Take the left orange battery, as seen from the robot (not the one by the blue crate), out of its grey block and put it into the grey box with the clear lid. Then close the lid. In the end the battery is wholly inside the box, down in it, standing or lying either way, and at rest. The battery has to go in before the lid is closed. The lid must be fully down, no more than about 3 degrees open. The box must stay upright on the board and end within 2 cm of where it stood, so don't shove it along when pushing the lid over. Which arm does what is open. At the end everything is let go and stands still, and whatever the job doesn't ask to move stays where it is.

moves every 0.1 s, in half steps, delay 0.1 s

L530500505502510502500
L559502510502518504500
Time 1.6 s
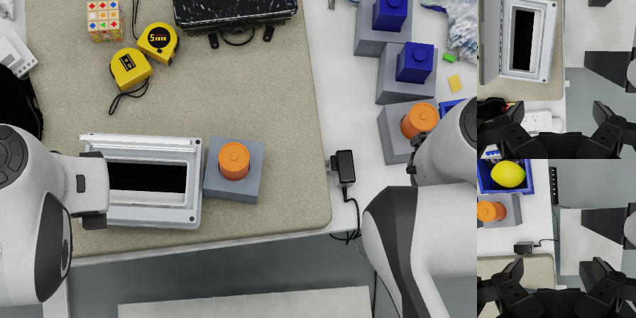C577 R563761299501600496508496400085e572673183 L439758292498600499509499400085e448673174

L587502515503526506500
L573504512502522504500
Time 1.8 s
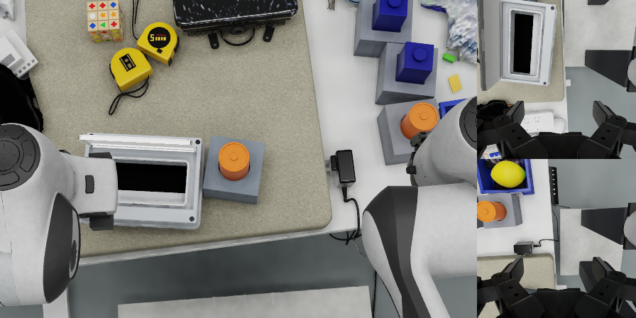C577 R563761299501600496508496400085e572673183 L443758293496600500503500400085e448673174

L577506516502522504500
L580508521502522504500
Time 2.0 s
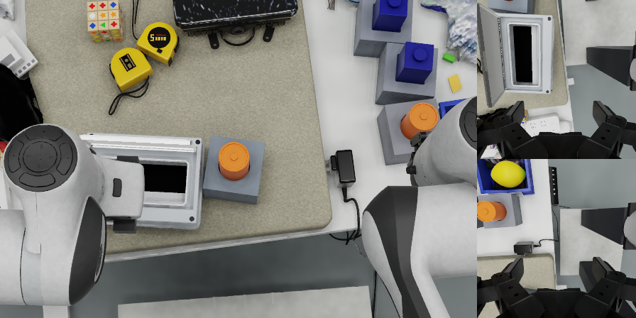C577 R563761299501600496508496400085e572673183 L449758293494600501496501400085e448673174

L592510526502526504500
L574512522500520502500
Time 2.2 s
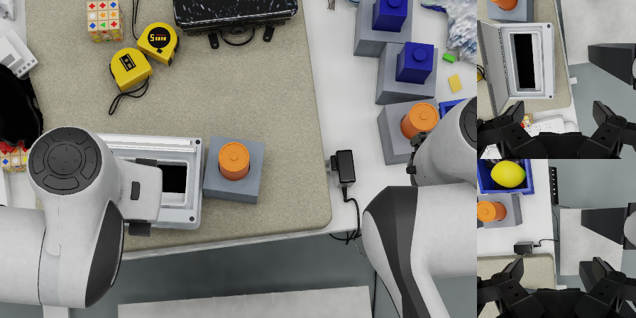C577 R563761299501600496508496400085e572673183 L454758294492600503490502401085e447673175

L578514527500520502500
L581516531500522502500
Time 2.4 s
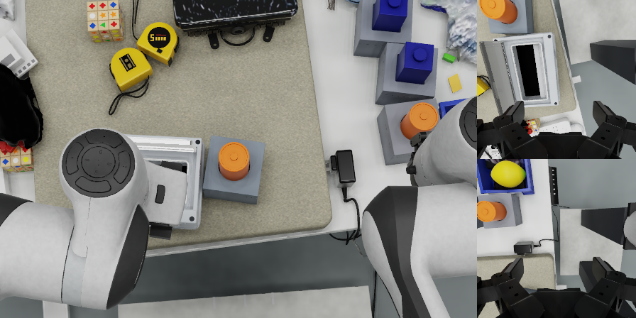C577 R563761299501600496508496400085e572673183 L459758295490599505484503401085e447673176

L593518536500526504500
L575516528498520502500
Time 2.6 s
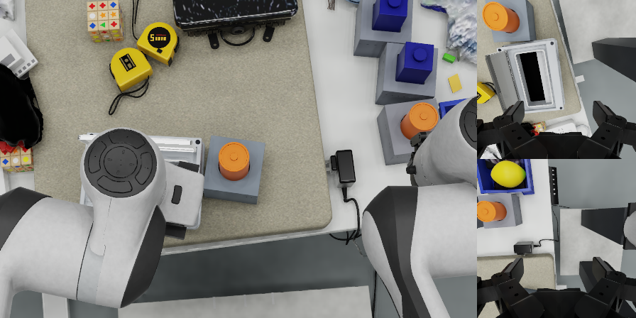C577 R563761299501600496508496400085e572673183 L465758297489599507478504403085e447672178

L577520532496520504500
L578522539498522504500
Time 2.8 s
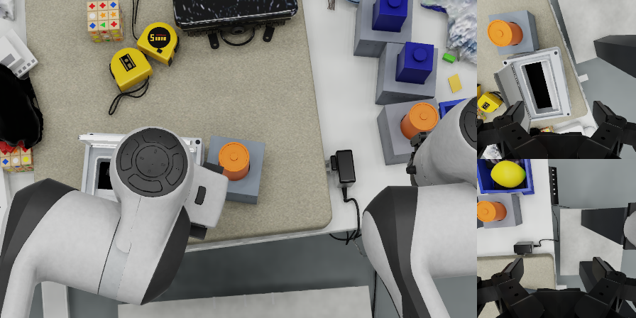C577 R563761299501600496508496400085e572673183 L470759299488599507472504404085e447671181

L588526544497526506500
L569524536497522506500
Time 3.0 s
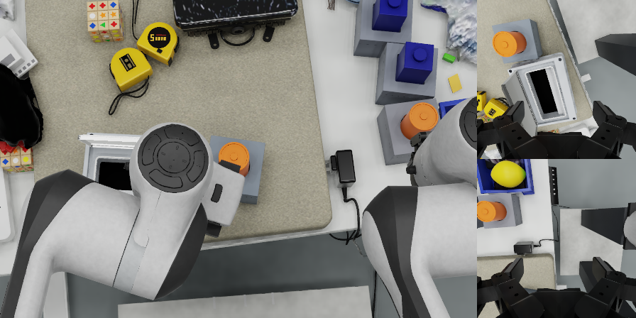C577 R563761299501600496508496400085e572673183 L476760301488599509467504406085e448669184

L566528539497524508500
L565532547499526508500
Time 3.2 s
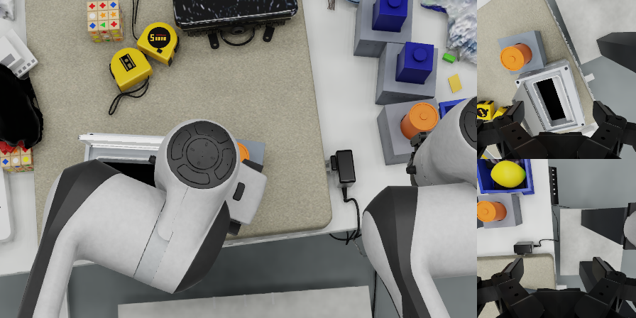C577 R563761299501600496508496400085e572673183 L481761303487599509462504407085e449668188

L575536554501530510500
L558532542499524508500
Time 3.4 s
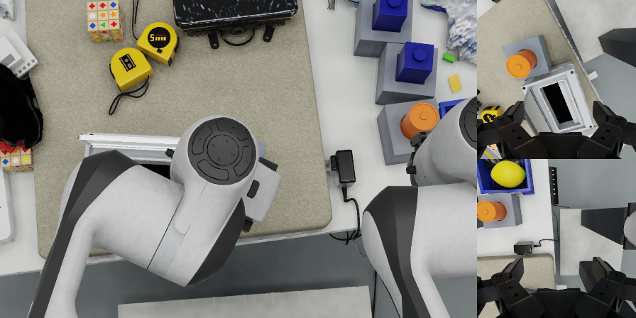C577 R563761299501600496508496400085e572673183 L486763306486598511456504410085e450667192

L555542546499524508500
L549548550499524508500
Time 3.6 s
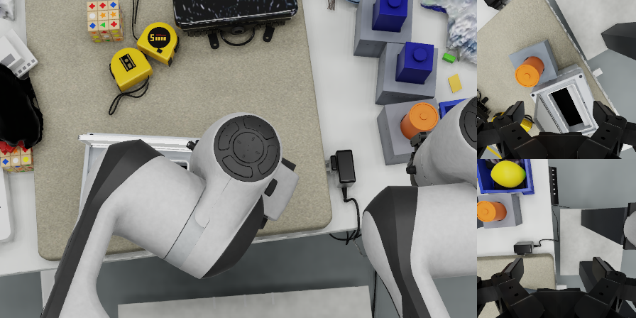C577 R563761299501600496508496400085e572673183 L490765308485598512451503413085e451667197

L547552551499524508500
L545550545499524508500
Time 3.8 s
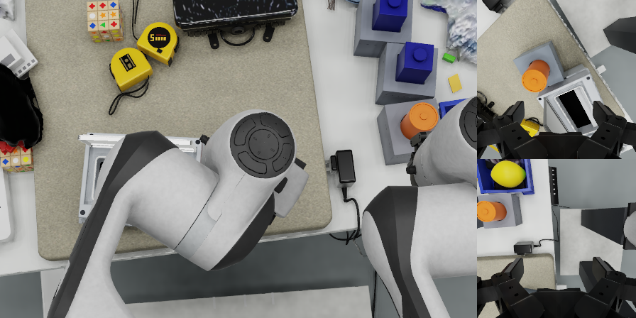C577 R563761299501600496508496400085e572673183 L493768311484598514446503416085e452666202

L532538536497518506500
L523536531498516504500
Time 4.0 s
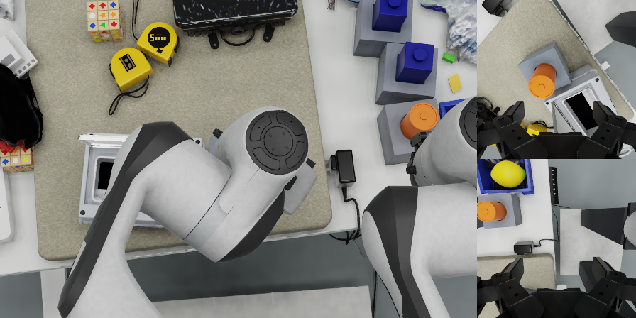C577 R563761299501600496508496400085e572673183 L496771314483597515442502418085e453666206

L513532528500516504500
L509532525501516506500
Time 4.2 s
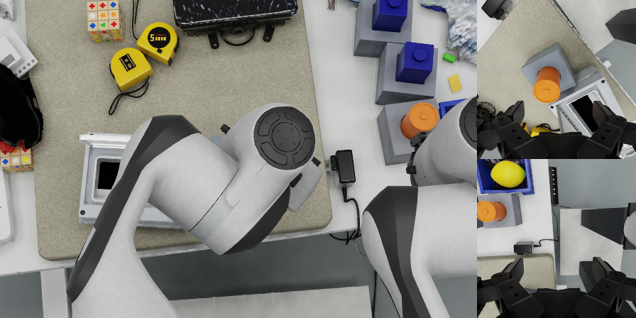C577 R563761299501600496508496400085e572673183 L497773315483597515440502420085e453666209

L506530521501516506500
L506530519500514504500
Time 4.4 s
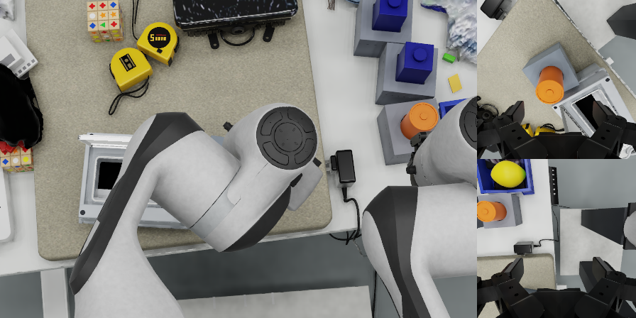C577 R563761299501600496508496400085e572673183 L497774316482597516437501422085e454666211

L506528519500514504500
L506528519500514504500
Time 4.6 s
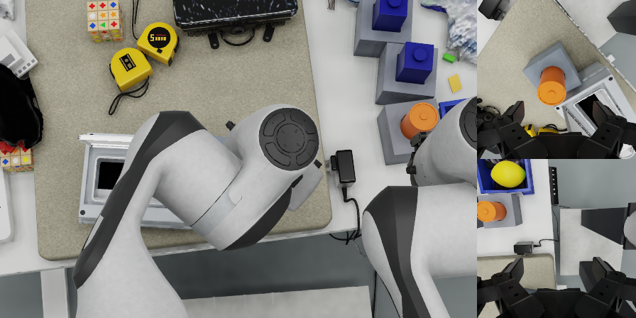C577 R563761299501600496508496400085e572673183 L497775317482597517435501424085e454666212

L506528519500514504500
L504524515500510504500
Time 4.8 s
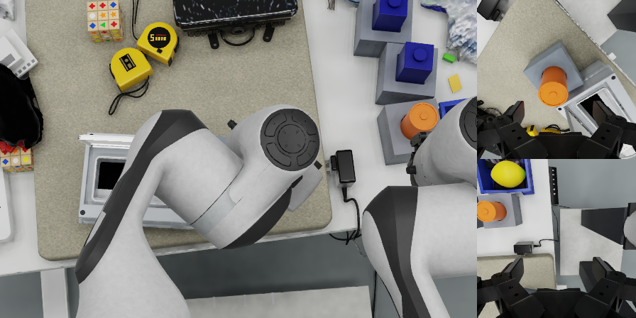C577 R563761299501600496508496400085e572673183 L497776318482597517433501426085e454666213

L505520513500508502500
L503516510
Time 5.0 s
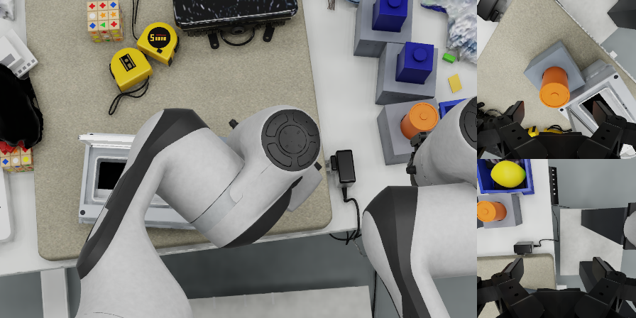C577 R563761299501600496508496400085e572673183 L498777318482597518432501427085e454666214

L503512510
L501510508
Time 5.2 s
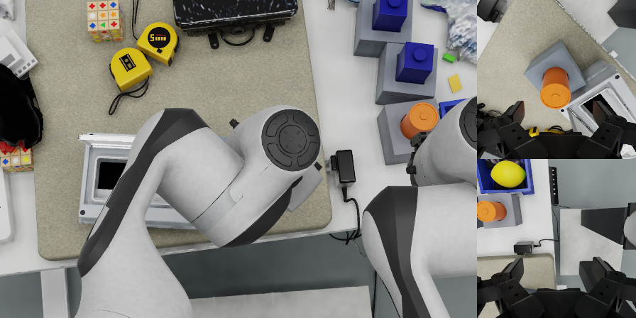C577 R563761299501600496508496400085e572673183 L498778318482597518432501427085e454666214

L501510508
L501510508
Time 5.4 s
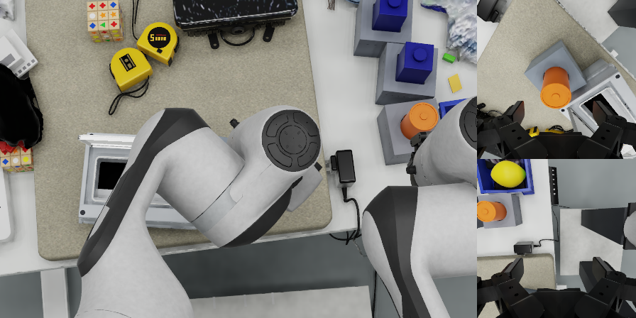C577 R563761299501600496508496400085e572673183 L498778318482597518431501427085e454666215

L501510506
L501506506
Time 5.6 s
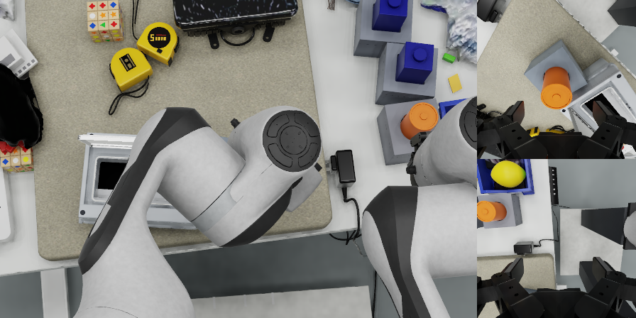C577 R563761299501600496508496400085e572673183 L498779319482597518431500428085e454666215

L500502504
L500498504
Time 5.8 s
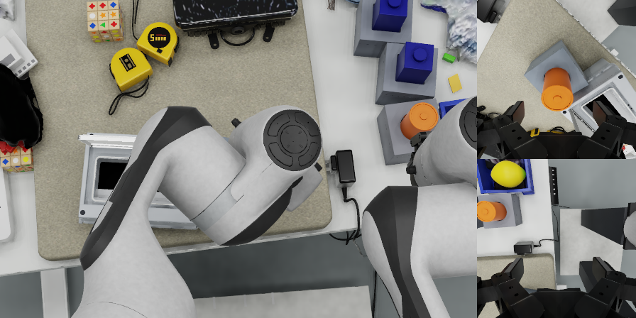C577 R563761299501600496508496400085e572673183 L498780319482597518430500428085e454666216

L498496502
L498496500
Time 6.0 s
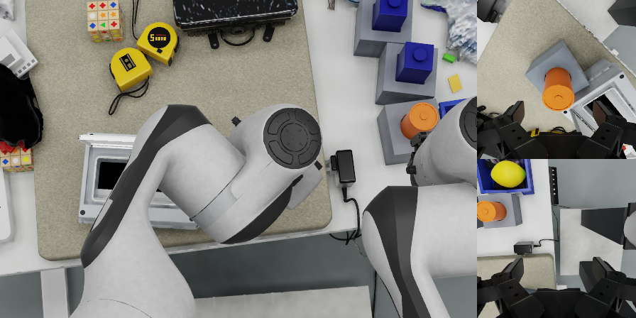C577 R563761299501600496508496400085e572673183 L498779320482597518431500428085e454666217

hold
hold
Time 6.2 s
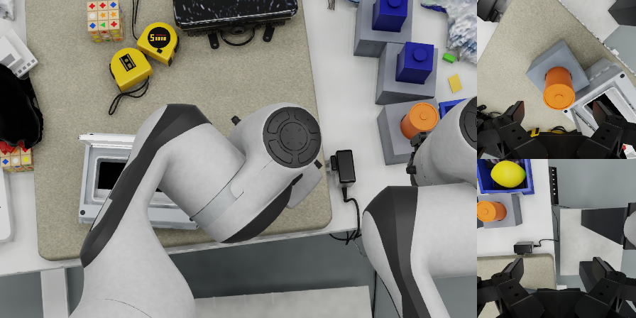C577 R563761299501600496508496400085e572673183 L498779320482597518430500428085e454667217

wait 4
L494528503
L487556511
L487564511
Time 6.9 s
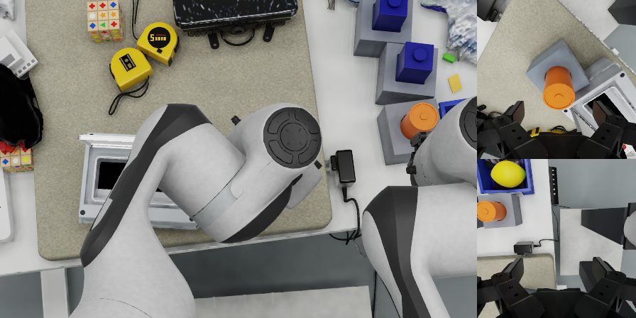C577 R563761299501600496508496400085e572673183 L497780320481596519430500429085e454667218

L493572507
L500568504
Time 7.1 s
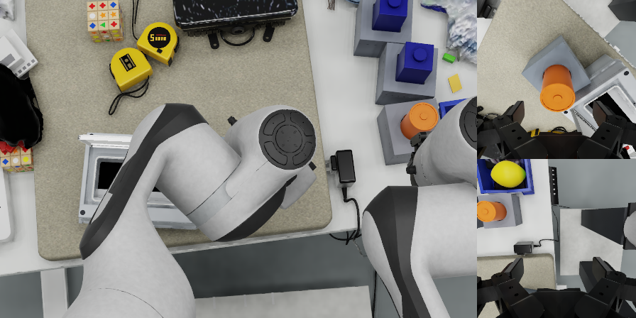C577 R563761299501600496508496400085e572673183 L496785321481596518429499430085e455667220

L504552502
L506540501500494498500
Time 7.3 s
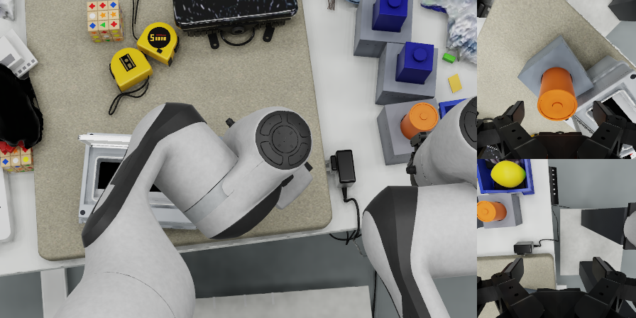C577 R563761299501600496508496400085e572673183 L496789321481597518429499430085e455668223

L504524498502494498500
L504514500502494498500
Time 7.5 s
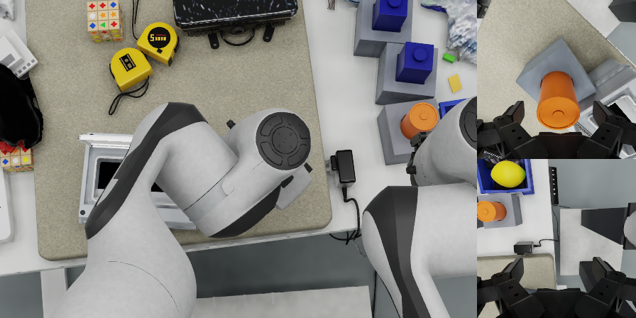C577 R563761299501600496508496400085e572673183 L496791321481597517429499429085e455668225

L502508500502494498460
L502506500502496498460
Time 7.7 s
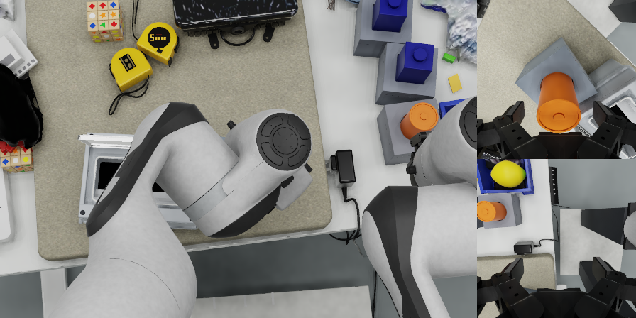C577 R563761299501600496508496400085e572673183 L496792321481597517429499429083e455668226

L502506500502496498460
L502506500502496498460
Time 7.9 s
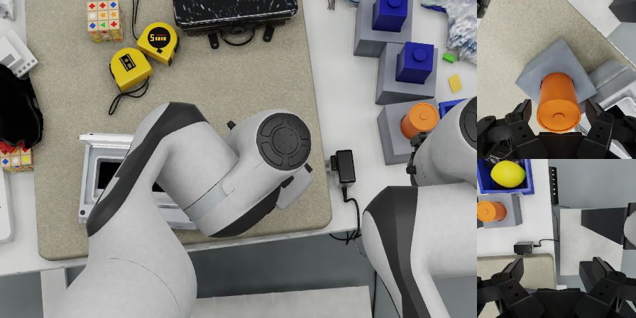C577 R563761299501600496508496400085e572673183 L496792321481597518429499429052e455668226

L502506498502496498460
L500506498500496500460
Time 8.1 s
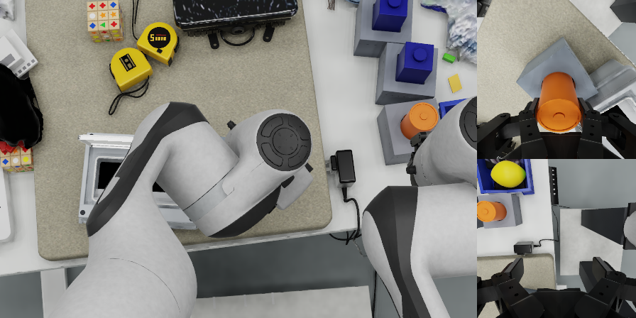C577 R563761299501600496508496400085e572673183 L496792322481597518430500428045e455668226

L500506498500498500460
L500506498500500500460
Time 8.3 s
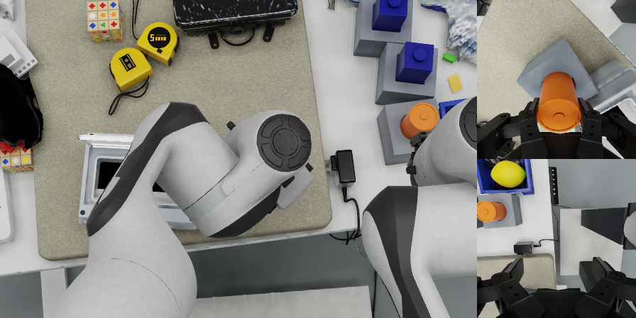C577 R563761299501600496508496400085e572673183 L496792322481597518431500428045e455668226

L502506498
L502506498
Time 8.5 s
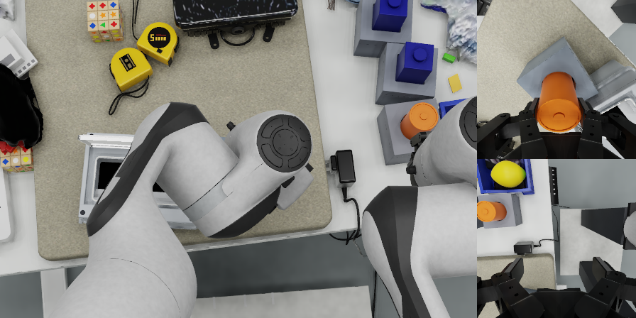C577 R563761299501600496508496400085e572673183 L496792322481596518431500428045e455668226

L502504498
L502504498
L502494498
L502484498
L502462498
L502440498
L502410486498516500490
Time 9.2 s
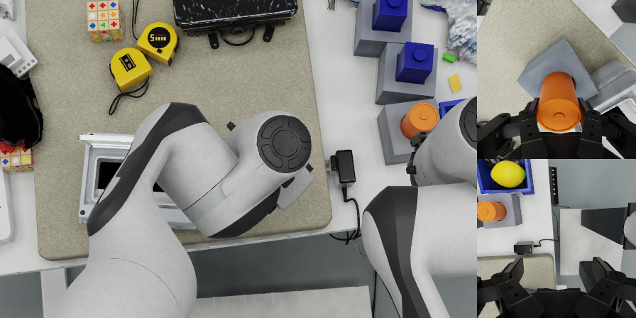C577 R563761299501600496508496400085e572673183 L496791322481596519431500428045e455668225

L501382472498534500490
L486374446500546500490
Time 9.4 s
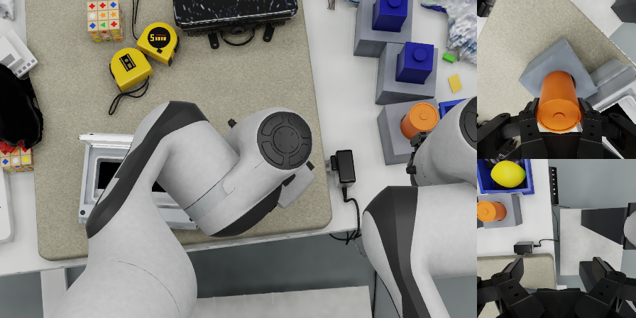C577 R563761299501600496508496400085e572673183 L497788322483597518427500432045e455667222

L470378420502552500490
L441406409502552500490
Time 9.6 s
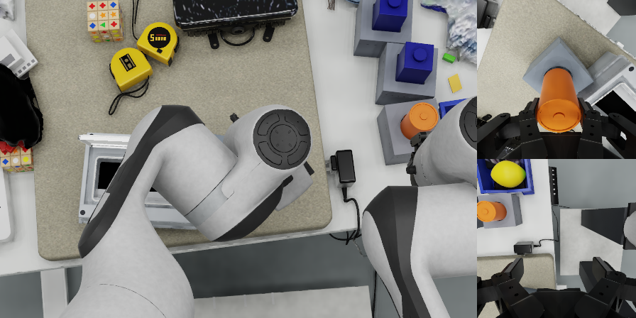C577 R563761299501600496508496400085e572673183 L497780320485597521418500442045e453666214

L420434407502552500490
L426456424500540500490
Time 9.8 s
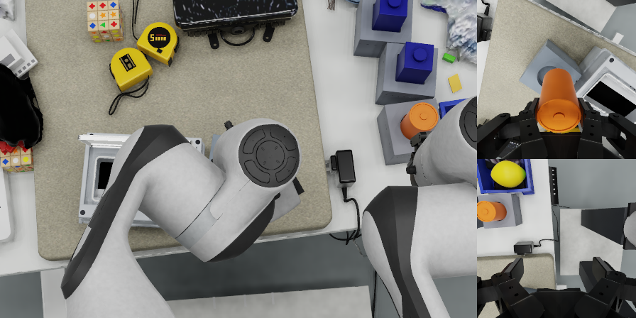C577 R563761299501600496508496400085e572673183 L492775314487597523411499454045e451666205

L424472443500540498490
L424480460500542496490
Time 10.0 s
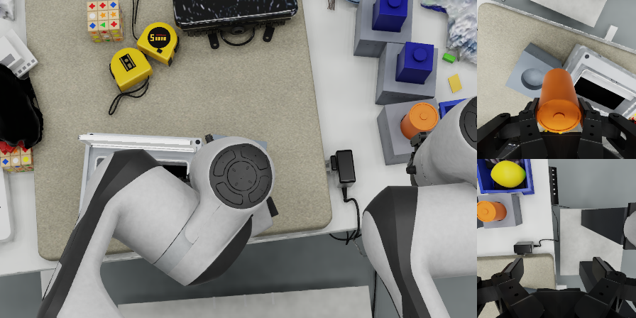C577 R563761299501600496508496400085e572673183 L486774310487596523408497462045e448666197

L441484471501538494490
L436488481501540492490
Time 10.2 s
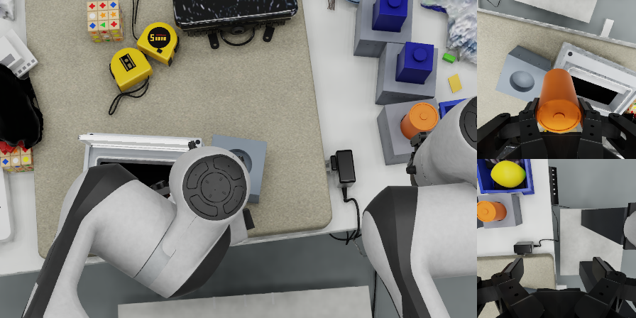C577 R563761299501600496508496400085e572673183 L479775309489596524404497471045e445667194

L431490488501544492490
L445488490501538492490
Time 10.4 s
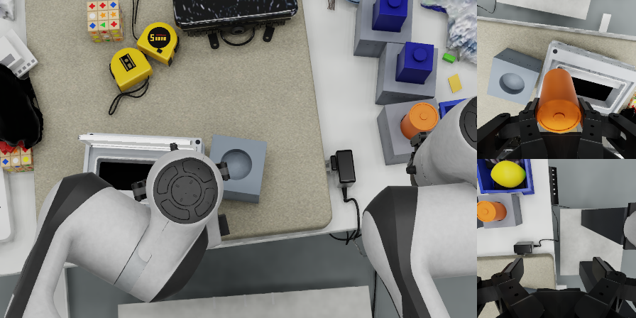C577 R563761299501600496508496400085e572673183 L474776309492597525402497481045e443667192

L446490496501536492490
L456490501503534492490
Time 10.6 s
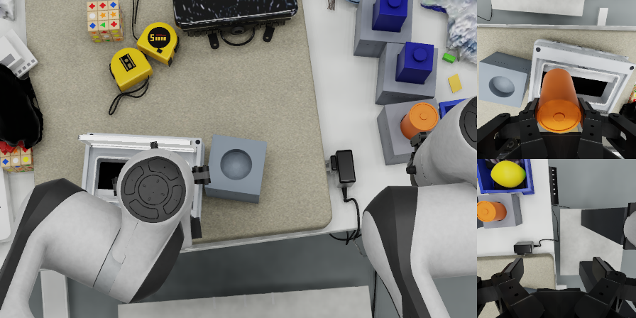C577 R563761299501600496508496400085e572673183 L468777310495597524401497489045e441667192

L463492504503534494490
L469490505503530494490
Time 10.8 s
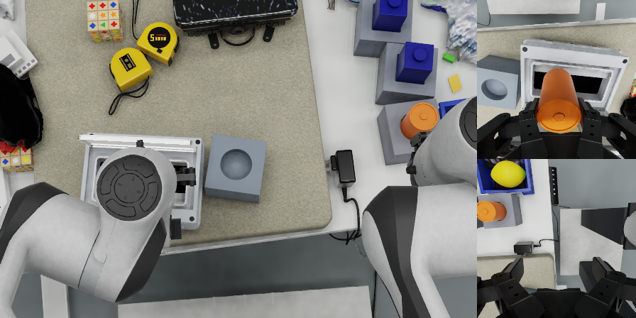C577 R563761299501600496508496400085e572673183 L464777311497597525400498497045e440668192

L479494504503520494490
L489498507503514494490
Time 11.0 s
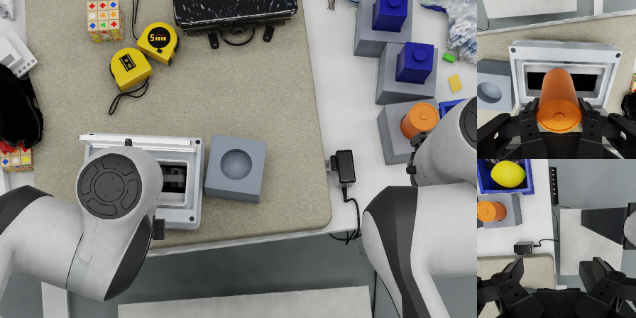C577 R563761299501600496508496400085e572673183 L461778311498597525400498502045e439668192

L497500508502510496490
L501502508500508496490
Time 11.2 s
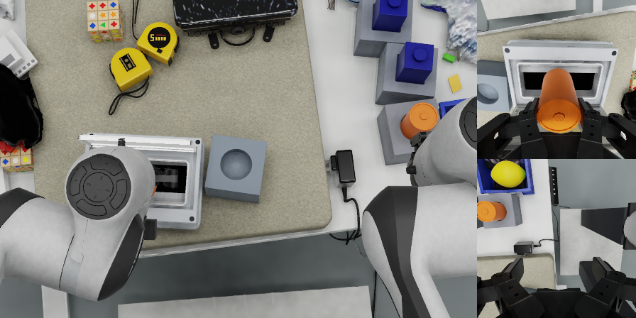C577 R563761299501600496508496400085e572673183 L460779312499597526400498503045e438668193

L501504510500506496490
L498504514500506496490
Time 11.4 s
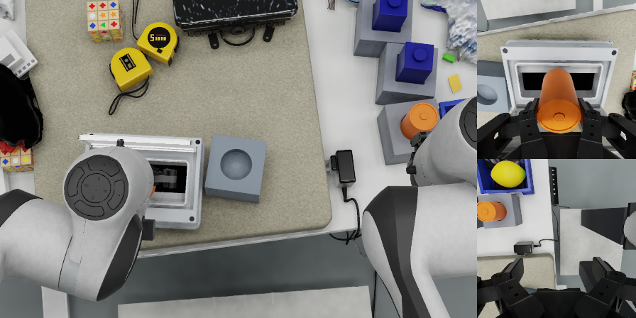C577 R563761299501600496508496400085e572673183 L460780312499597526400498504045e439667194

L496504516500506496490
L499500512500506496490
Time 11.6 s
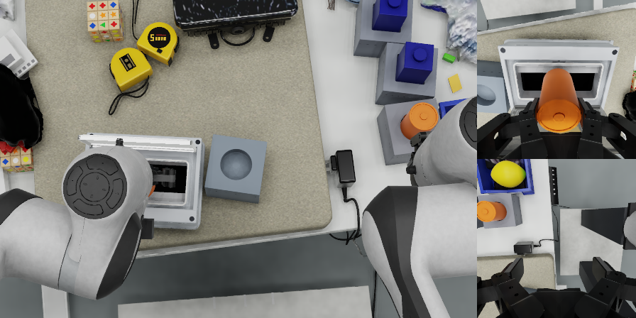C577 R563761299501600496508496400085e572673183 L459781313500597526400499504045e439667195

L501496510
L505490509
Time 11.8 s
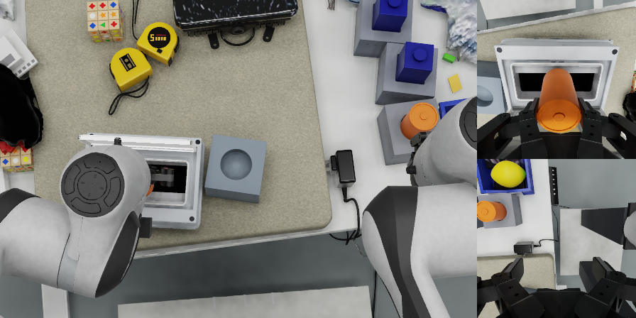C577 R563761299501600496508496400085e572673183 L459782313500597525400499504045e439667196

L505486509
L505486507
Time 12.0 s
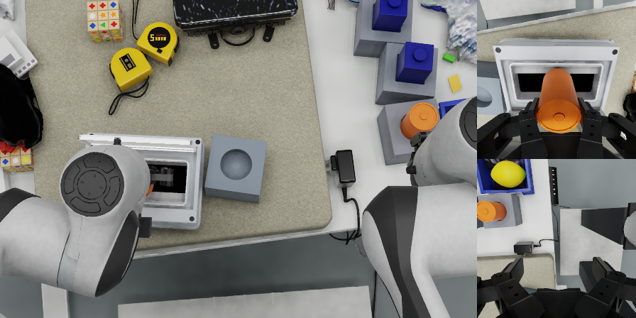C577 R563761299501600496508496400085e572673183 L459782313500597525400499504045e439667196

L505484507
L505486507
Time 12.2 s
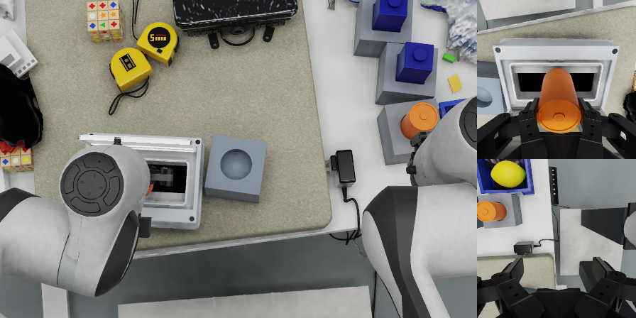C577 R563761299501600496508496400085e572673183 L459782313500597526400499505045e439667196

L506488505
L504492500
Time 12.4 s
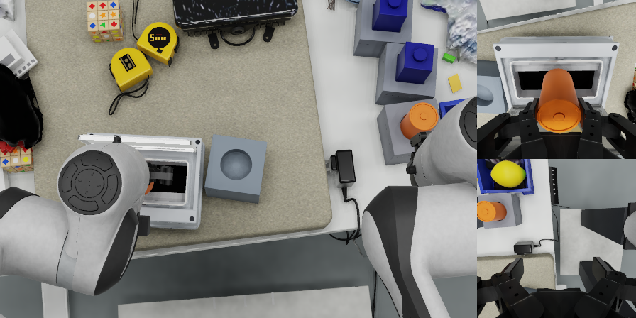C577 R563761299501600496508496400085e572673183 L459781314501597526400500506045e439667197

L502494498
L500498496
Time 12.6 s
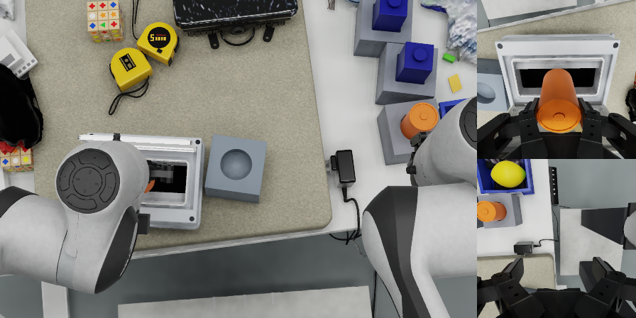C577 R563761299501600496508496400085e572673183 L459781315502596526400500506045e438667197

L501498494
L501498494
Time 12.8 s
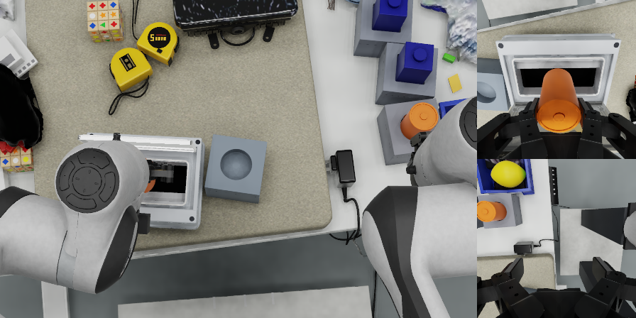C577 R563761299501600496508496400085e572673183 L459781315502596526400500506045e438667197

L499498494
L498498496
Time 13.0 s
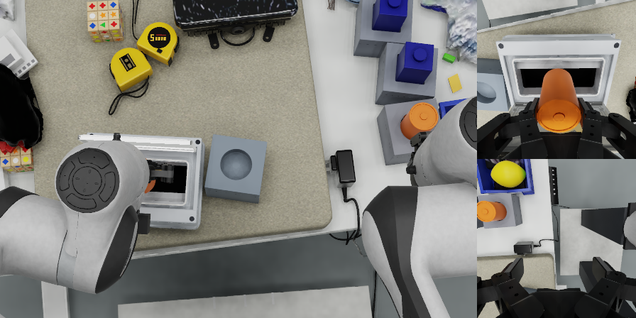C577 R563761299501600496508496400085e572673183 L459781314502597526400500506045e438667197

L500498496
L500496498
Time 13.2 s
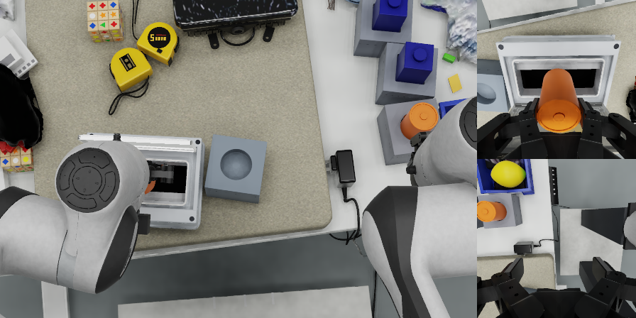C577 R563761299501600496508496400085e572673183 L459781314502597526400500506045e438667196

L500496498
hold
hold
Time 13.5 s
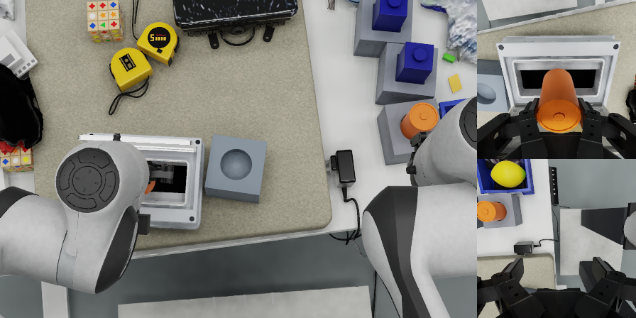C577 R563761299501600496508496400085e572673183 L459780314502597526400500506045e438667196

hold
hold
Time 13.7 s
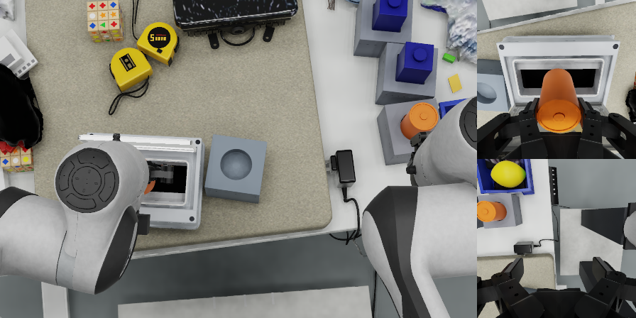C577 R563761299501600496508496400085e572673183 L459780314502597526400500506045e438667196

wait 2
L500522502
L501540506
L501544508
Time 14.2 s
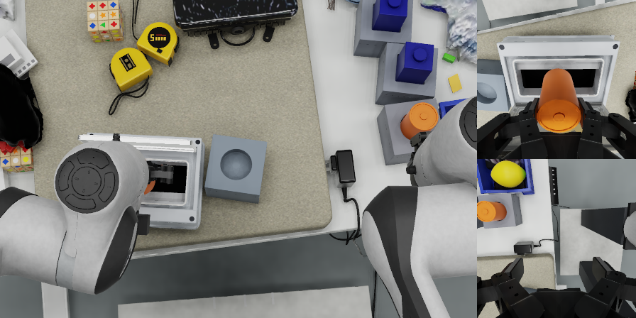C577 R563761299501600496508496400085e572673183 L459781314502597525400500506045e438667196

L500544514
L501536526
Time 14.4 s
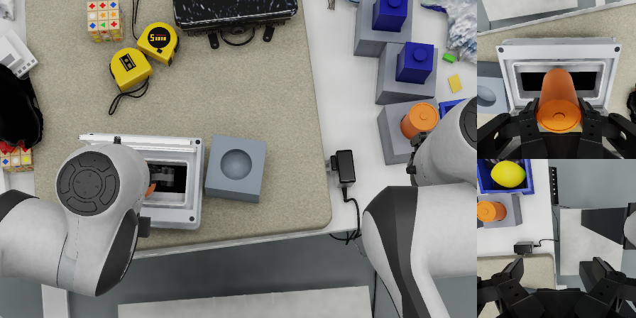C577 R563761299501600496508496400085e572673183 L460783313502597525400500507045e439667197

L500526536
L501518542
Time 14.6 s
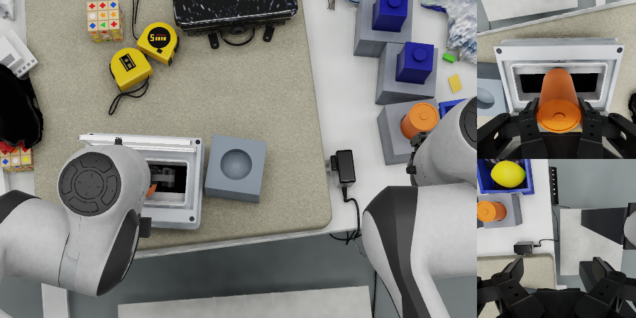C577 R563761299501600496508496400085e572673183 L460784314502597525400500506045e439666199

L501514544
L502514538
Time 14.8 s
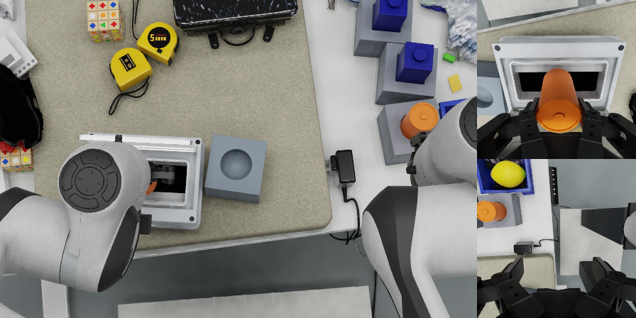C577 R563761299501600496508496400085e572673183 L460784315502597525400501506045e439666200

L501516530
L500518522
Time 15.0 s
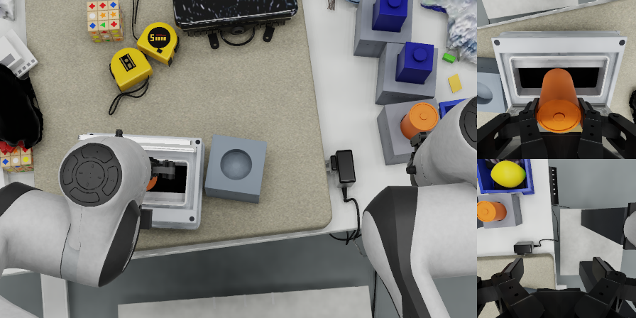C577 R563761299501600496508496400085e572673183 L460784317502597525400501506045e440666202

L500520518
L500526514
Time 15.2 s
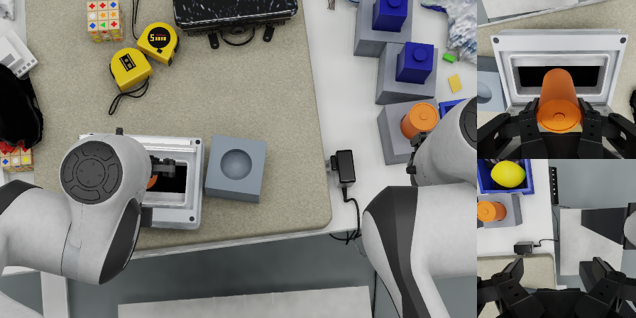C577 R563761299501600496508496400085e572673183 L460784317502597526400501506045e440666203

L501530508
L501542506
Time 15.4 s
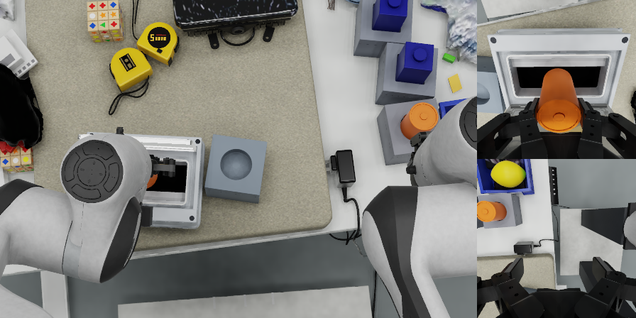C577 R563761299501600496508496400085e572673183 L460786318502597525400500506045e441666205

L500554504
L500566502
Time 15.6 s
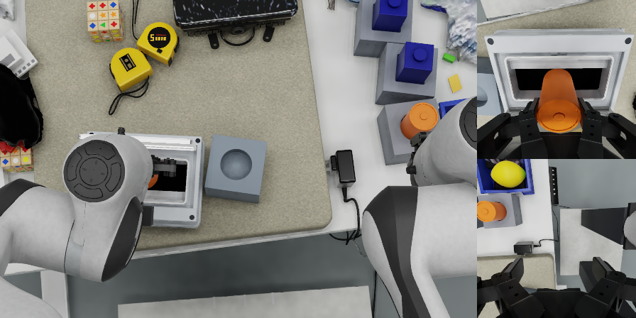C577 R563761299501600496508496400085e572673183 L460789318502597525400500506045e441666207

L500570500
L500566498
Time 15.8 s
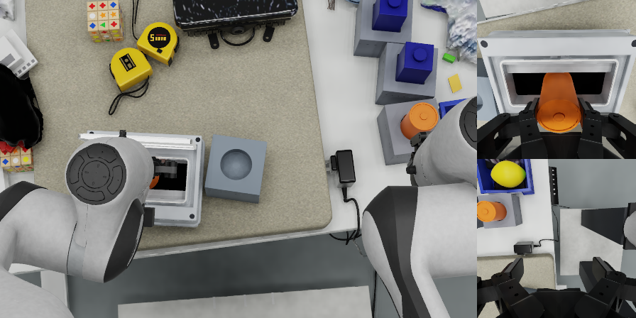C577 R563761299501600496508496400085e572673183 L460793318502597526400500506045e442666211

L500550498
L500540498
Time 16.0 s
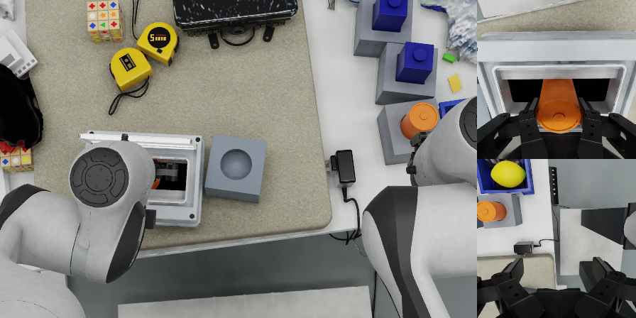C577 R563761299501600496508496400085e572673183 L460798318502597525400500506045e444666216

L500532498
L500526498
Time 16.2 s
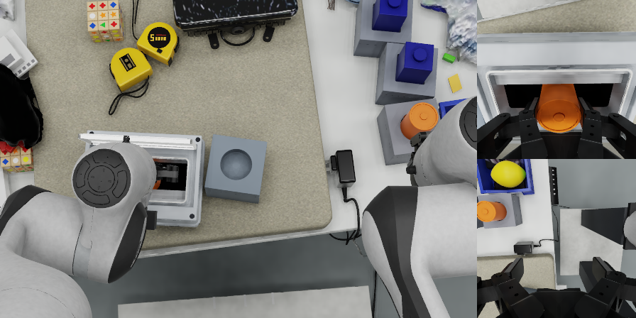C577 R563761299501600496508496400085e572673183 L460800318502597525400500506045e444666218

L500524498
L502524498
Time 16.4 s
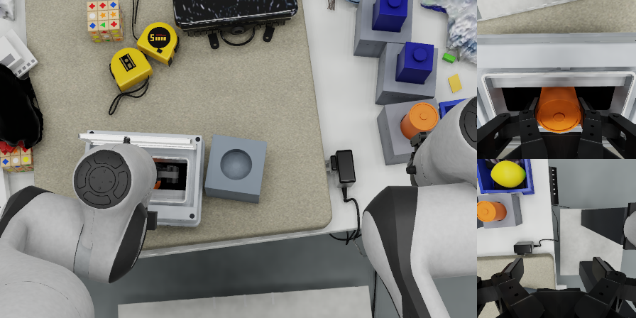C577 R563761299501600496508496400085e572673183 L459802318502597525400500506045e445666220

L502524496
L502526496
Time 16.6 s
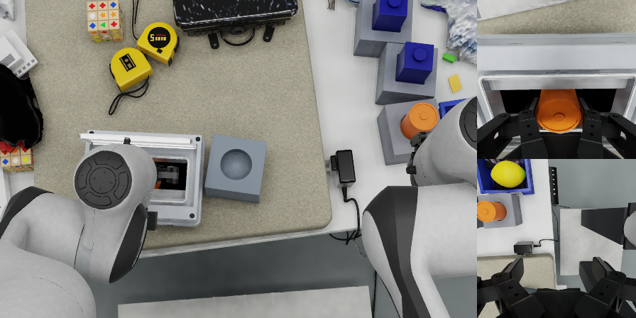C577 R563761299501600496508496400085e572673183 L459803318502597525400500506045e445667221

L502522496
L502516496502500500517
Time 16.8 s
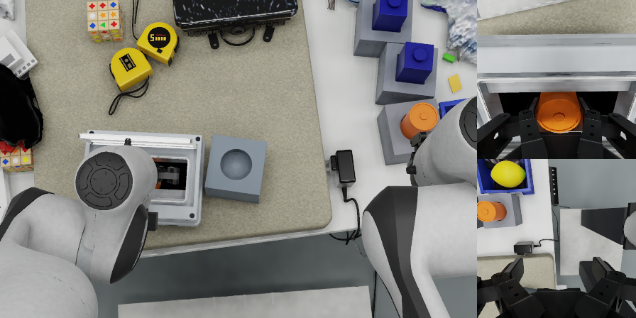C577 R563761299501600496508496400085e572673183 L459804318502597525400500506045e445667222

L502512496502500500517
L500508496502500500517
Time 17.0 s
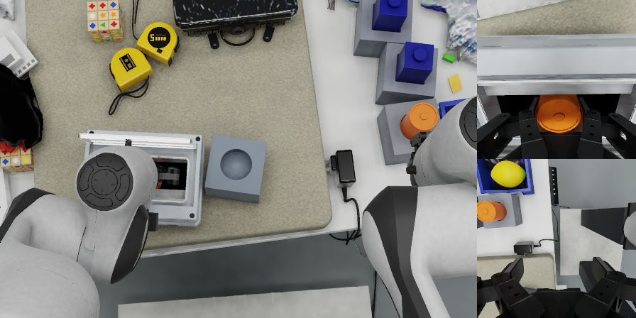C577 R563761299501600496508496400085e572673183 L459805319502597525400500506051e446667223

L500506496500500500511
L501506494
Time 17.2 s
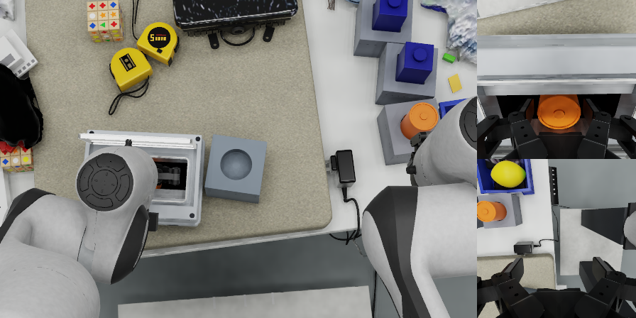C577 R563761299501600496508496400085e572673183 L460805319502597526400500506062e446667223

L501506494
L500504496
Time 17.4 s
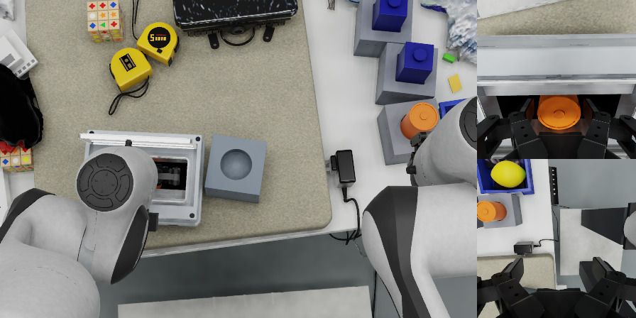C577 R563761299501600496508496400085e572673183 L460805318502597526400500506062e446667224

L500504496
L502502498
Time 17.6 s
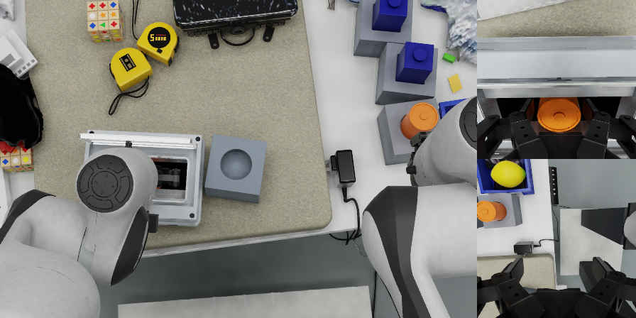C577 R563761299501600496508496400085e572673183 L460806318502597525400500506062e446667224

hold
hold
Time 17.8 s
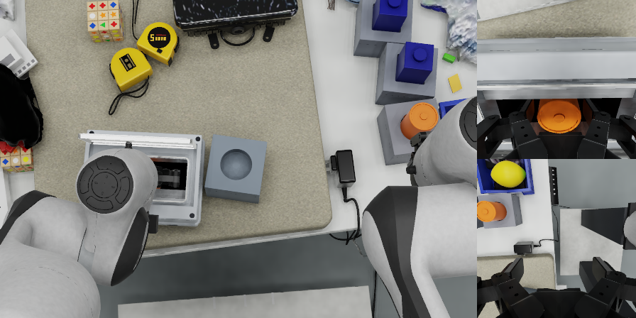C577 R563761299501600496508496400085e572673183 L460806318502597525400500507062e446667224

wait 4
L500482500
L500466498
L499418494
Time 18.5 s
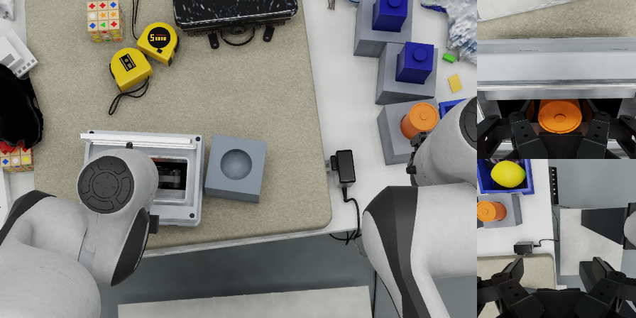C577 R563761299501600496508496400085e572673183 L460806318502597526400500506062e446667223

L497372488
L498332484
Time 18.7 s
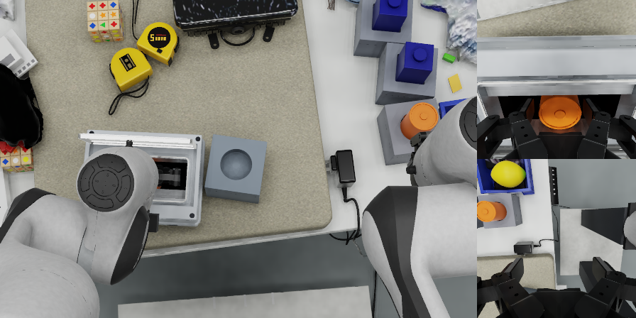C577 R563761299501600496508496400085e572673183 L460802319501597525400500506062e444666219

L500358482
L499354476
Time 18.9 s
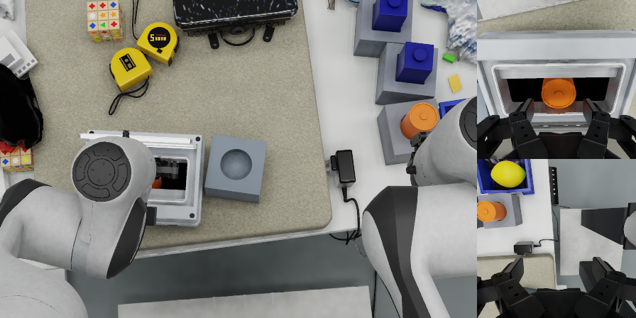C577 R563761299501600496508496400085e572673183 L460790319501597525400500506062e442666210

L499356476
L500346482
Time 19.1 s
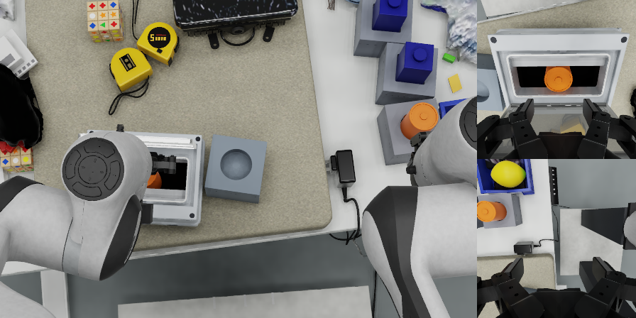C577 R563761299501600496508496400085e572673183 L459781318502597526400500506062e439666201

L502372516
L505406545
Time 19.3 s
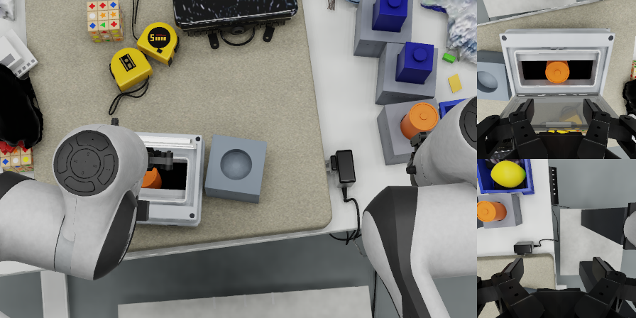C577 R563761299501600496508496400085e572673183 L459770319501596527400500506062e438667195

L507442567
L508474559
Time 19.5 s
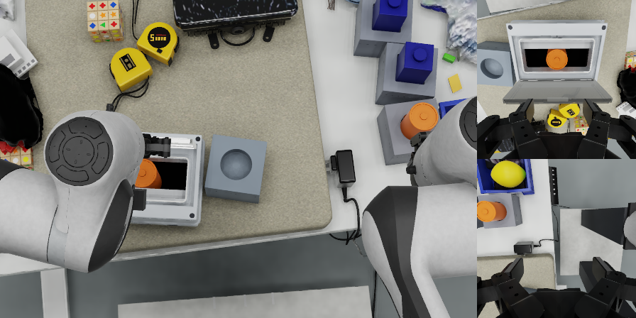C577 R563761299501600496508496400085e572673183 L459763323501596529400500505062e437667195

L509508567492502499500
L510532576492502499500
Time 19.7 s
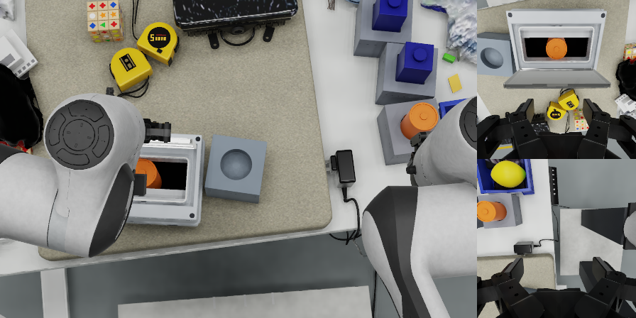C577 R563761299501600496508496400085e572673183 L460762327500596529400499505062e439667199

L511544586492502497500
L510536572494502497500
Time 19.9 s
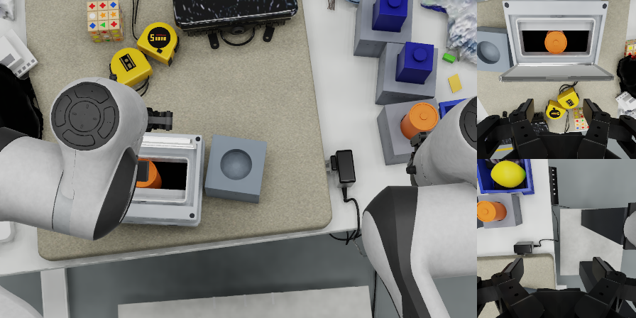C577 R563761299501600496508496400085e572673183 L460765332500596528400498504062e440666205

L509552549496504496500
L507566527496504496500
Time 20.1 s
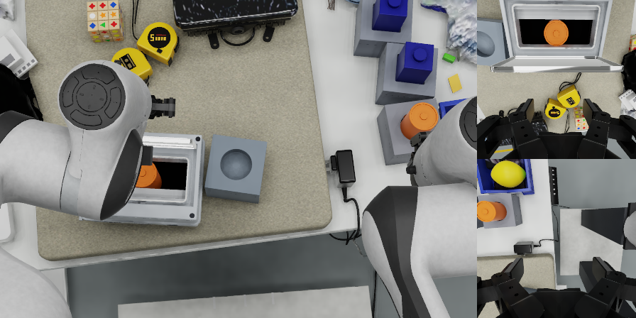C577 R563761299501600496508496400085e572673183 L460769337499596527400498504062e442666212

L505576511498504496500
L501550472498504496500
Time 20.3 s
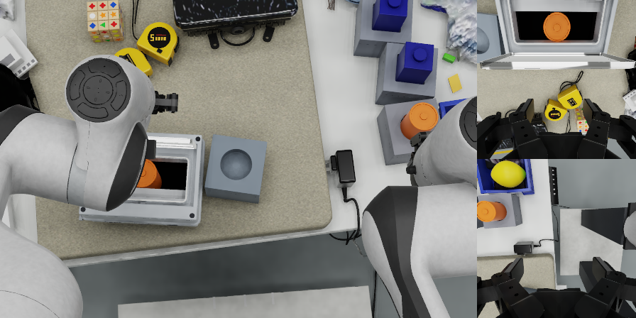C577 R563761299501600496508496400085e572673183 L460775339499596527400498504062e444666217

L501522438498504496500
L498496423499504494500
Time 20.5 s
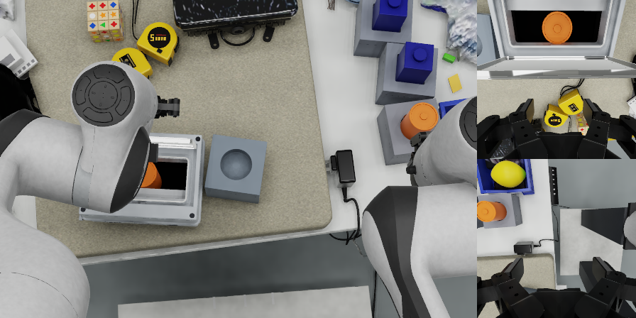C577 R563761299501600496508496400085e572673183 L460780337499597525400498505062e444666218

L498490409501502494500
L495492397503502494500
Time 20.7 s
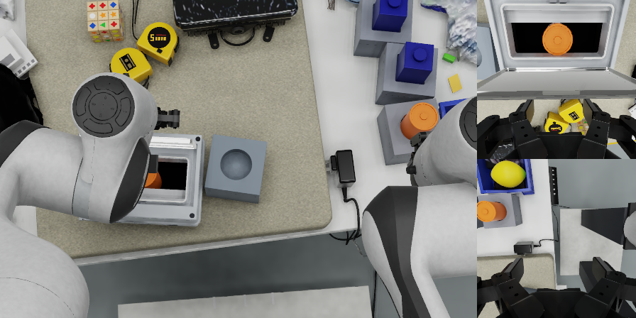C577 R563761299501600496508496400085e572673183 L460781332500597524400498505062e443666215

L495494413
L495512415
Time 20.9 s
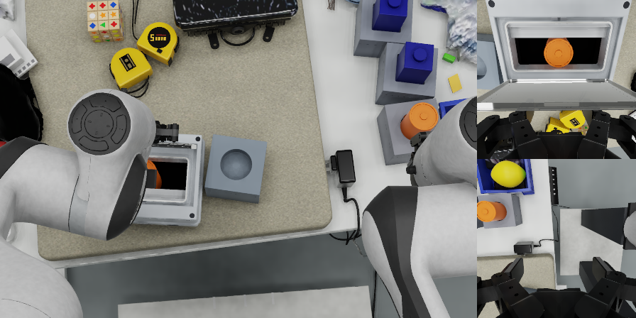C577 R563761299501600496508496400085e572673183 L460782326501597524400500505062e442666210

L493528419
L492492429
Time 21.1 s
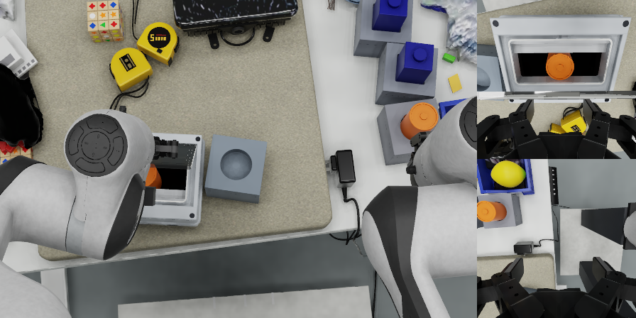C577 R563761299501600496508496400085e572673183 L461784321502597525400500506062e441666207

L491450437
L490388459
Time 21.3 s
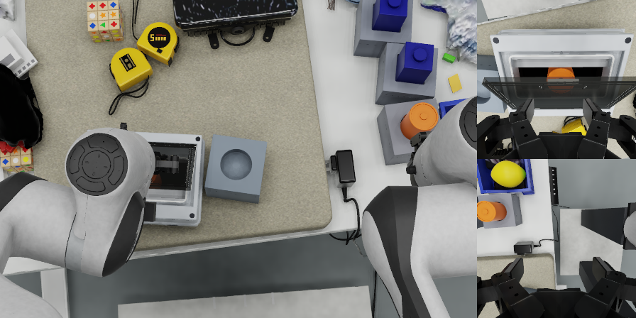C577 R563761299501600496508496400085e572673183 L461785317502597524400501506062e440666203

L487344468
L487368474
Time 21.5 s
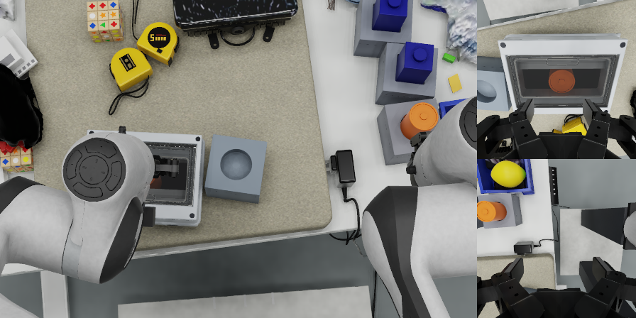C577 R563761299501600496508496400085e572673183 L461777316502597525400501506062e438667197

L488410479
L490458481
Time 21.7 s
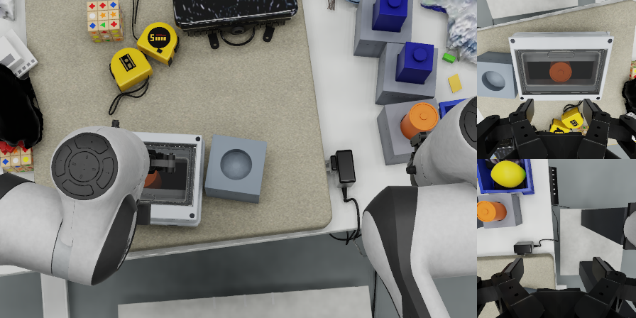C577 R563761299501600496508496400085e572673183 L461767316503596527400501506062e436668190

L492490483
L492500485
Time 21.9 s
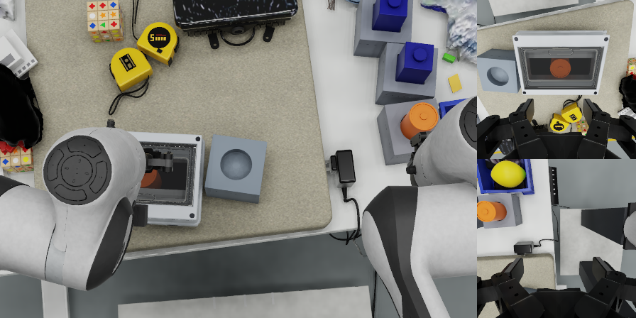C577 R563761299501600496508496400085e572673183 L460766315503596528400501506062e435669188

L492500485
L491498489
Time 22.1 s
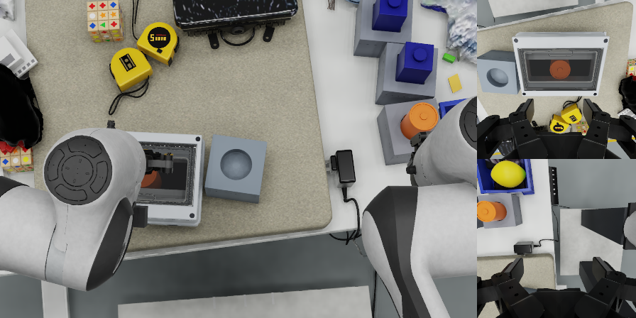C577 R563761299501600496508496400085e572673183 L460766314502596526400501506062e435669188

L495494491
L497494494
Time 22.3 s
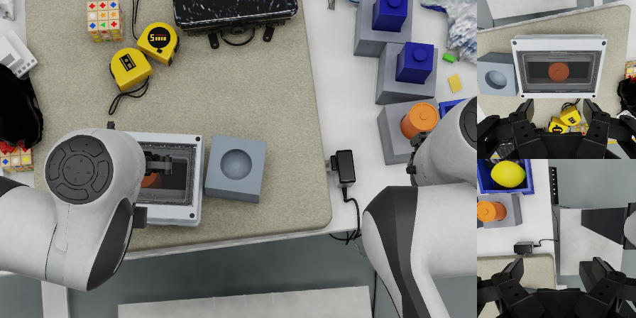C577 R563761299501600496508496400085e572673183 L460767314501597526400500505062e436669188

L498492496
L500492496
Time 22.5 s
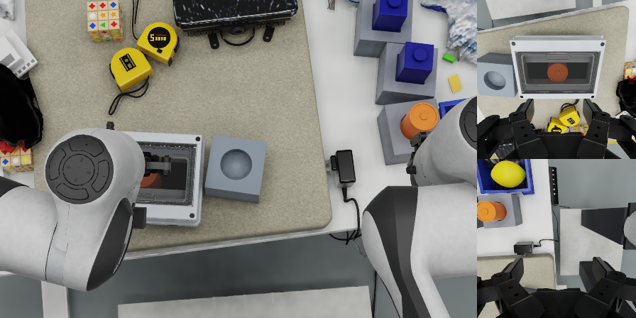C577 R563761299501600496508496400085e572673183 L459767314501597525400500505062e436669188

L500494496
L500496496
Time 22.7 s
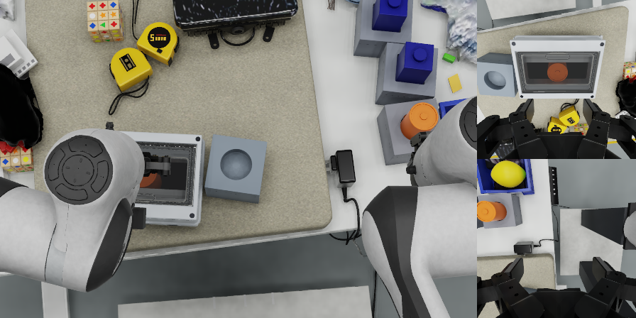C577 R563761299501600496508496400085e572673183 L459766314501597526400500505062e436669187

hold
hold
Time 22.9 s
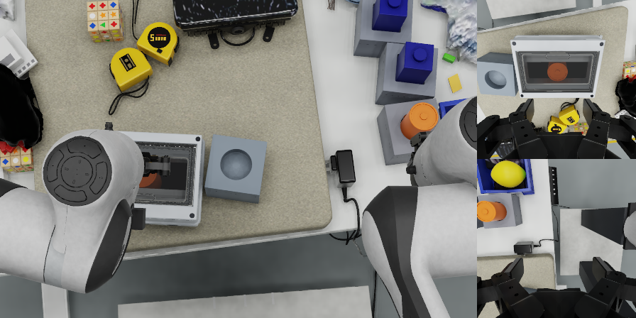C577 R563761299501600496508496400085e572673183 L459765313501597526400500505062e435669186

hold
hold
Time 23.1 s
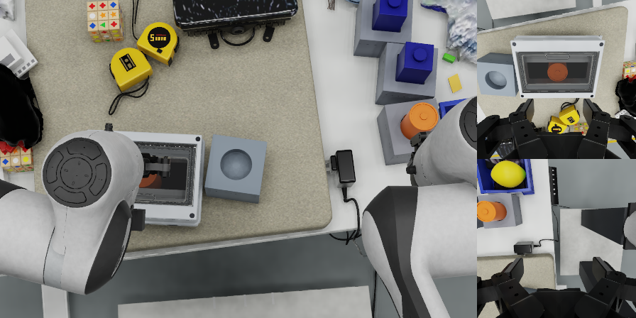C577 R563761299501600496508496400085e572673183 L459766313501597526400500506062e435669186

hold
hold
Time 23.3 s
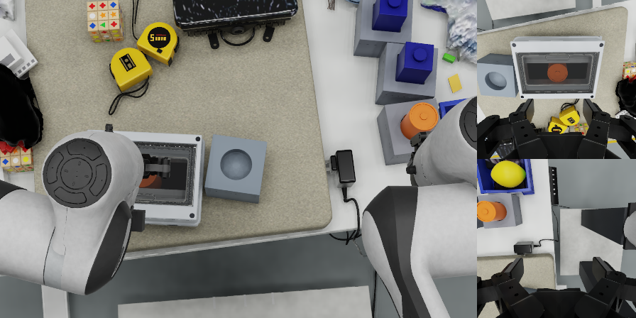C577 R563761299501600496508496400085e572673183 L459766313502597526400500506062e435669186

hold
hold
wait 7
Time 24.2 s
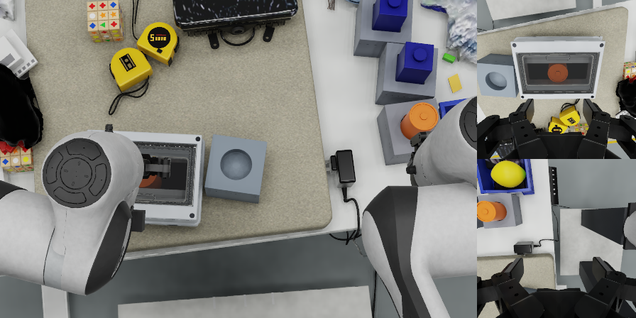C577 R563761299501600496508496400085e572673183 L459766313502597526400500506062e435669186

hold
hold
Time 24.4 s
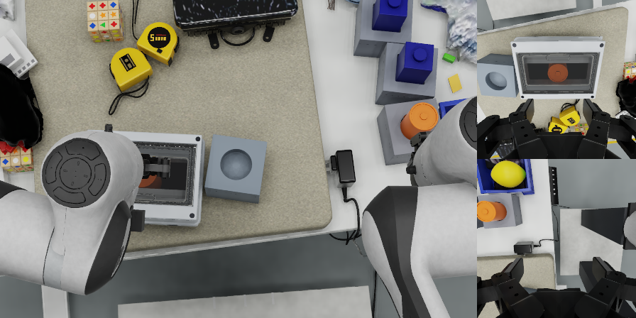C577 R563761299501600496508496400085e572673183 L459766313502597526400500506062e435669186

done
